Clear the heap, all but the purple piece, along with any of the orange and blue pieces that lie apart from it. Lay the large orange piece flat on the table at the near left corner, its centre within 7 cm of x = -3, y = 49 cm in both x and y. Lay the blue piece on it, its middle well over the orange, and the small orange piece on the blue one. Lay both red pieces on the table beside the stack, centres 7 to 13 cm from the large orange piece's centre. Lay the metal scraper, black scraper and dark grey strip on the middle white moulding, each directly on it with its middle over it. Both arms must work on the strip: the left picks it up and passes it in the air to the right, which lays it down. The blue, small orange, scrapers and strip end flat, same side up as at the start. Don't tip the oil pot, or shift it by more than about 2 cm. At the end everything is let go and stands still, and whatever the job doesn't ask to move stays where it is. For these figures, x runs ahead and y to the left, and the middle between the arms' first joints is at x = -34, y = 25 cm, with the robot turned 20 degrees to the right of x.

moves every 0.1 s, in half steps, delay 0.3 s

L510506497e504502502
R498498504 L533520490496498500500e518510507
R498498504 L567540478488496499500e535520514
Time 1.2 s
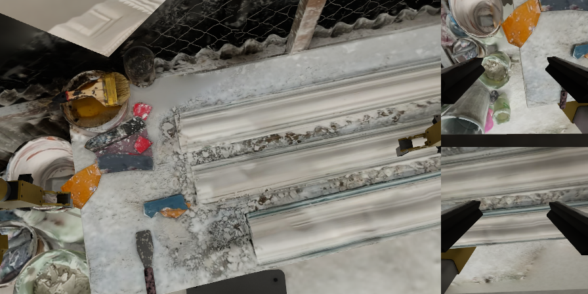C573 R627761323499600502600500508092e664710287 L396760290504600503600496506092e359715260

L599558460484494499500e553528517
R498498502 L620568439482494499500e565538516
L633574418478496499500e575542513
L636572402478496501500e582544509
L629564390478496501500e584542503
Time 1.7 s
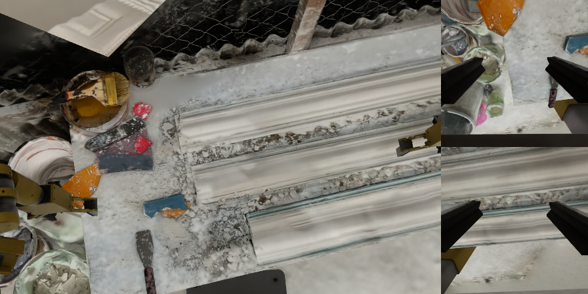C573 R628761323499600502600500508092e664710287 L413770283505600494599495511092e367719262

L617552387480498501500e578538497
L597540394484498501500e568532494
L569526416488500501500e553524493
L539514448492500502500e534514496
L515504483e514504499
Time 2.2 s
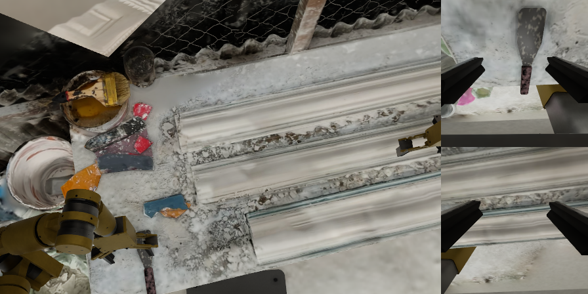C573 R627761323499600502600500508092e664710287 L446786256506597475598499519092e386729263

hold
L498498506
L498498506
L498498506
L498498504
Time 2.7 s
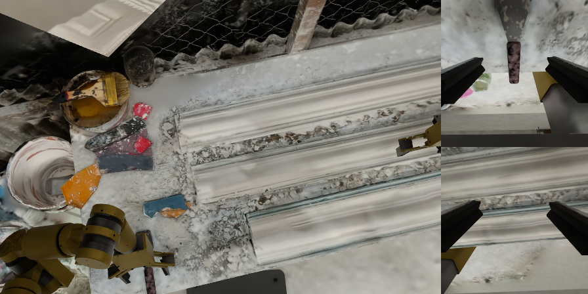C573 R627761323499600502600500508092e664710287 L454789247506595470598500519092e392732262

hold
L500502502502500500460
L500504500502500500460
L498504498500500500460
L498504500500500500479
L498506500500500500495
L498506500e505514488
L498504498e507514486
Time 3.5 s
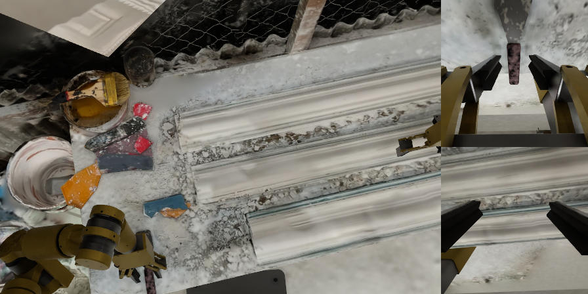C573 R627761323499600502600500508092e664710287 L453789247506595471598500519043e392732262

L502504496
L500504498
L498504498
L498504500
L498506500
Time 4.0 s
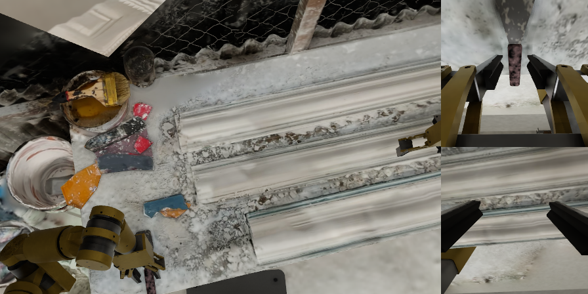C573 R627761323499600502600500508092e664710287 L453791247506595471598500519040e393734260

L498506500e507514486
L498504498e509514487
L504504494
L502506498
L500506498
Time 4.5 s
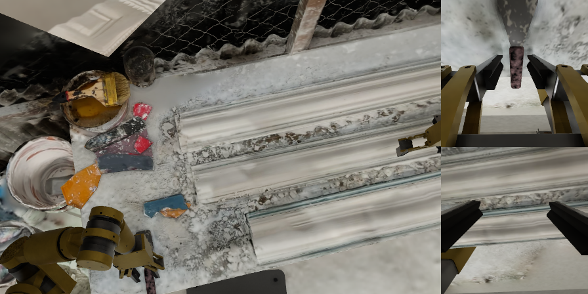C573 R627761323499600502600500508092e664710287 L452792247506596471598500519040e393736258

L500504498
hold
L500504500
L500504500e507510488
L500504498e507512488
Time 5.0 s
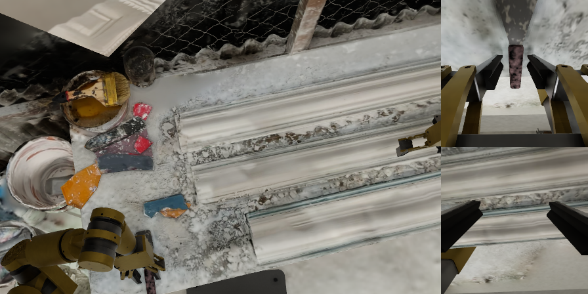C573 R627761323499600502600500508092e664710287 L453793246506595471598500519040e393737257

L502502496
L500504498
L500504498
L500504498
L500506500
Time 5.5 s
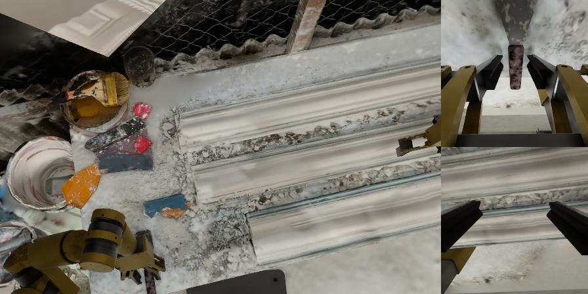C573 R627761323499600502600500508092e664710287 L453794246506595471598500519040e394738256

L500506500
L500504498
L500504498
L500500500
hold
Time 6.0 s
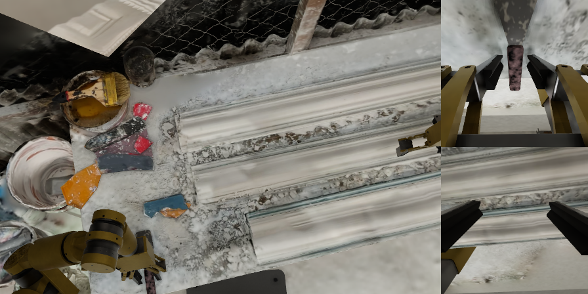C573 R627761323499600502600500508092e664710287 L453795246506595471598500519040e394739255

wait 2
L500494502500500500490
L500490502500500500490
L500492502500500500472
L500496502500500500479
L500498502502500500477
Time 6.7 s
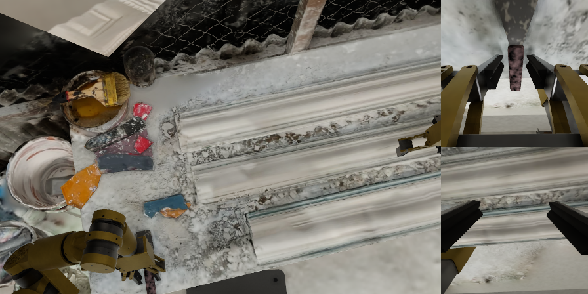C573 R627761323499600502600500508092e664710287 L453794246506595471598500519035e394739255

L502498500502500500477
L502488500500500500477
L502478502
L524450530500484498490
L545424553502468498490
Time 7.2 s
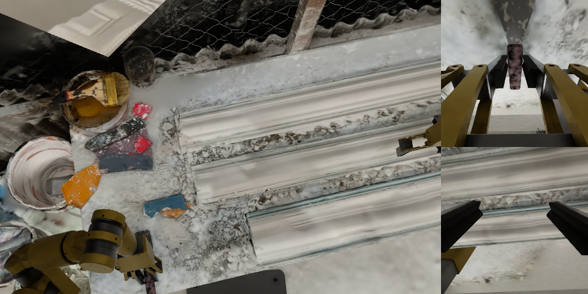C573 R627761323499600502600500508092e664710287 L453793246506595471598500519024e395738256

L534448540502480498490
L513482515
hold
hold
hold
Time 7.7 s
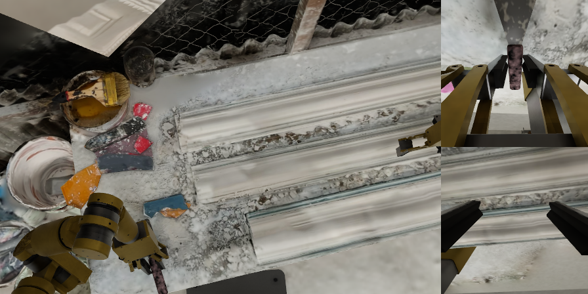C573 R627761323499600502600500508092e664710287 L459782252510595472594500533024e401733263

L510500507500496500490e506498502
L531498522500484500490e516496507
L559496544500470498490e529492512
L584494567498458496490e541486517
L601492588496448496490e553480519
L608490603498442498490e563476522
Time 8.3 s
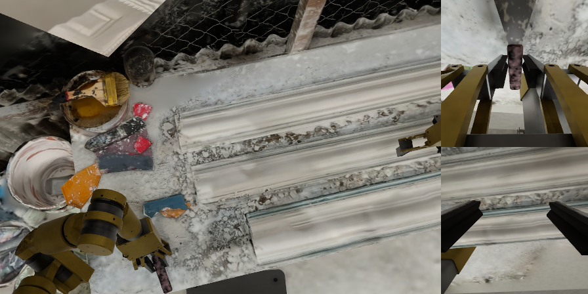C573 R627761323499600502600500508092e664710287 L463782255512595472591500541024e403732264

L609490615498438498490e569470522
L603494619498436500490e569468520
L591496618498438502490e569464516
L579498611500444502490e567464514
L564502602500448502490e562466510
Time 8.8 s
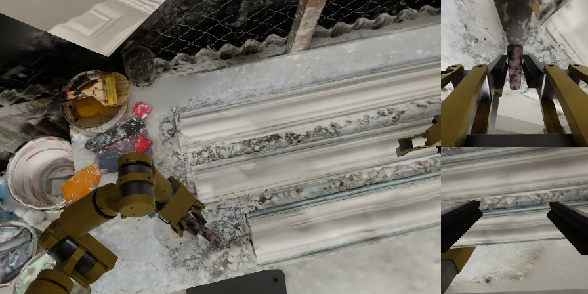C573 R627761323499600502600500508092e664710287 L489781282527594481558500582024e416727268

L549504587500456504490e554468505
L536504568502464504490e546472505
L525500550502474502490e532480502
L512500527502486502490e520488501
L505500510e508494500
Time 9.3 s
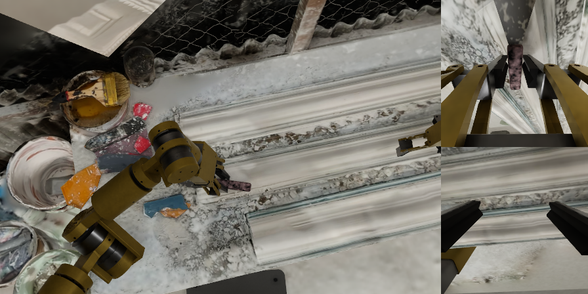C573 R627761323499600502600500508092e664710287 L505782309530595495512501599024e431719271

hold
hold
hold
hold
L502510498
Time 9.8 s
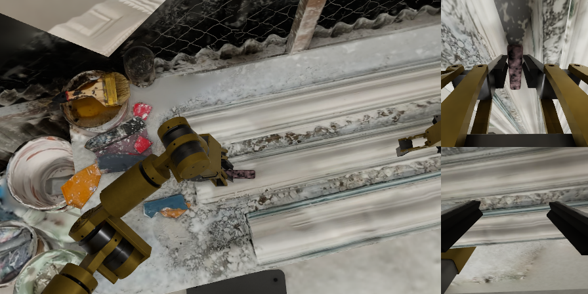C573 R627761323499600502600500508092e664710287 L507782314529596499502500600024e435716271

L504522496
L506526496
L506528494
L502516496498500500516
L500504498498500500516e488496507
L500498500500500500515e485494509
L496498504
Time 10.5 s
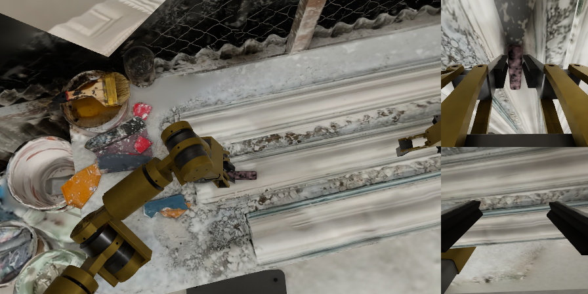C573 R627761323499600502600500508092e664710287 L509787314529596499502500600024e435718270

L496490502
L496478502
L474456502500516500540
L452440501500532500540
L439432508502534498540
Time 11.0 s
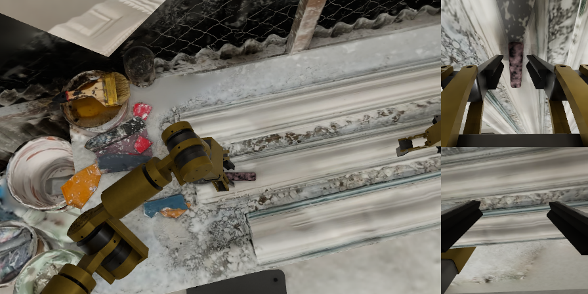C573 R627761323499600502600500508092e664710287 L509786314529596499502500600038e434716272

L439430508502534498522e456452537
L463458508502520500510e470464524
L485486513
hold
hold
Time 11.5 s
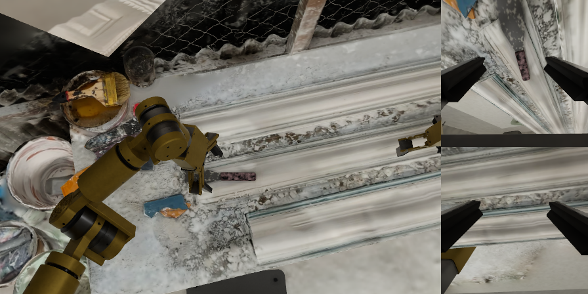C573 R627761323499600502600500508092e664710287 L497772313529595491528500596089e427709278

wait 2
L498500500e498500500
L492502503502504500500e492502502
L483506511504510500500e486502501
L473508516508514500500e478504503
L465510522510518501500e470506504
L454514525512522501500e462506504
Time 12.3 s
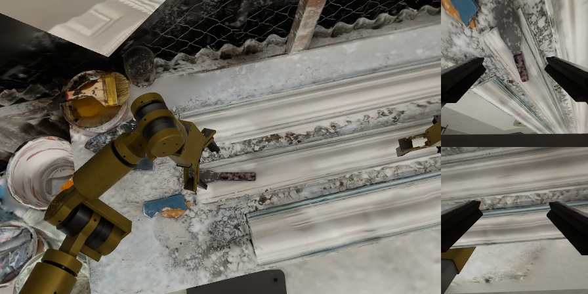C573 R627761323499600502600500508092e664710287 L495771315528596492532499595090e425707279

L444514527512524503500e456506503
L436516526514528503500e452506503
L432518528516532503500e446506501
L426522525516534505500e442506500
L420524525516536507500e440502498
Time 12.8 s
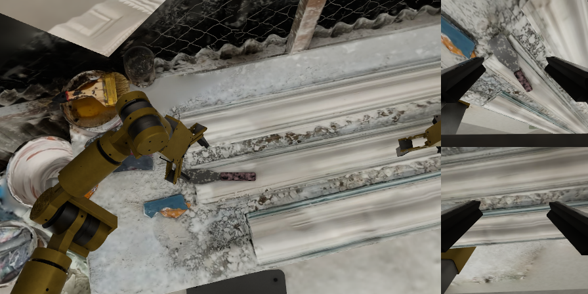C573 R627761323499600502600500508092e664710287 L484774320526597496552490585090e417708280

L415524521513538509500e438502496
L409526516513542509500e436502494
L407526514513542509500e433502490
L405528508511542511500e431500488
L404528502509544511500e433498486
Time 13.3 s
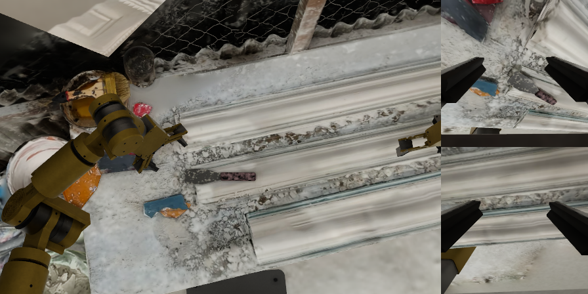C573 R627761323499600502600500508092e664710287 L466779326521598502579482558090e402709280

L404528498509544511500e433498484
L404528494507544512500e433498480
L405528488505544512500e437496480
L411526484503542510500e439494478
L413526479501540510500e441494476
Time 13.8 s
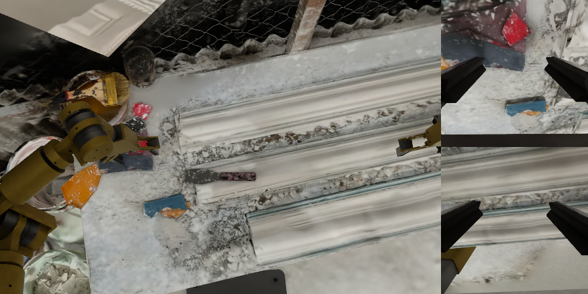C573 R627761323499600502600500508092e664710287 L443786327513599504598486517090e385709277

L417522477501538510500e445492477
L423520475499536510500e449492477
L429520474500534508500e455492477
L437518474498530506500e459494477
L443516474498526506500e465494480
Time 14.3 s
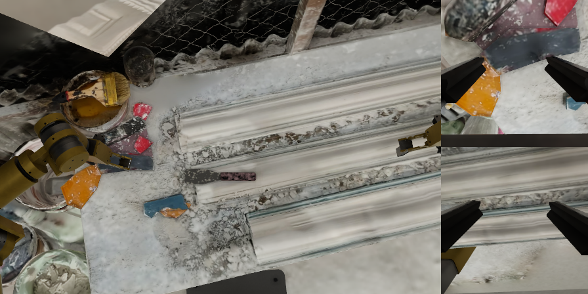C573 R627761323499600502600500508092e664710287 L422792322506600503597495476090e371708271

L453512479498520506500e473492484
L463510482498516504500e479494487
L473506486498512502500e483496489
L485504491500506502500e490498493
L494502498e496498498
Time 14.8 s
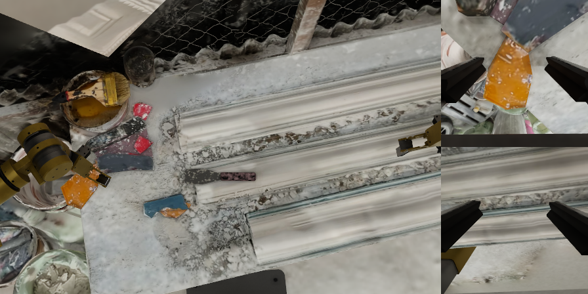C573 R627761323499600502600500508092e664710287 L408796317501600501588499452090e363706267

hold
hold
hold
hold
L498500500
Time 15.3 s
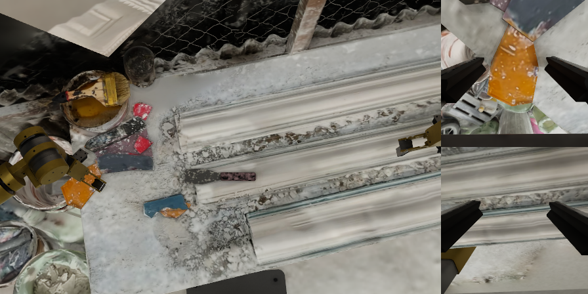C573 R627761323499600502600500508092e664710287 L406797315500600500586500448090e360705265

L496502500
hold
L498504502
L498504502
L498504500
L498504500
hold
L500502500
L500504500
L500506500
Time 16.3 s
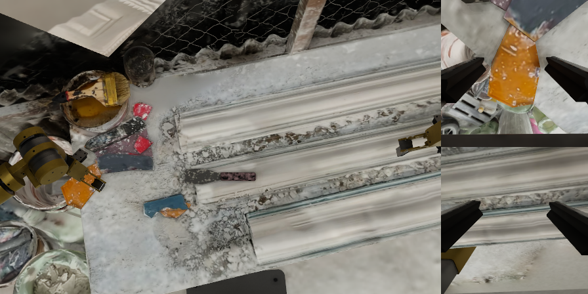C573 R627761323499600502600500508092e664710287 L406798315500600500586500449090e360706265

L498506500
L500506500
L500506500
hold
hold
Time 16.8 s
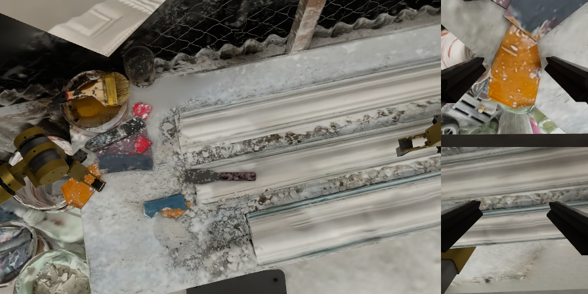C573 R627761323499600502600500508092e664710287 L405799315500600500586500449090e360706265

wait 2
L500498498
L502496498
hold
L500492500500500500496
L500486500
L500490502500500500475
L500494502500500500477
L500496500500500500474
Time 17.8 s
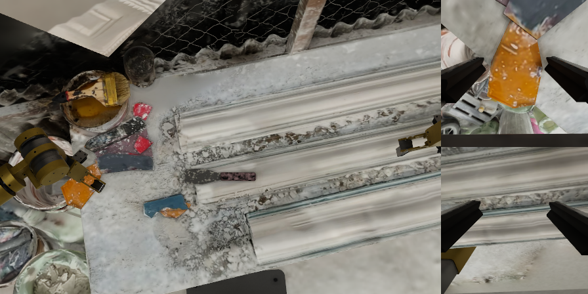C573 R627761323499600502600500508092e664710287 L405799314500600500585500448089e360706265

L500498500500500500476
L500488500500500500464
L502478498500500500464
L524448475502500500464
L545424453
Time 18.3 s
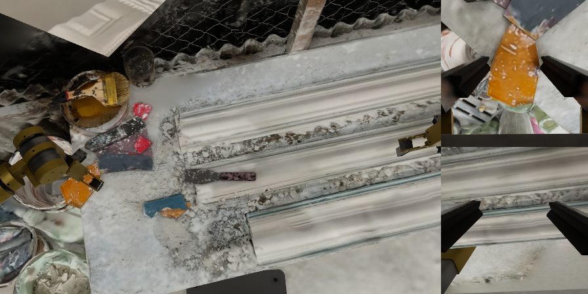C573 R627761323499600502600500508092e664710287 L405797315500600500585500448078e360705265

L532450472
L512484497
hold
hold
L515506483498506502490e512512503
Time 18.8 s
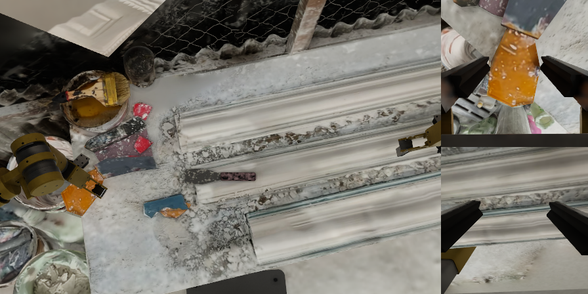C573 R627761323499600502600500508092e664710287 L411785308500600500586500448078e360703266

L556518437494524506490e544544509
L603528388494542506490e580584507
L633526360496548502490e609612495
L633516356498544496490e618620475
L618502377501534488490e607604463
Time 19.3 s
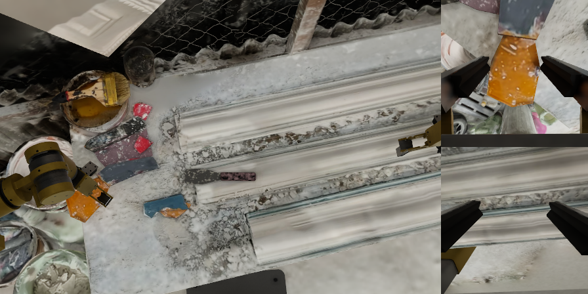C573 R627761323499600502600500508092e664710287 L417787300496600499579502439078e366708267

L579498417501520488490e570568466
L536500462498508494490e531528484
L511500489
hold
hold
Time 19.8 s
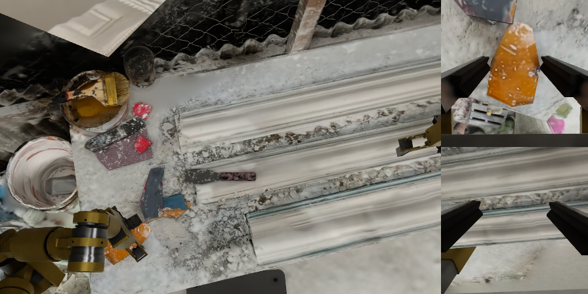C573 R627761323499600502600500508092e664710287 L442789273500600500559500419078e388731262

hold
L500512500
L500524500
L498530498
L496530500
L496528500
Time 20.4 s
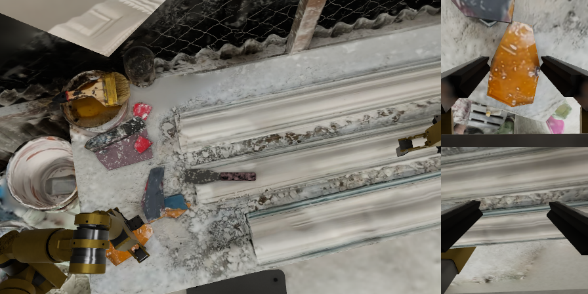C573 R627761323499600502600500508092e664710287 L443790273501600500559500419078e388732261

L496528498e499520476
L498518498500500500514e507520478
L502508494498500500514
L500500498500500500512
L500498500500500500505
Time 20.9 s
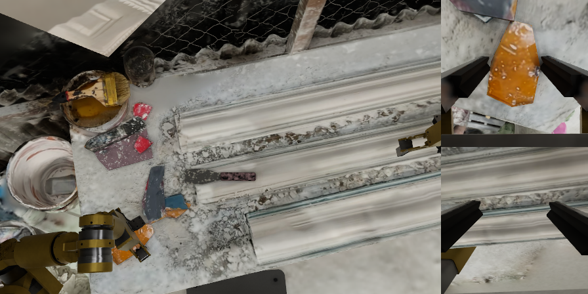C573 R627761323499600502600500508092e664710287 L442797273500600500559500419079e386735257

L500488498
L500478500e518504503
L518448529500504500474e540482535
L537422556500510498474
L529444548502508498481
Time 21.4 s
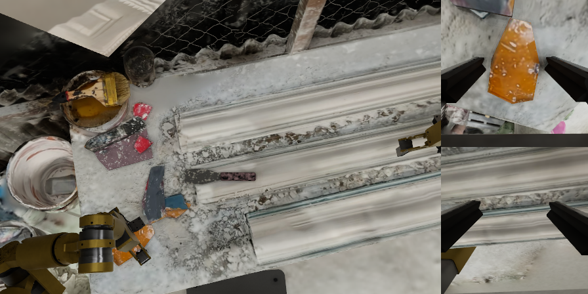C573 R627761323499600502600500508092e664710287 L442796273500600499559500419090e388735257

L513480519
hold
hold
hold
L506502504500504502500e504494506
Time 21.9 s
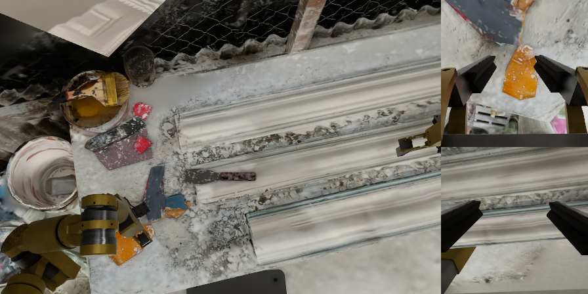C573 R627761323499600502600500508092e664710287 L446786280500600500556500417062e396730265

L521508515496512506500e516476525
L536512532493522510500e533452544
L537510552493524514500e543436555
L530508564495520514500e547428555
L520502563497514512500e539434545
L509498549502506508500e528454528
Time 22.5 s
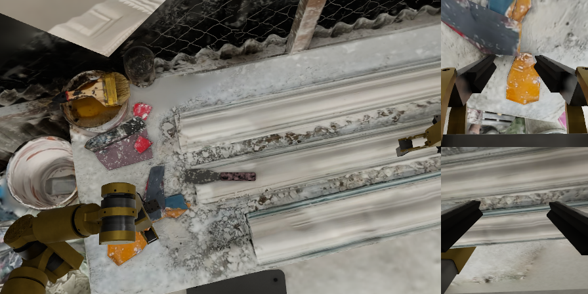C573 R627761323499600502600500508092e664710287 L451788284495600496545499411062e399724270

L505496524e513480511
L502498506
hold
hold
hold
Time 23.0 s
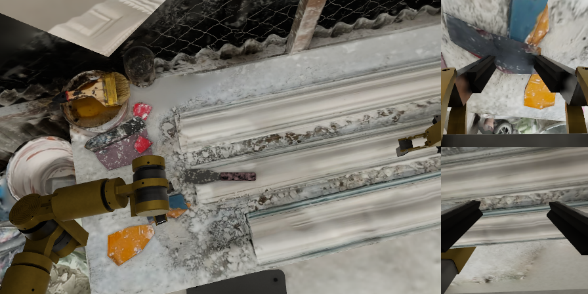C573 R627761323499600502600500508092e664710287 L455789294487599495538500407062e406713278

L498510498500502500500
L494520498
L492524498498502500500
L492526498498502500500
L494516498500502502493
L500500500500500500500
L500500500
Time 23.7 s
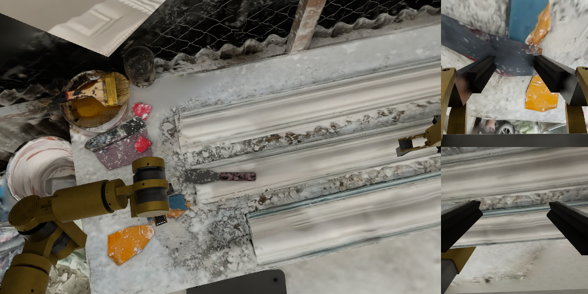C573 R627761323499600502600500508092e664710287 L454792294488599495536499407063e405714277

L498494502500500500506
L500490500500500500507
L500496500500500500505
hold
hold
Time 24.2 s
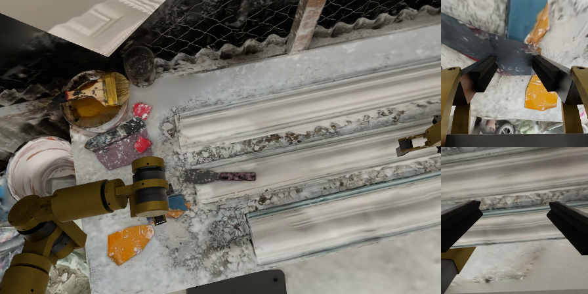C573 R627761323499600502600500508092e664710287 L454791294488599495535499406059e405714277

hold
L500488500500500500506
L502476500500500500506
L503462522502516500505
L503450544500532500500
L502466534500520500500
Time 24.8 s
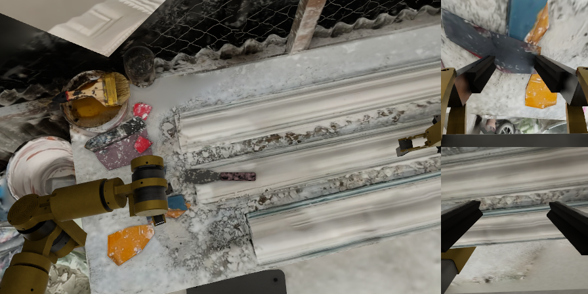C573 R627761323499600502600500508092e664710287 L454789294488599494535499406064e406713278

L503488512
hold
hold
hold
Le500500500
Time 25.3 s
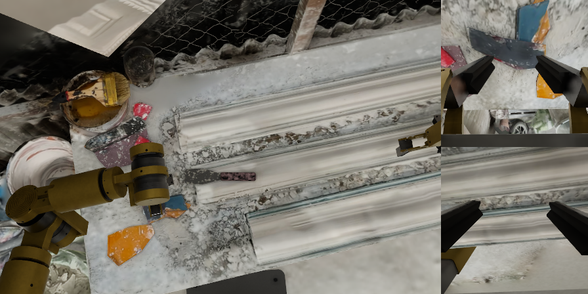C573 R627761323499600502600500508092e664710287 L455782300487599497521500402067e407707281

L500500502500506500500e498500500
L500502504500512498500e498502500
L500504504500516498500e496502500
L500504504498520498500e496502500
L500504506498524498500e496500500
L500506508498528498500e494502500
L501504510498532498500e494502500
L501506510496536496500e492502500
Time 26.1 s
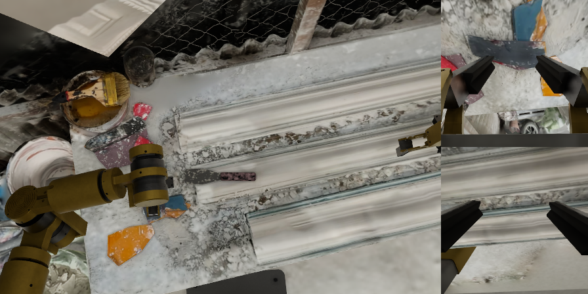C573 R627761323499600502600500508092e664710287 L455782300488599497507498400067e407707281

L501506510496538496500e490502499
L497506512498540496500e490504497
L499506514500542496500e490504497
L499508512498544496500e490502497
L499506512498546498500e490502499
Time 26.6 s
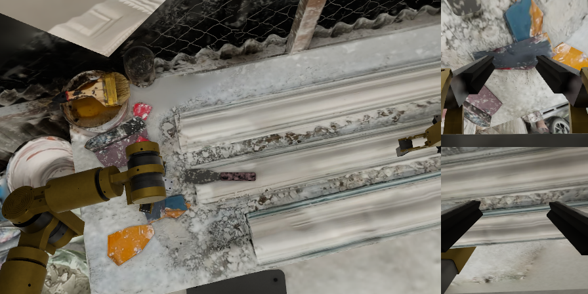C573 R627761323499600502600500508092e664710287 L456784303491600499473496404067e405707281

L499506514500546498500e490502499
L499506516500546496500e488502497
L497508514500546498500e488504497
L497506514500544498500e490502497
L499506514500544498500e490502497
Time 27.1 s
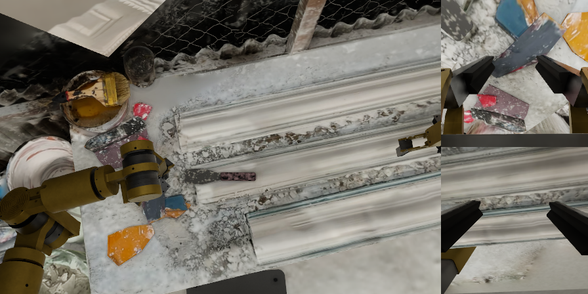C573 R627761323499600502600500508092e664710287 L456785307494600501434497425067e402708280

L497506514502544498500e490502497
L497506512502542498500e490504497
L497504512500538500500e492502498
L497504512502536500500e494500500
L499504512502534500500e492502498
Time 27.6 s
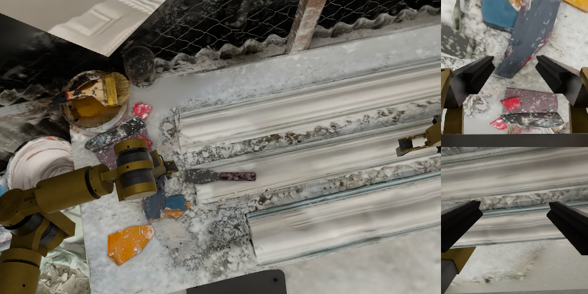C573 R627761323499600502600500508092e664710287 L456787310498600504408499460067e400709280

L497504510502530500500e492502498
L500502508502526500500e492502498
L498502508500522500500e494502498
L498502506500518500500e494502498
L498502504502512500500e494502498
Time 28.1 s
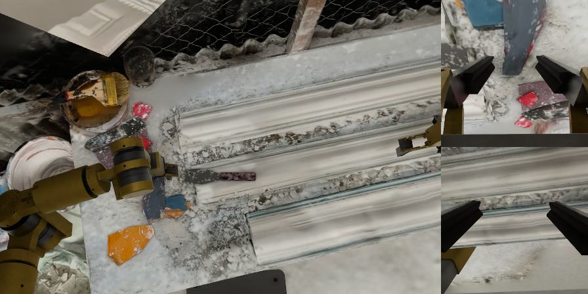C573 R627761323499600502600500508092e664710287 L456788313499600506400500491067e398709279

L500502502500506500500e496500500
Le498500500
hold
hold
hold
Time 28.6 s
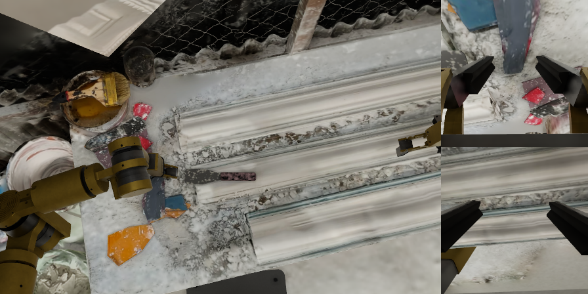C573 R627761323499600502600500508092e664710287 L456788314500600507400500503067e397709279

hold
L500510500496502498500
L500520500490502497500
L500522500488500497500
L502522500488498497500
L500522500486498497500
L500522500486500497500
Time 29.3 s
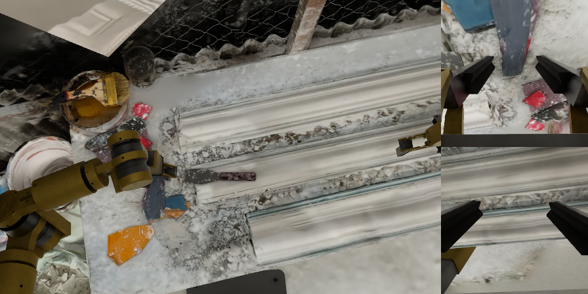C573 R627761323499600502600500508092e664710287 L455791315501600502400501505067e398709279

L502514500492500498491
L502506500498500500491
L500498500500500500472
L500494500500500500478
L500496500500500500474
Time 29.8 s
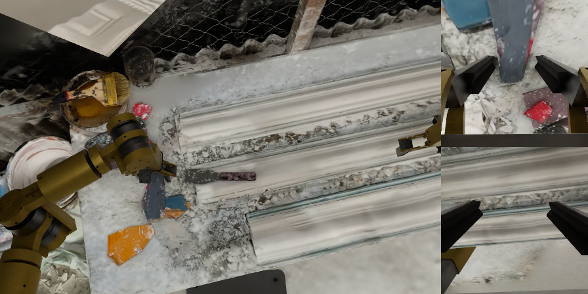C573 R627761323499600502600500508092e664710287 L455796314503600492400504504062e400709280

L500498500500500500479
L500488500504500500467
L502478500508500502467
L529450484508492502467
L556422465506484502490
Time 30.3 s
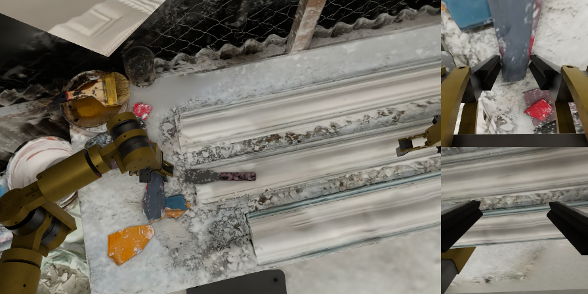C573 R627761323499600502600500508092e664710287 L456795314504600493400504504047e401708280

L572410462506482502490
L574410463508478502490
L577408461510474501490
L575410461510472501490
L547446479506486500490
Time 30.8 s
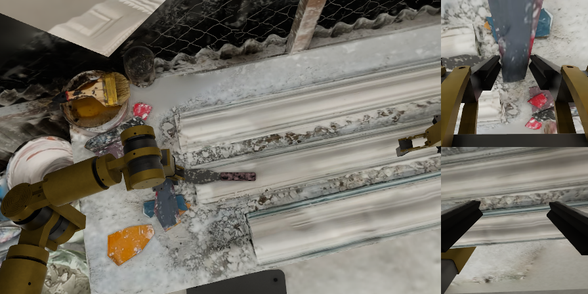C573 R627761323499600502600500508092e664710287 L465779308500600499401500490047e407704282

L520482493
hold
hold
hold
Le502498500
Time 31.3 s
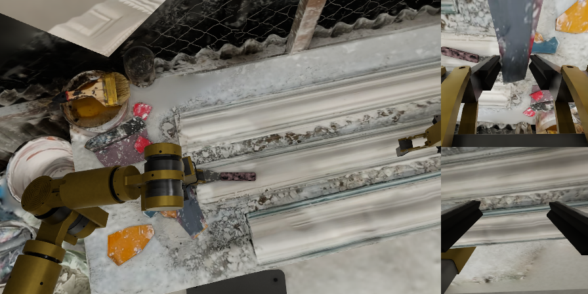C573 R627761323499600502600500508092e664710287 L477764302500600504403501475047e419697284

L502500502500490500490e504496500
L506500504498480500490e510494501
L508498504498472500490e514492501
L510498507500462502490e518490501
L511498509500456502490e520488499
L514498507498452500490e522488499
L515496509500448500490e522486499
L515496509500446502490e524484499
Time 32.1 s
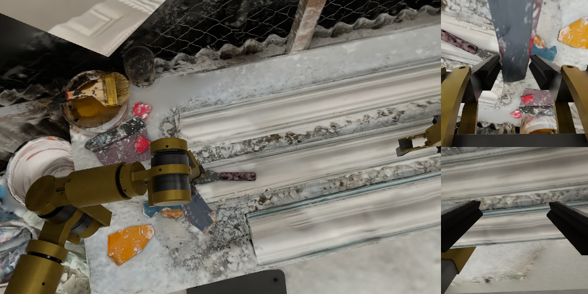C573 R627761323499600502600500508092e664710287 L478765303498600503413499451047e421696284

L515496509500446502490e526482498
L513496509500444502490e526484498
L513496509502444502490e526484498
L513496509502446502490e524484497
L511496509502450502490e524484495
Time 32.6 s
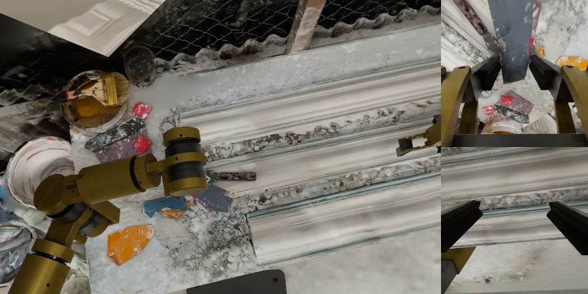C573 R627761323499600502600500508092e664710287 L482764305496600500449498414047e427693283

L509494509502456502490e522486495
L510496507502462502490e520488495
L508496504502468502490e516490497
L506498504500478502490e512492497
L504498502500488500490e506494498
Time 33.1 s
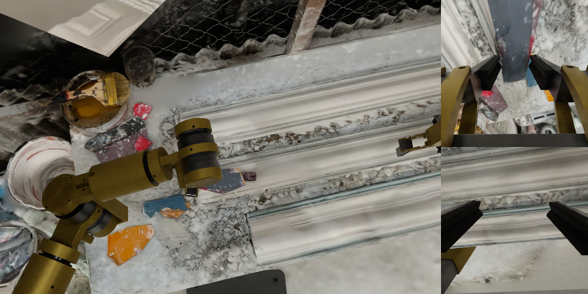C573 R627761323499600502600500508092e664710287 L484763307494600500494499400047e432689283

Le502498500
hold
hold
hold
hold
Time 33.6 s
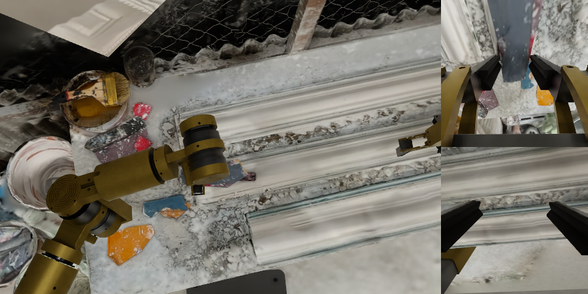C573 R627761323499600502600500508092e664710287 L485763308493600499509500400047e434688282

R488502501500496502500e496500502
R454506503498484508500e484500507
R410510504497468514500e465500514
R368510502497452520500e449498521
R332508496497440524500e434494526
R304504486498434528500e420488529
R287498475500428528500e410480530
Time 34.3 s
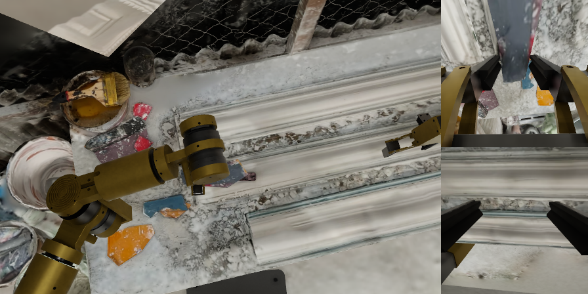C573 R614762324491600500596508525092e659710289 L485763308493600499509500400047e434688282

R284492463504426528500e404470530
R286486455508426527500e400460526
R299488449513428523500e398452522
R317488451517432519500e401444516
R340492456521438515500e405440510
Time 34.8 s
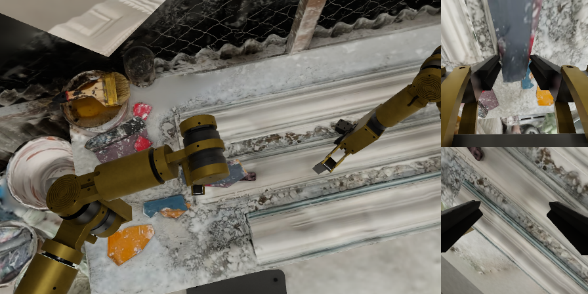C573 R563763318470595488557528577092e639705295 L485763308493600499509500400047e434688282

R362494469523446511500e414438505
R387498483526454508500e422440499
R408496496526462506500e434444496
R430496506524470505500e448452495
R449496509518478503500e462464494
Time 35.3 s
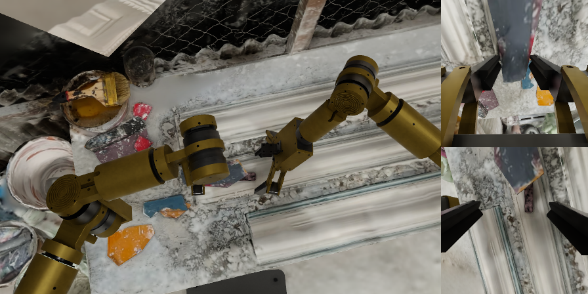C573 R520762308463592485501517599092e616692299 L485763308493600499509500400047e434688282

R474498506512488501500e474478494
R488498501504496500500e488490497
hold
hold
hold
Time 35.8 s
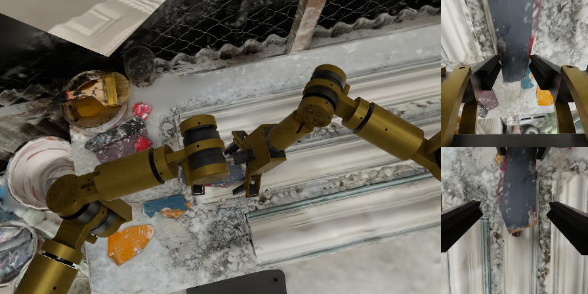C573 R506762309462592492480501598092e606683298 L485763308493600499509500400047e434688282

hold
R500502502
R498506500
R498506500
R498506500
R498506500
R498506500
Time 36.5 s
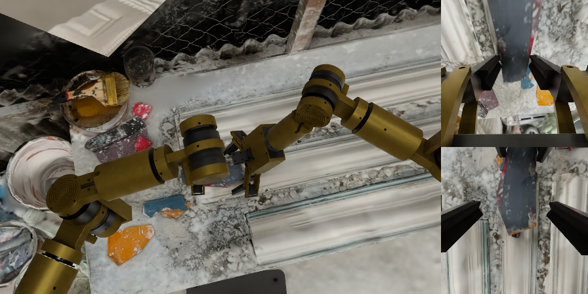C573 R506762310462592492480501598092e605683298 L485763308493600499509500400047e434688282

R498506500
R498504500
R500504500
R498506500
R498506500
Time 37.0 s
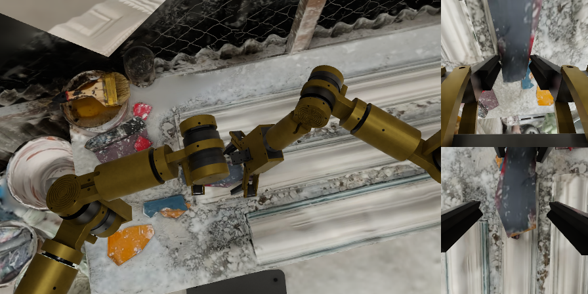C573 R505763310462592492480501598092e605683297 L485763308493600499509500400047e434688282

R498506500
R500504500
R500502500500500500464
R500500500500500500464
R500500500500500500460
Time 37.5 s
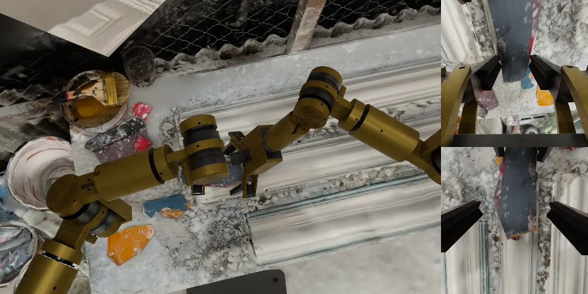C573 R505764310462592492480501598092e604683297 L485763308493600499509500400047e434688282

R500500500500500500475
R500502500500500500478
R500500500500500500478
R500500500500500500478
hold
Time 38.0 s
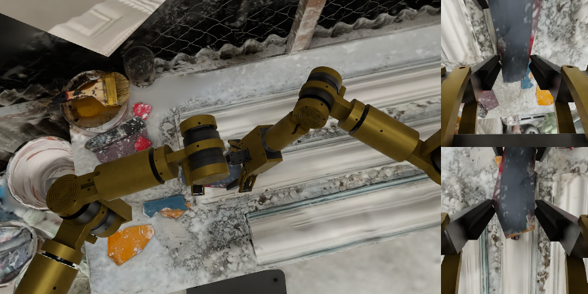C573 R505764310462592492480501598060e604684297 L485763308493600499508499400047e434688282

L500500500500500500522
L500500500500500500522
L500498500500500500520
L500498500500500500505
L500488500
L500478500
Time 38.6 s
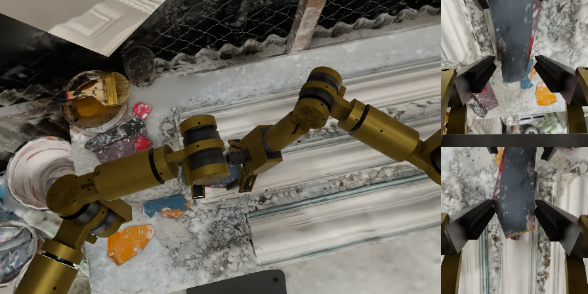C573 R505764310462592492480501598060e604684297 L485763308493600499509499400065e434688282

L470446500e471462514
L440418496e444452523
L453442507
L488482505
hold
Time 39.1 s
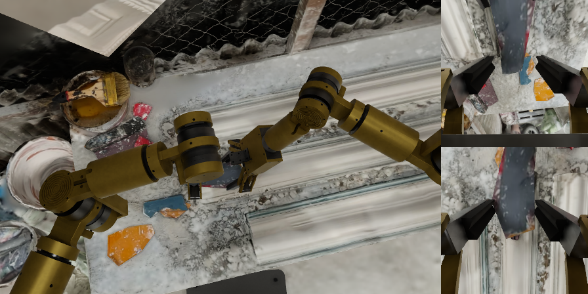C573 R505764310462592492480501598060e604684297 L482755307493600498509499400067e432684284

hold
R510504507e506502502
R539512524e530506508
R579526549498500498490e559514514
R618538569496500498490e587520515
R651546580e613524513
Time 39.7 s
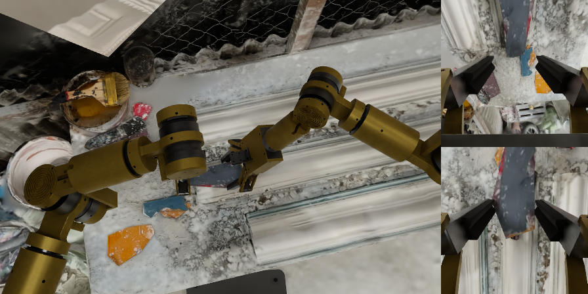C573 R506765311462592492480500598060e607684298 L478750308493600500509500400067e427681285

R683552581496502500490e636524506
R708554575e649522495
R724552564498502500490e653518481
R732546546e654510467
R730538532e645502455
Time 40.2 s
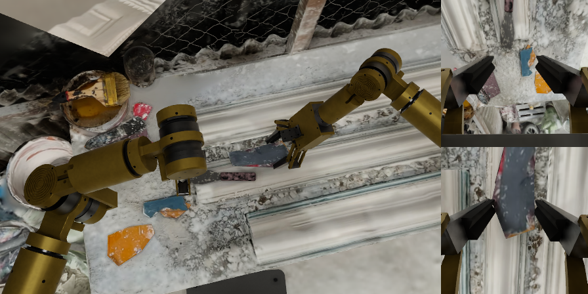C573 R541775328463592489477502597060e632689300 L478750308493600500509500400067e427681285

R717528517502504498490e633496448
R694520504e616490443
R665512494502502498490e593488448
R625506492e569488458
R575504493e540492472
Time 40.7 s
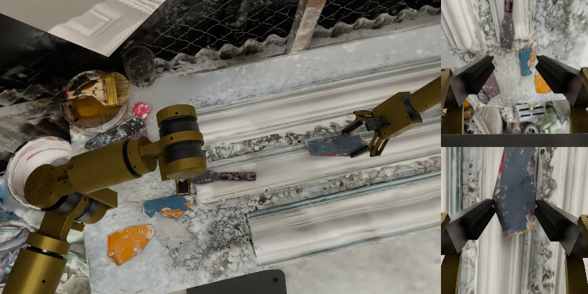C573 R596784336463592489475502597060e667690291 L478750308493600500509500400067e427681285

R530500498e517496487
R508500500
hold
hold
hold
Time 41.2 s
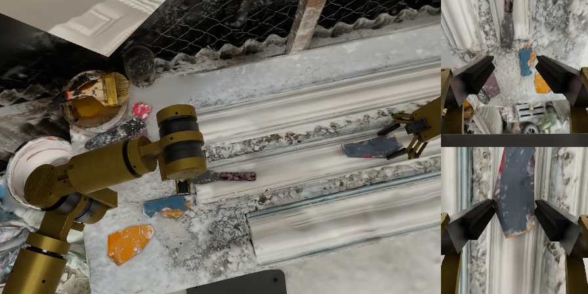C573 R617785335463592490476501597060e679688283 L478750308493600500509500400067e427681285

hold
R496508500
R492516500
R492520498
R492520498
R496510498500500500516
R498502500500500500516
R500500500502500500514
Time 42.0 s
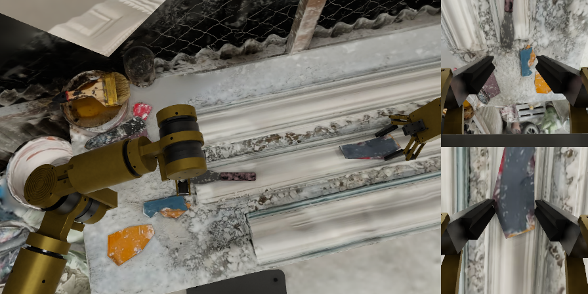C573 R616788334463592490476501597060e679690284 L478750308493600499509500400067e427681285

R500498500
R506490500
R510480503
R526440508
R537402512
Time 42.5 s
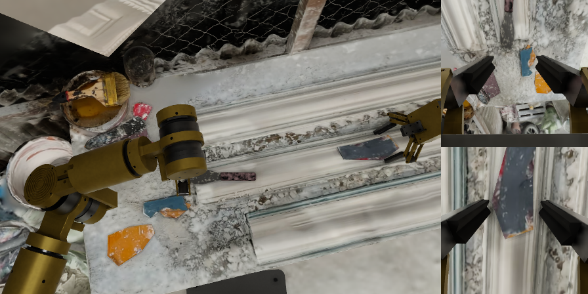C573 R615789334463592491476500597074e679689283 L478750308493600500509500400067e427681285

R523432515
R507476510
hold
hold
hold
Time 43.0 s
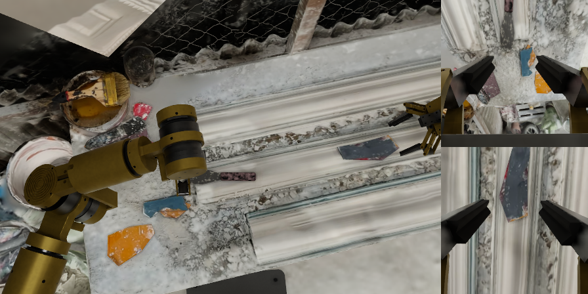C573 R621775336462592491476500597074e682684283 L478750308493600499509500400067e427682285

L490518499500496502500e494514500
L466564494500488504500e472554500
L437620478498478506500e444598493
L415656457496472508500e423628481
L406658438496472508500e418630467
L416634433496476508500e426610461
L443588448496486504500e450570469
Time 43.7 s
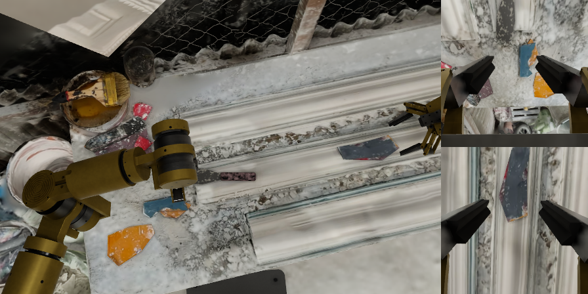C573 R621775336462592491476500597074e682684283 L470766305491600499521501402067e421693284

L476538474e477530485
L492508494
hold
hold
hold
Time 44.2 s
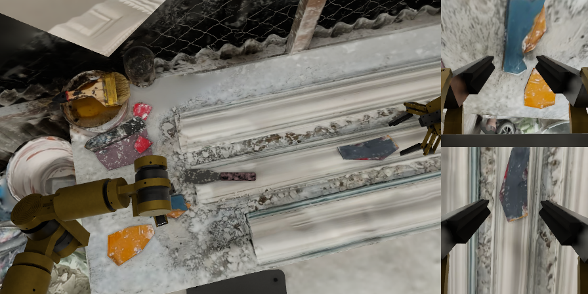C573 R621775336462592491476500597074e682684283 L455789294487599494535499406067e407713278

L498510500
L496520500
L494524500
L494526500
L496516500500500502489
L496508500500500502489
L500500502500500500468
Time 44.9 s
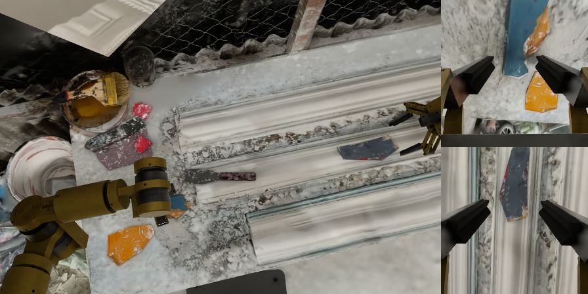C573 R621775336462592491476500597074e682684283 L455793294488599495535500406067e406714277

L500494502500500500476
L500494502500502500475
L500496502500500500477
L502488500500500500466
L502478500500500500465
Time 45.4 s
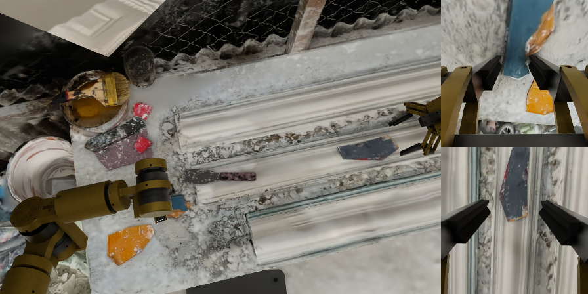C573 R621775336462592491476500597074e682684283 L455794294487599495535500406045e406715277

L484448473500494500466
L465422448500486500490
L478450469500492498490
L496488496
hold
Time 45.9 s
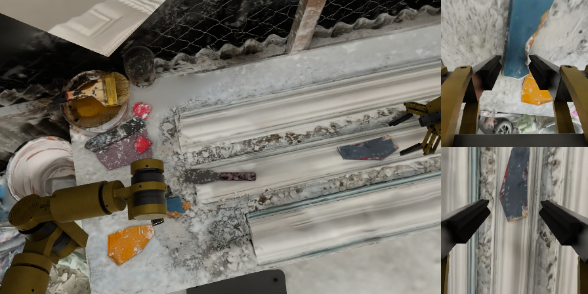C573 R621775336462592491476500597074e682684283 L452786290486599494539500408045e406714278

hold
hold
L489508485500496500490e491514491
L463524454500482500490e466544470
L433542418498468500490e437574444
L414548398498460500490e423584423
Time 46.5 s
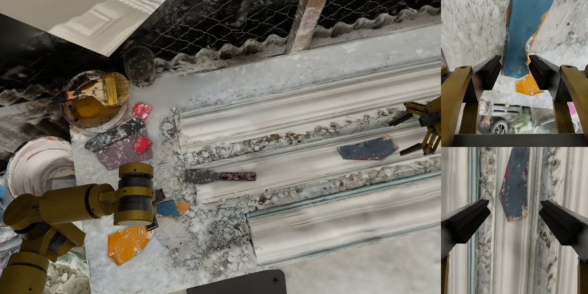C573 R621775336462592491476500597074e682684283 L450782287488599494541499409045e402714277

L414540404498462500490e425574421
L438524432498474500490e448546441
L474510470498490500490e478518475
L494504494
hold
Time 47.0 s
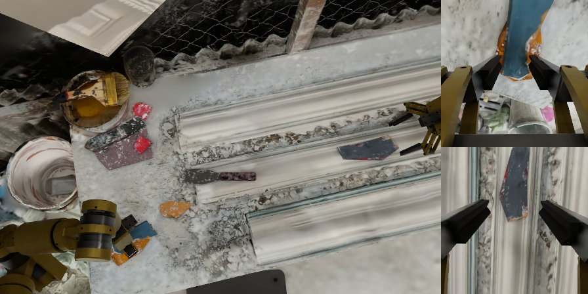C573 R621775336462592491476500597074e682684283 L434790268490599490566499425045e389729264

hold
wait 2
L500510498
L498520496
L496516494
L496506496500498502516
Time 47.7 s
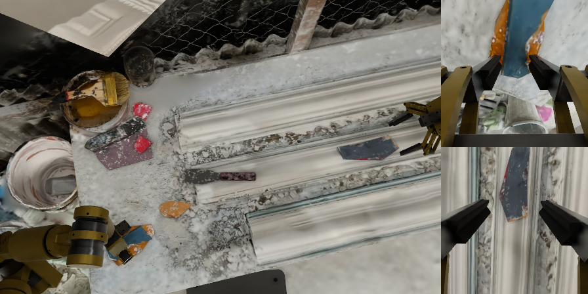C573 R621775336462592491476500597074e682684283 L432791266490599490568499426045e386731261

L500502500500500502516
L502500500500500500515
L500498500500500500505
L500488500
L502478502
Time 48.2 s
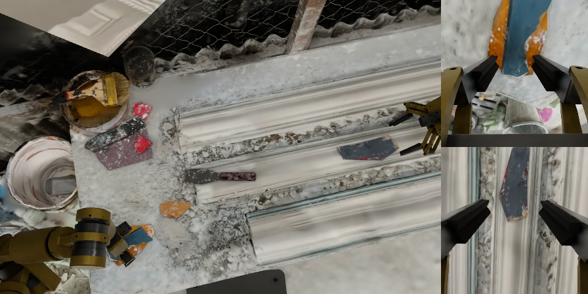C573 R621775336462592491476500597074e682684283 L431794265490599490568499427057e385732260

L511462521500512498508e508468537
L518450539502526498508e515450551
L508466535504516500506
L503488514
hold
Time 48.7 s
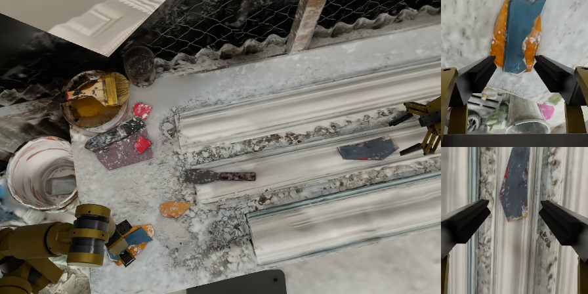C573 R621775336462592491476500597074e682684283 L432788267490599490563499422063e387729263

hold
L506500502498502500500e506498502
L523504509498510498500e517496509
L549510521498518496500e531494514
L566512530498524494500e545490519
L580514539498530494500e557484524
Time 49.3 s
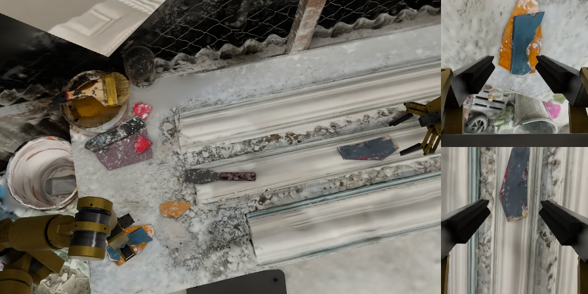C573 R621775336462592491476500597074e682684283 L434786271489599491558499419066e389725267

L587514545500534494500e563480524
L587512549502534496500e567478522
L583512551504534496500e567476520
L575510553506532496500e561476516
L561506548506528498500e553478513
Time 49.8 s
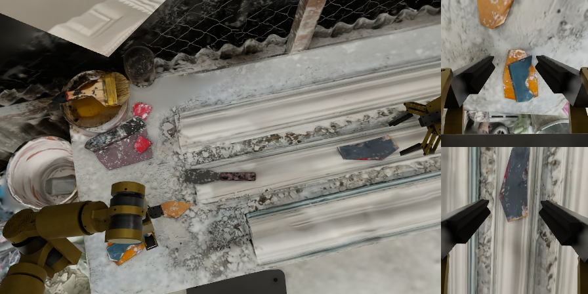C573 R621775336462592491476500597074e682684283 L453790280492599492534495406066e401722272

L548504537504522500500e544482509
L529502522504512500500e528488506
L511500509e510494503
hold
hold
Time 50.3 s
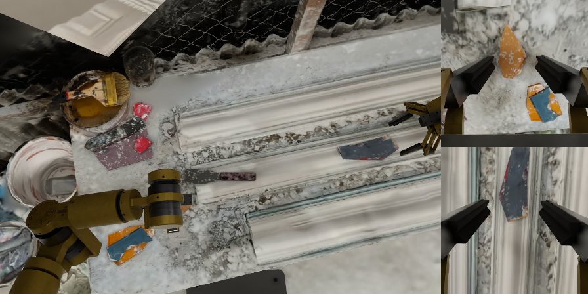C573 R621775336462592491476500597074e682684283 L468792291493600498510499400066e413717275

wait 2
L500506500
L498514498
L496518498
L494518498
L496512498500500500492
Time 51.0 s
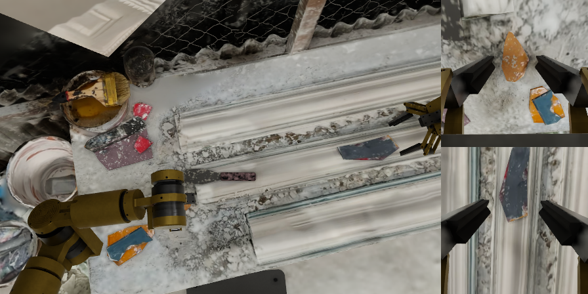C573 R621775336462592491476500597074e682684283 L469793292493600499509500400066e414717276

L498506498498500500492
L498500500498500500472
L500496502500500500478
L500496500500500500476
L500496500500500500480
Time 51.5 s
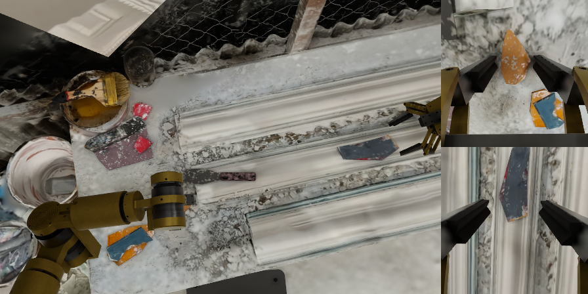C573 R621775336462592491476500597074e682684283 L469795292493600499508500400055e413718275

L502488502500500500468
L506478504500500500468
L487448477500490500468
L465422450502480500490
L478450469502490498490
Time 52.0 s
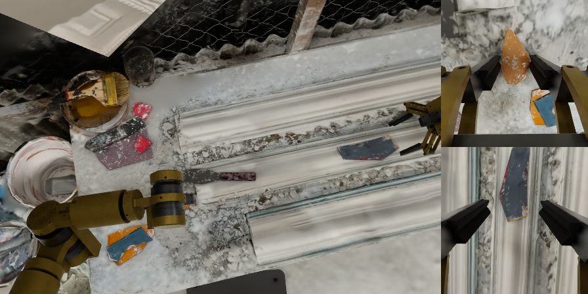C573 R621775336462592491476500597074e682684283 L469794292493600499508499400047e413717275

L496486494
hold
hold
hold
L489506491498494500490e492508496
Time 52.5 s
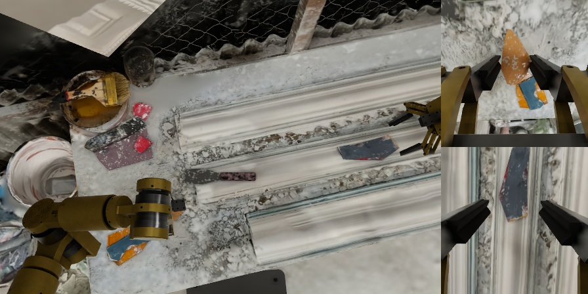C573 R621775336462592491476500597074e682684283 L465783286493600499517500401047e411717275

L462516470498480500490e467530482
L427526447498466500490e438554464
L400532434498456500490e415566447
L392528431498454500490e410562438
L402522440500460502490e420548441
L432514458500474502490e446530459
L471506480500490500490e475512480
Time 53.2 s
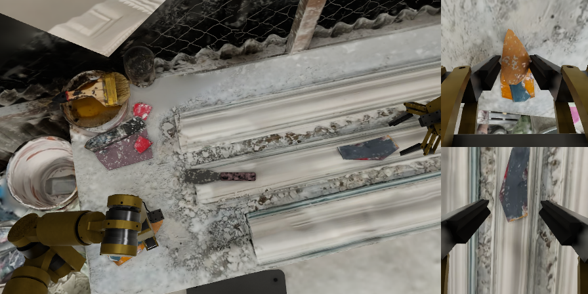C573 R621775336462592491476500597074e682684283 L449787276495600497543499410047e400726269

L492502496
hold
hold
hold
hold
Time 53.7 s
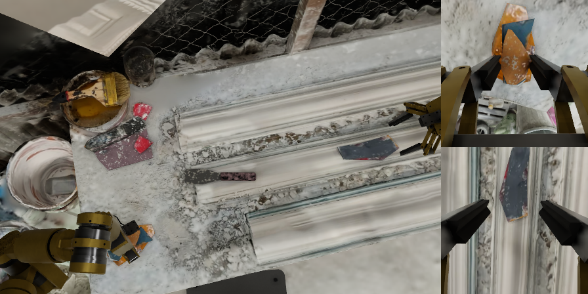C573 R621775336462592491476500597074e682684283 L438790269494600496557500418047e389732261

L500510500
L500522500
L498518498498500500516
L496506498498500502516
L498498500500500502515
hold
L502488500
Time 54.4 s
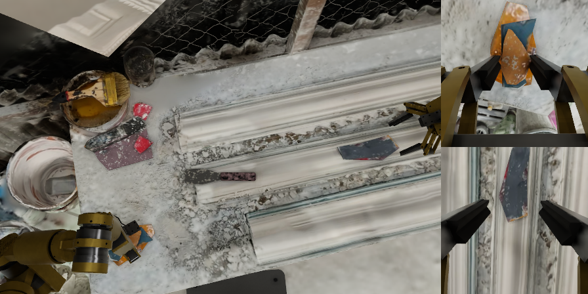C573 R621775336462592491476500597074e682684283 L438792269495600496557499418052e388733260

L502478500
L490448531
L478422563
L487446549e486452539
L499482520e487474517
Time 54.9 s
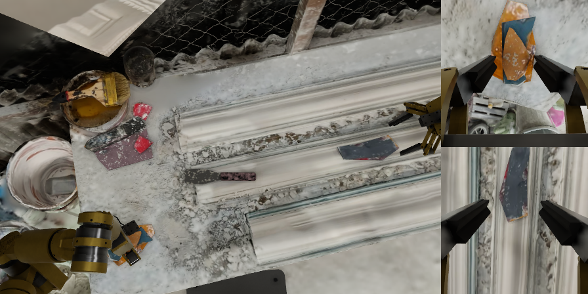C573 R621775336462592491476500597074e682684283 L437789269494600495557499418061e389731262

L496498506
hold
hold
hold
L500502502e492498500
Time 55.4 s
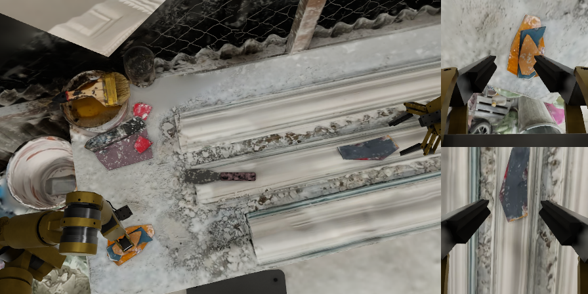C573 R621775336462592491476500597074e682684283 L435781276494600496557500418061e387724268

L498506506496502496500e480490501
L495510514494504494500e460480500
L491516523493504490500e444470501
L486518535493506488500e430460498
L481518551495502484500e422452493
L474514571499498480500e415446487
L464508590505494478500e411442478
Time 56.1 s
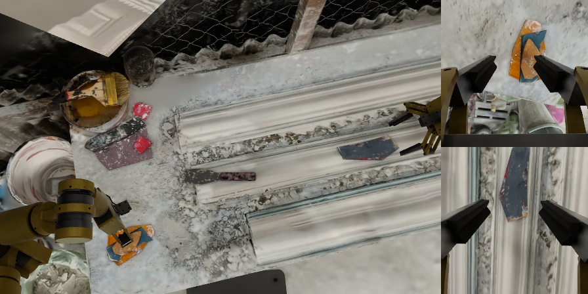C573 R621775336462592491476500597074e682684283 L435783280501600491552492415061e379719268

L451500609511490477500e412440470
L438490624517488477500e416442463
L424482634525486478500e423444457
L412474633529484482500e431450454
L400470622527484488500e443456456
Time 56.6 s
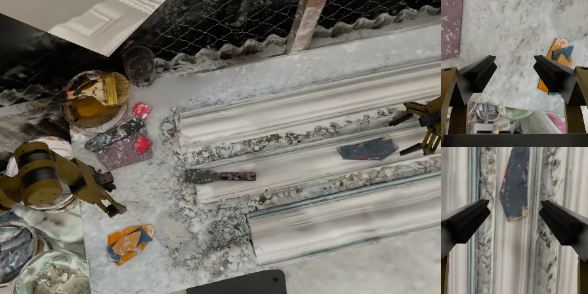C573 R621775336462592491476500597074e682684283 L430786301523597495550484415061e359706263

L405468604525486492500e456464461
L421472579520488495500e468474468
L449482547514492497500e479484479
L479492519506496498500e491492489
L492500503
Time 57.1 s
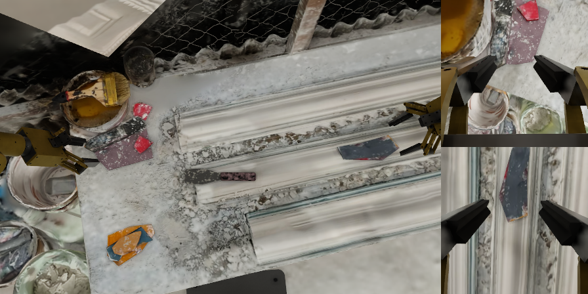C573 R621775336462592491476500597074e682684283 L410779332535591521557497418061e344695253

hold
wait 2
L504510504500498500500
L508520506500494500500
L510524507500492500500
L510528505500494500500
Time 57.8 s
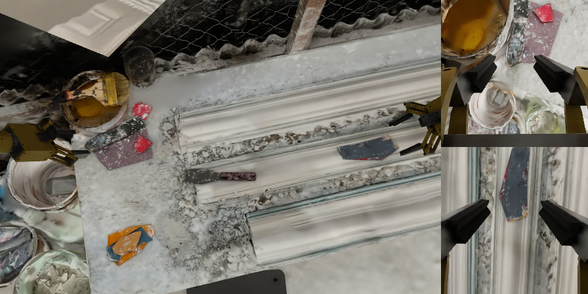C573 R621775336462592491476500597074e682684283 L405777336535590526559500419061e342694251

L510528505500494500500
L510528503498494500500
L510526505498494500500
L512526505500492500500
L510524505
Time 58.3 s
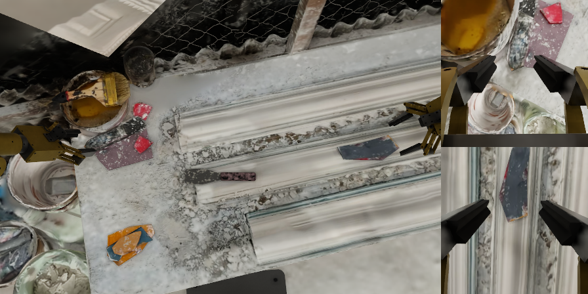C573 R621775336462592491476500597074e682684283 L407783338534590528564500423061e343696252

L508522502
L508520504
L508520504
L506516504500500500492
L502508504500500500492
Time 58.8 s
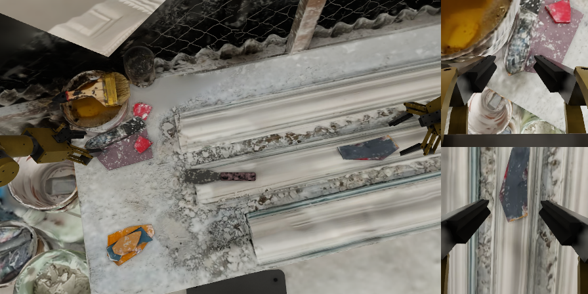C573 R621775336462592491476500597074e682684283 L410789340533590530568500426061e345698253

L498502502500500500474
L498498500500500500480
L498496500500500500477
L500496500500500500480
L498488502500500500468
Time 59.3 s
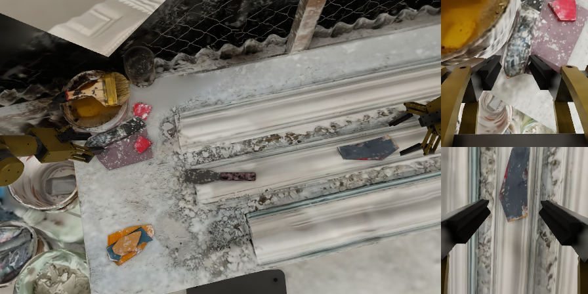C573 R621775336462592491476500597074e682684283 L410791340533590530568500426044e346699254

L496480502500500500468
L517448477500500500469
L541420452
L551408445
L551410445
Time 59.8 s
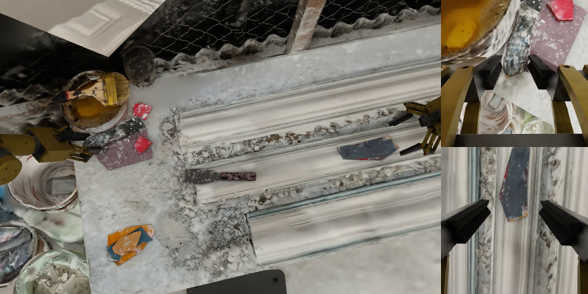C573 R621775336462592491476500597074e682684283 L410788339532590529567499426043e345698254

L530446472
L508480495
L500498502
hold
hold
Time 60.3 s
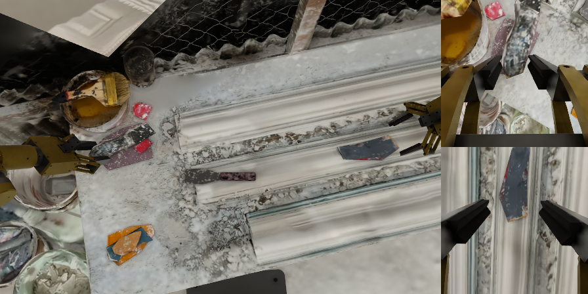C573 R621775336462592491476500597074e682684283 L421771327533590529567499426043e343694253

L506500502e504502504
L519502511e515506517
L543506525500504498490e530514532
L566512534500506498490e547520547
L590514540502506498490e565526558
L612516541502508496490e580530565
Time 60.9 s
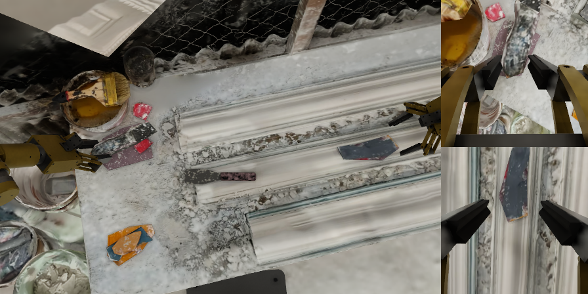C573 R621775336462592491476500597074e682684283 L423771329533590529567499426043e345695255

L632518538500510496490e598530568
L648520533498512498490e616530569
L665518522498512498490e630530564
L678518509500512498490e639528553
L685516495500514498490e646524541
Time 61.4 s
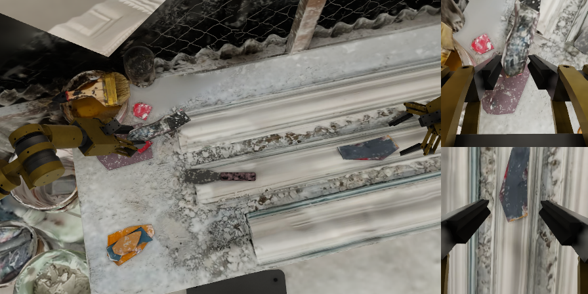C573 R621775336462592491476500597074e682684283 L448775340536589528563499422042e364701269

L688516480498514498490e651520527
L685512463498514500490e651516513
L677508451500514500490e648510501
L668504440500514500490e639506489
L652504435500512502490e629500480
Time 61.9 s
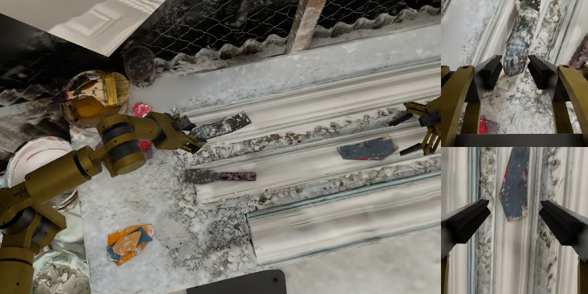C573 R621775336462592491476500597074e682684283 L490780341539589524554498416042e399707280

L634500432500512502490e616496475
L612498435500512502490e598494472
L590498443500508502490e578494473
L567498456500506500490e558496478
L540498472e533498486
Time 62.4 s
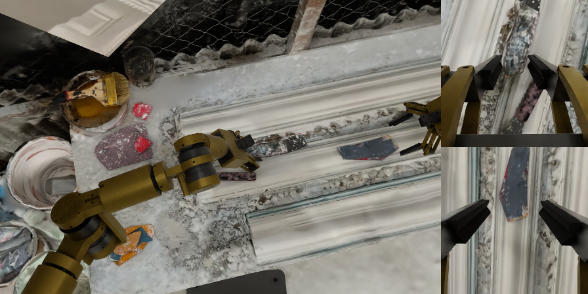C573 R621775336462592491476500597074e682684283 L527781328539590520546500411042e430708277

L515498487e514498495
L504500496
hold
hold
hold
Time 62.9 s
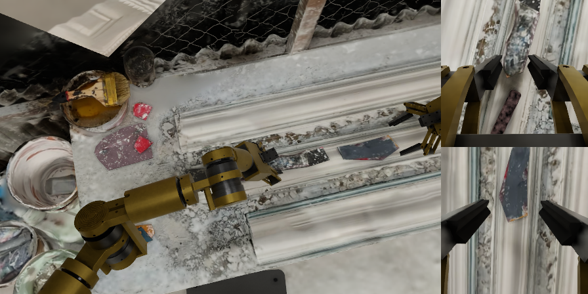C573 R621775336462592491476500597074e682684283 L538780320540590519542500409042e441707273

L506510502
L510520505
L512526505
L512526503
L506514500500500502517e504484504
L502504500500500500517e497480512
L498496508502500500515
L496498504
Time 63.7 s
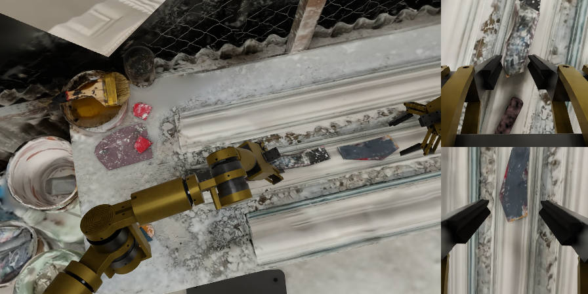C573 R621775336462592491476500597074e682684283 L541786321540590519543500410042e444707271

L498488500
L496478500
L464448496500484500521e456480529
L434422494500468500521e432478538
L416412501504466502514
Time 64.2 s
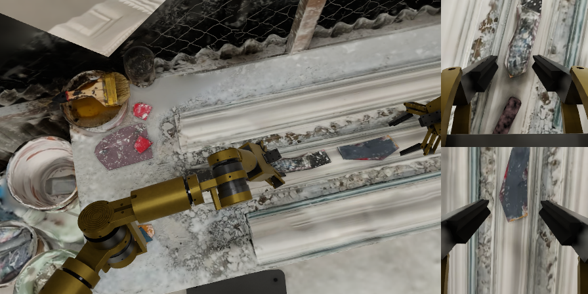C573 R621775336462592491476500597074e682684283 L541785321539590519543500410057e442705273

L420410497502466500500
L456446499502482498500
L490482503
hold
hold
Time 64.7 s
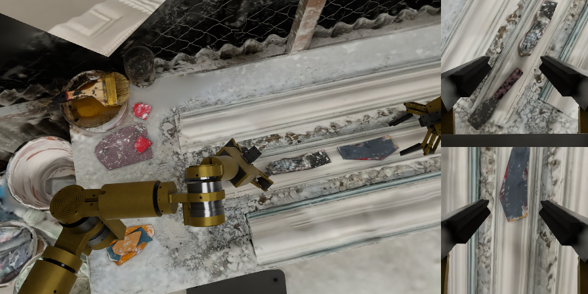C573 R621775336462592491476500597074e682684283 L525766319533590528565499424077e431701280

hold
L496504508500496500500e502500500
L482510531498482500500e502504498
L462520560498464500500e500512496
L441532584498450498500e498518494
L416544599500440498500e497524492
L391552607500430500500e497526490
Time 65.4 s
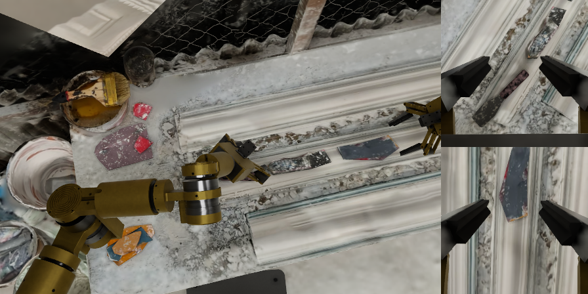C573 R621775336462592491476500597074e682684283 L521766324530590531573499432077e430701280

L369558604502424500500e499528488
L352558595504422502500e497530488
L341560580506424502500e497530488
L338554566510428505500e495528488
L341550546512434507500e497528488
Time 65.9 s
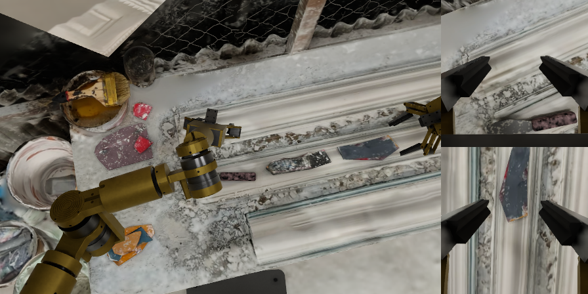C573 R621775336462592491476500597074e682684283 L494777352507589545599498488077e429707278

L354540531512444507500e497524488
L377534518510454507500e497522490
L405524508508466506500e498514492
L444512503506482504500e498510496
L480504501502494502500e498504498
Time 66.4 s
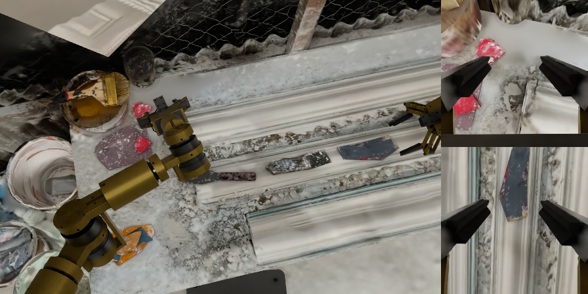C573 R621775336462592491476500597074e682684283 L454789366474584549588500547077e429713275

L496502500
hold
hold
hold
L500502502
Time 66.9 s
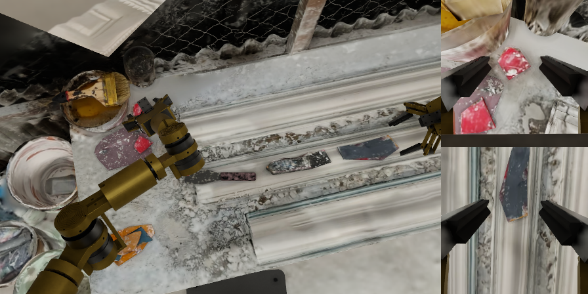C573 R621775336462592491476500597074e682684283 L443791367466581547582501558077e428715274

L500504502
L498504502500498500500
L498504502
L500502502500498500500
L500502502
L500504502500498500500
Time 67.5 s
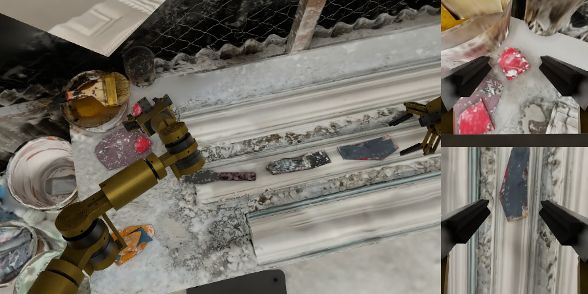C573 R621775336462592491476500597074e682684283 L443792367466581547581501558077e429715274

L498504504
L500504504500498500500
L500504502
L500502502500498500500e500490504
L498502502e500490506
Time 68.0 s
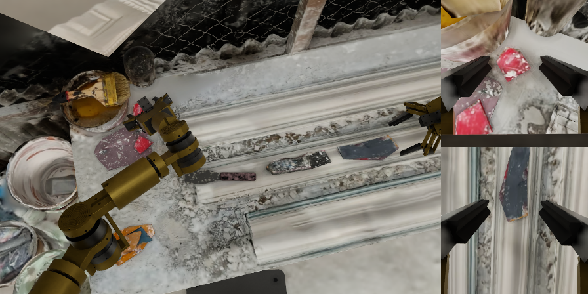C573 R621775336462592491476500597074e682684283 L443793368465581546580501559077e431714274

L496498508
L498504504500498500500
L498504502
L500502502500498500500
L498504504
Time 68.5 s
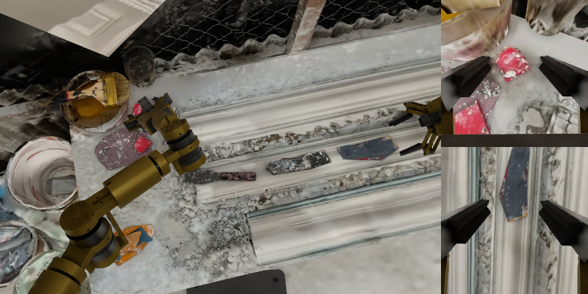C573 R621775336462592491476500597074e682684283 L443794368464582546579501561077e432712274

L500502504502498500500
L498502502
L500504502
L498504502
L498504502
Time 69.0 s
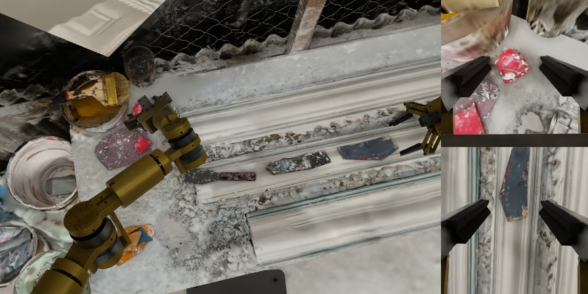C573 R621775336462592491476500597074e682684283 L442795369464581546578500562077e434712274

L498506502e498490506
L498504502e498490506
L492500505
L496504504
L498504502
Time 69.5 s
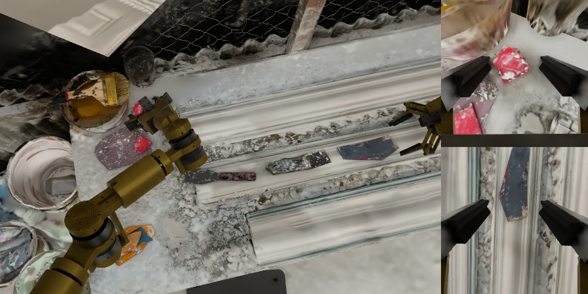C573 R621775336462592491476500597074e682684283 L443796369464581546578500562077e435711274

L498504502
L498504502
L498504502
L498504502
L500500500
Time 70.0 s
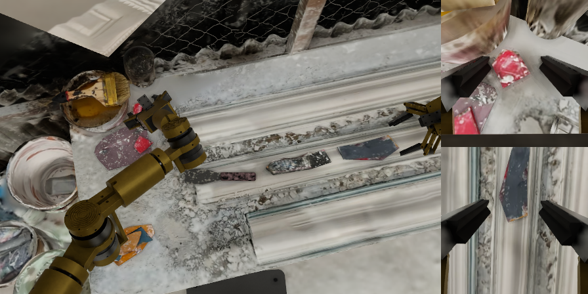C573 R621775336462592491476500597074e682684283 L442796371464581546578500562078e435710274

hold
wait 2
L500498498500500500492
L500494496500500500492
L500496498500500500473
L500500498500500500478
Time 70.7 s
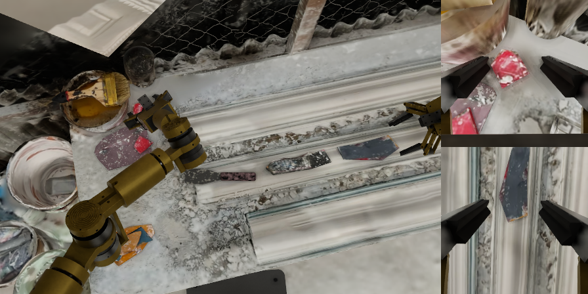C573 R621775336462592491476500597074e682684283 L442796371464581546579500562078e435710274

L500496500500500500474
L496500498500500500487
L498488492500500500476
L500500500500500500500
L500500500
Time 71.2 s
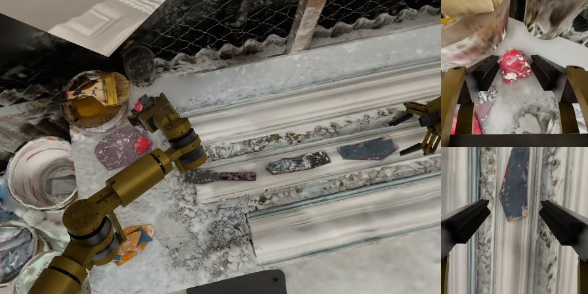C573 R621775336462592491476500597074e682684283 L443794370464581547579500561052e434710275

L500498496500500500514
hold
L498500500500498500496
L500500500500500500490
L500500500500500500492
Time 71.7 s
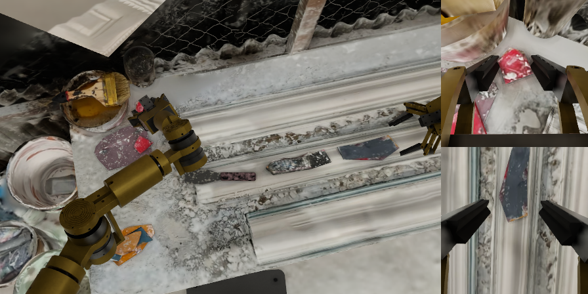C573 R621775336462592491476500597074e682684283 L443793369464581547579500561057e432711275

hold
hold
hold
hold
L502488498500500500477
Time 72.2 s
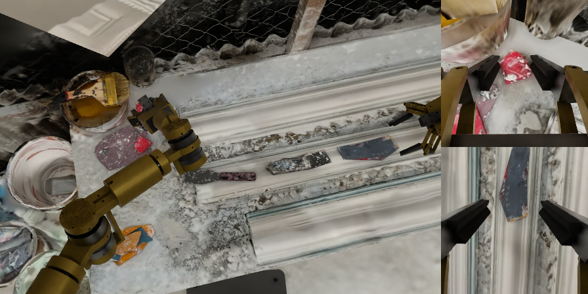C573 R621775336462592491476500597074e682684283 L443793369464581547579500561050e432711275

L504478496500500500477
L504458472500500500484
L499440452500500500493
L499436446500502498493
L497436444500500498493
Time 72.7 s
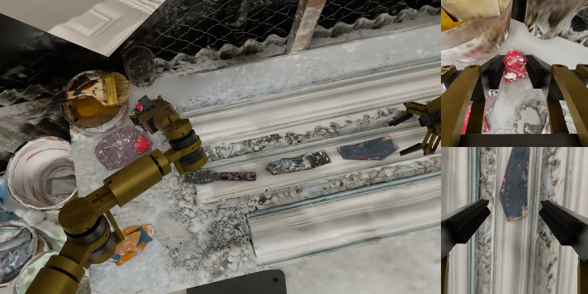C573 R621775336462592491476500597074e682684283 L443790367463581546579501561034e431710276

L498464470
L502490494
hold
hold
L502504496500502502490e500506496
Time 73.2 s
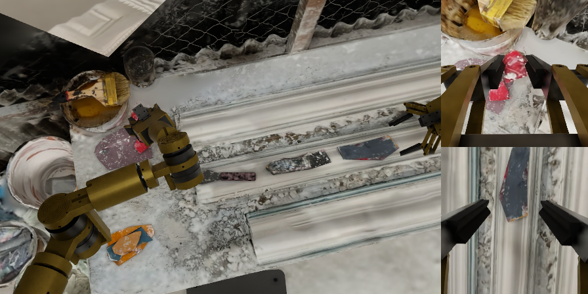C573 R621775336462592491476500597074e682684283 L443777356464581546579500561034e421711277

L509514481500506504490e505522486
L520526461500508504490e508544472
L532538440500512504490e513562459
L537544420500514506490e516576443
L536548404500510504490e521584427
L533544392500506500490e521588413
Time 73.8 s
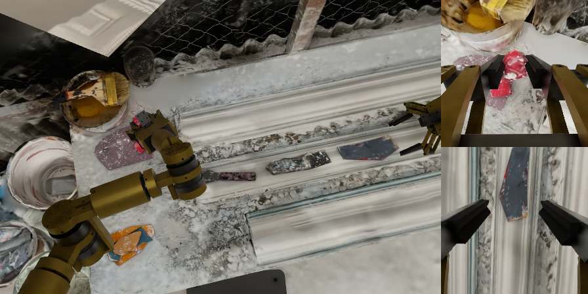C573 R621775336462592491476500597074e682684283 L445780352464580548581502558034e422717273

L521540381498502496490e518586403
L508536374496498494490e515578395
L490530373496490494490e515568393
L478524376496486494490e515556395
L469520384494484494490e510544400
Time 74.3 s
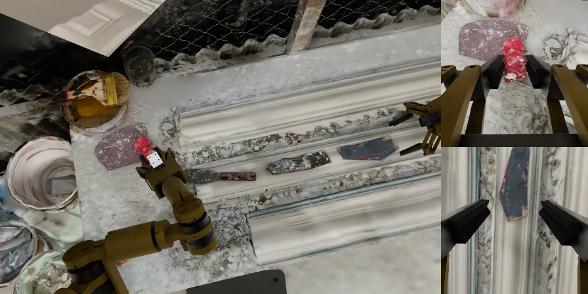C573 R621775336462592491476500597074e682684283 L451787327465578552584502554034e427737254

L466518398492482494490e509532414
L471516422494486496490e506520436
L483510451496492498490e502512460
L493506478e501504484
L500502494
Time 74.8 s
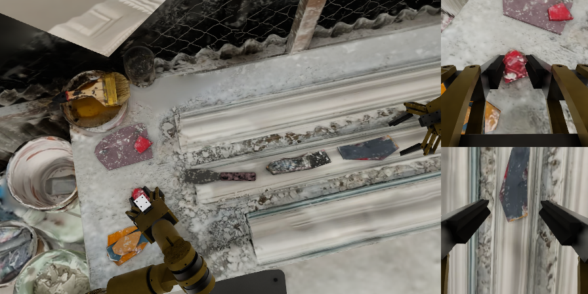C573 R621775336462592491476500597074e682684283 L443791300462580545576499565034e430749231

hold
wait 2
L494508506
L489518509
L490514505500500500535
L496504500500500500535
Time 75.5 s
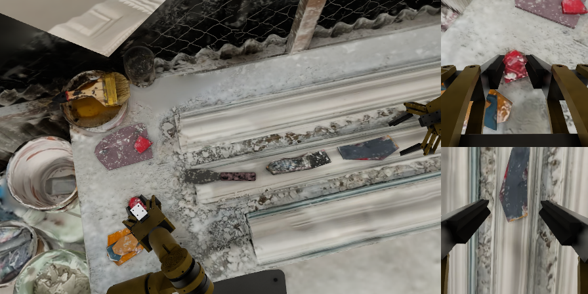C573 R621775336462592491476500597074e682684283 L442792296461581543574500567034e430750227

L500500500500500500527
L500500500500500500508
L504502502
hold
hold
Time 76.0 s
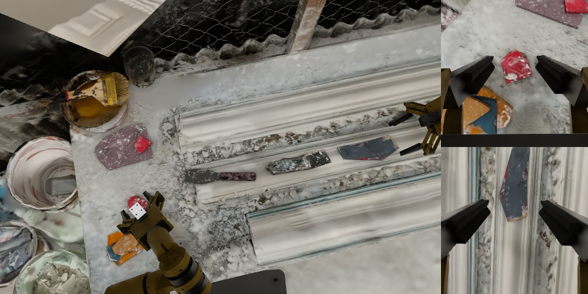C573 R621775336462592491476500597074e682684283 L441793297461581544575500567067e429751227

hold
L502488498
L502478496
L516448529
L526422560
L521444549e524468564
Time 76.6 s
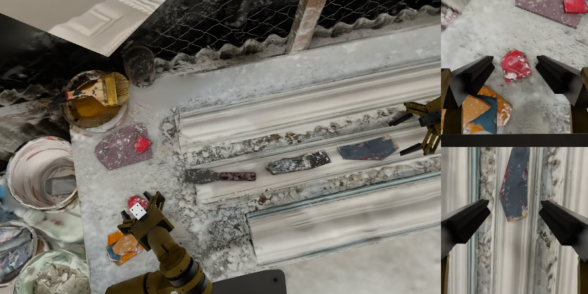C573 R621775336462592491476500597074e682684283 L441792296461581543575500567067e429750228

L511480519e502486528
L500496504
hold
hold
L502500504e498498504
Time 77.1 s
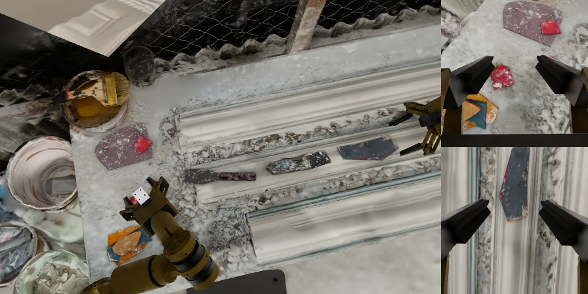C573 R621775336462592491476500597074e682684283 L445781304462581544575499566067e434745238

L505504512500504500500e495496512
L510506527498508502500e491492523
L516508539498510502500e490486535
L517508549496510502500e485480547
L515512555494512502500e481474555
L510514559494510502500e476468561
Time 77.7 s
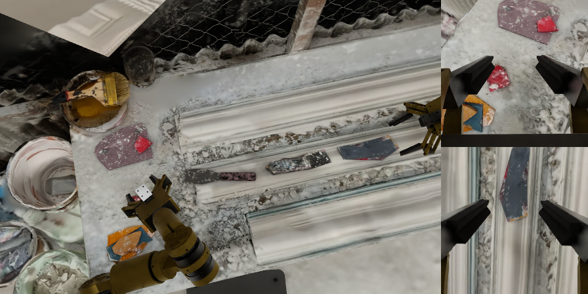C573 R621775336462592491476500597074e682684283 L447783307463582544578501563067e433743241

L502516558492508502500e474462567
L496516560490504501500e472454568
L486514557488500499500e470448570
L481510553486496495500e466444568
L475506551486492493500e466440564
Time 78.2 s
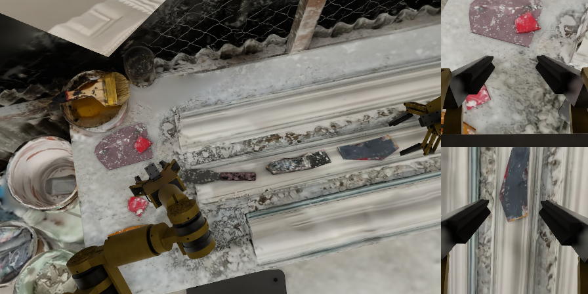C573 R621775336462592491476500597074e682684283 L451789320467585540583506555067e428736255

L473500544487488491500e466436560
L473494540487484489500e464434556
L476488537489480485500e465434550
L478482535489478483500e465438542
L482478531491478483500e470440536
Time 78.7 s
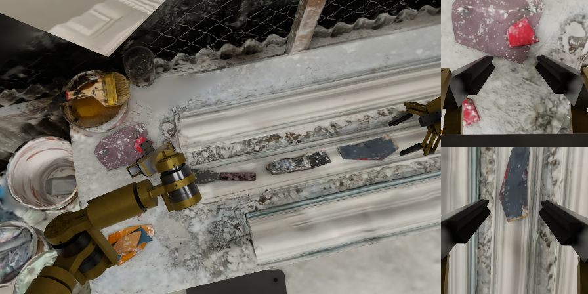C573 R621775336462592491476500597074e682684283 L448793330472593525581508559067e419722271

L488472527493478484500e472444528
L490472525495482486500e475452522
L495474522497484486500e479460517
L497480518497488490500e485472511
L497488512498492494500e494482508
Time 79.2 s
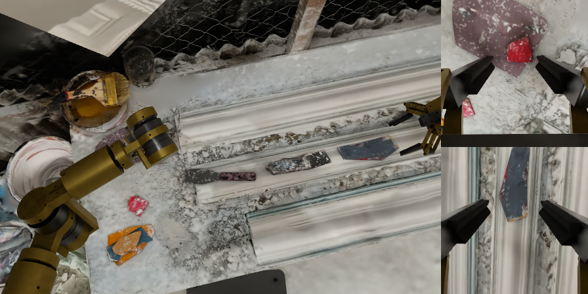C573 R621775336462592491476500597074e682684283 L445789336483598512569503572067e412708281

L500494506e496492504
hold
hold
hold
hold
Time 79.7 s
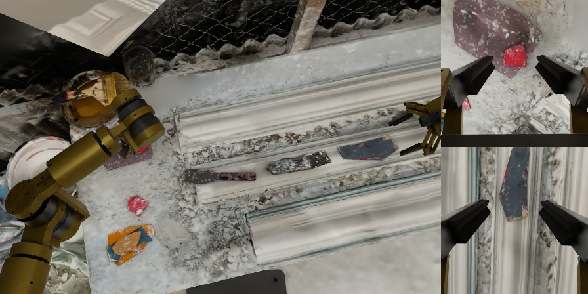C573 R621775336462592491476500597074e682684283 L445786339489599509564500577067e409702283

L500512502e502506498
L496538506e504518492
L494542506500502500500e504522492
L496526498e502514494
L500508496
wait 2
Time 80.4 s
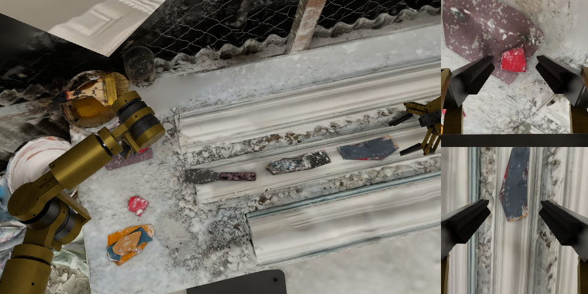C573 R621775336462592491476500597074e682684283 L444792340490599509564500577067e409704282

hold
L498502500
L498502502
L498502500
L498502500
L498504500500502500500
hold
L496502500
L496504500
L498504500
L500504500
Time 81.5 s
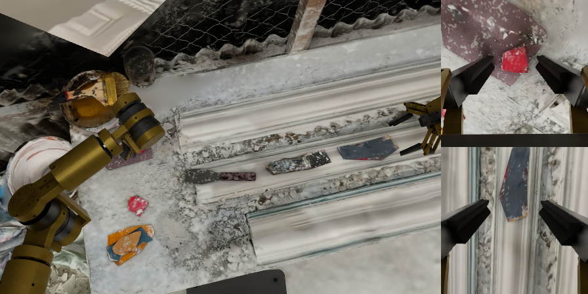C573 R621775336462592491476500597074e682684283 L444793340490599509564500577067e409705282

L500504502
hold
L498502500
L498504500
L498506500
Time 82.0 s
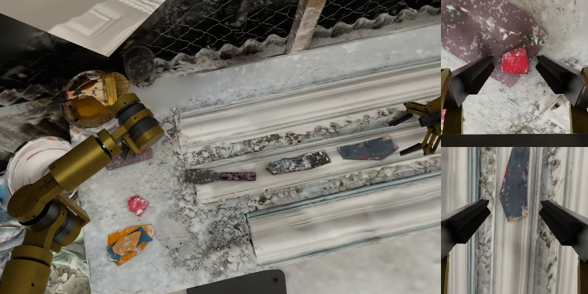C573 R621775336462592491476500597074e682684283 L443794340490599509564500577067e408706281

L500504500
hold
L500504500
L498506500
L498504500
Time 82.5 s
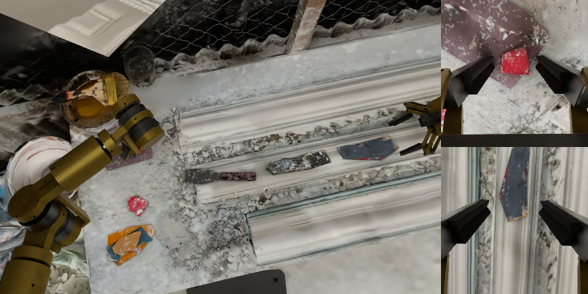C573 R621775336462592491476500597074e682684283 L443795340490599509564500577067e408706281

L500504502
hold
hold
hold
L500498500
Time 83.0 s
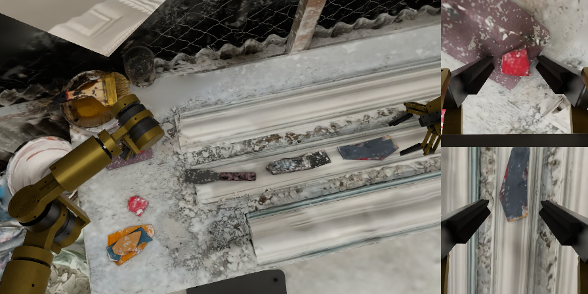C573 R621775336462592491476500597074e682684283 L443796340490599509564500577068e409706281

L500496498
hold
L502492500500500500489
L502486500500500500489
L500490502500500500470
L500496502500500500477
L500498500500500500476
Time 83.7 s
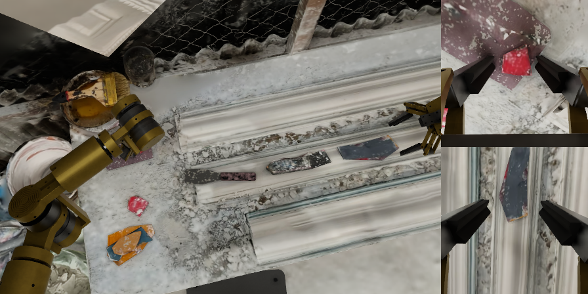C573 R621775336462592491476500597074e682684283 L443795340489599509565500576062e409706281

L500498500500500500479
L502488500500500500467
L506478498500500500467
L514446469500500500467
L522420439
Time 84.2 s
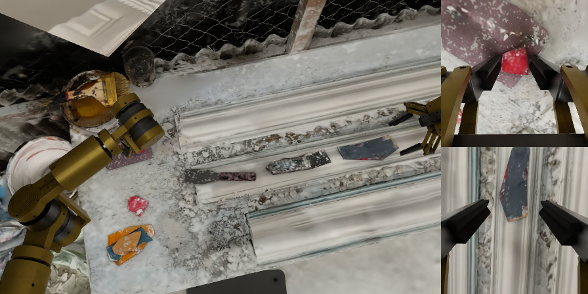C573 R621775336462592491476500597074e682684283 L443794340489599509565500576046e408706282

L526412431502500498490
L524412429
L514448461
L506486492
L502500500
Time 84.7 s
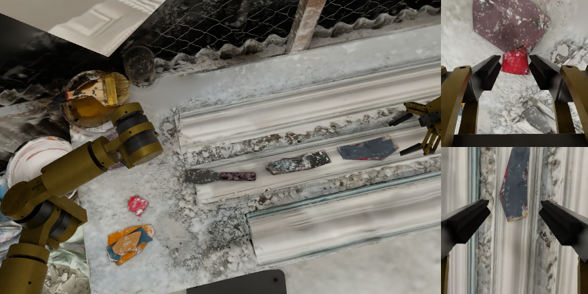C573 R621775336462592491476500597074e682684283 L447777327489599508563501577046e406703282

hold
L503506488500502502490e504506498
L513526459500508506490e509526489
L525548417498516508490e517552477
L537562380498522508490e524574465
L545566357498524506490e529584454
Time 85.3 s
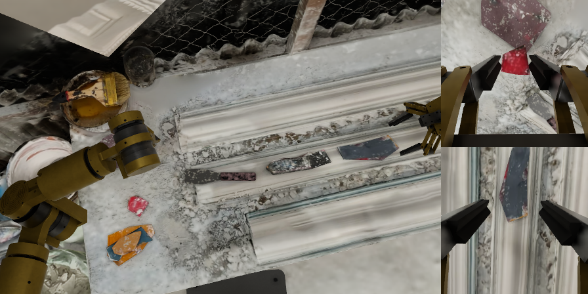C573 R621775336462592491476500597074e682684283 L449774322489599509565500576046e406704282

L548560345498526502490e530588444
L548546345498526496490e528584440
L543534356497522492490e522572439
L533522384497516490490e517556449
L521510427497508492490e510534467
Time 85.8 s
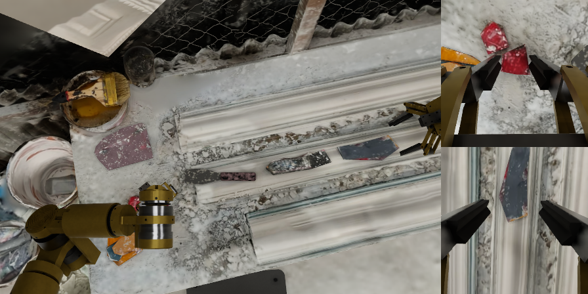C573 R621775336462592491476500597074e682684283 L458787290486598512578504563046e412721272

L508504468e505514486
L502502492
hold
hold
hold
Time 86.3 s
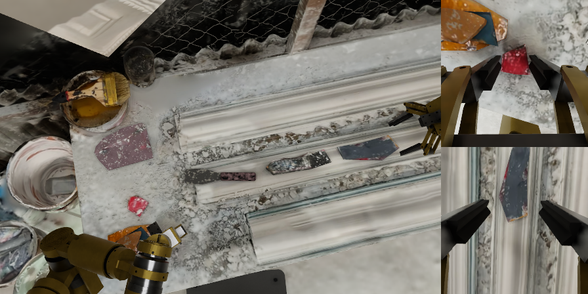C573 R621775336462592491476500597074e682684283 L464791270492599511583500555046e415732263

L500508502
L498516504
L496520504
L496522502
L498512500500500502516
L498504500500500502516
L500500500500502500515
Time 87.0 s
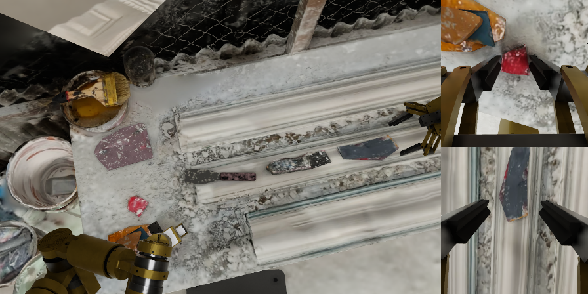C573 R621775336462592491476500597074e682684283 L464793271493599511583500556046e414733263

L500498500
L500488498
L502478498
L506436492
L511398489
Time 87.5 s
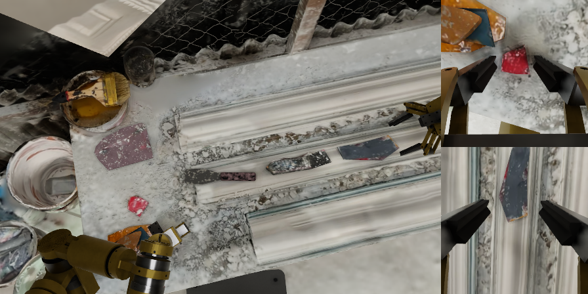C573 R621775336462592491476500597074e682684283 L464794271492599511583500555060e414733263

L516430495
L514478501e511482513
Le495490510
L498498504
hold
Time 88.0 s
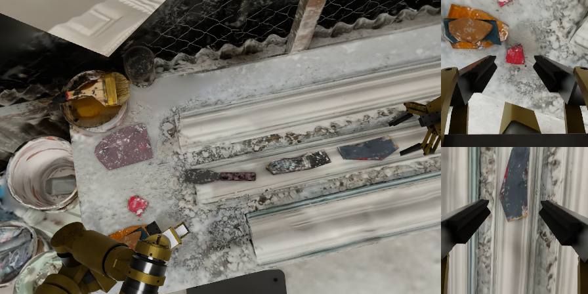C573 R621775336462592491476500597074e682684283 L465780269492599511583500555060e422728266

hold
hold
hold
hold
hold
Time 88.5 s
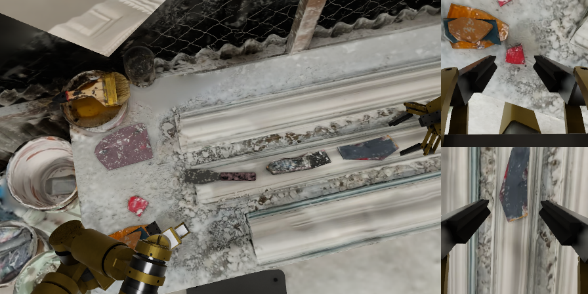C573 R621775336462592491476500597074e682684283 L465780269492599511583500555060e421728266

hold
hold
hold
hold
hold
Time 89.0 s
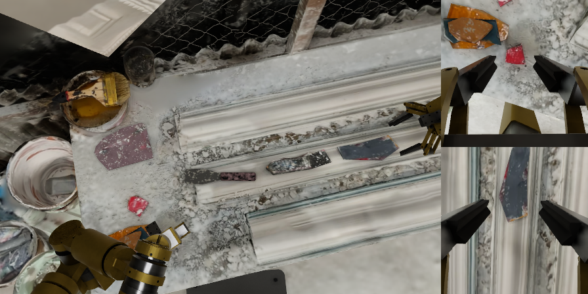C573 R621775336462592491476500597074e682684283 L465780269492599511583500555060e421728266

hold
hold
hold
hold
hold
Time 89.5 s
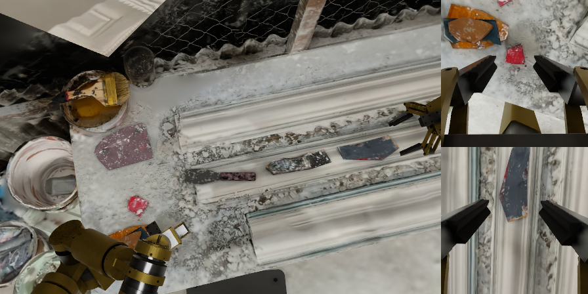C573 R621775336462592491476500597074e682684283 L465780269492599511584500555060e421728266

done
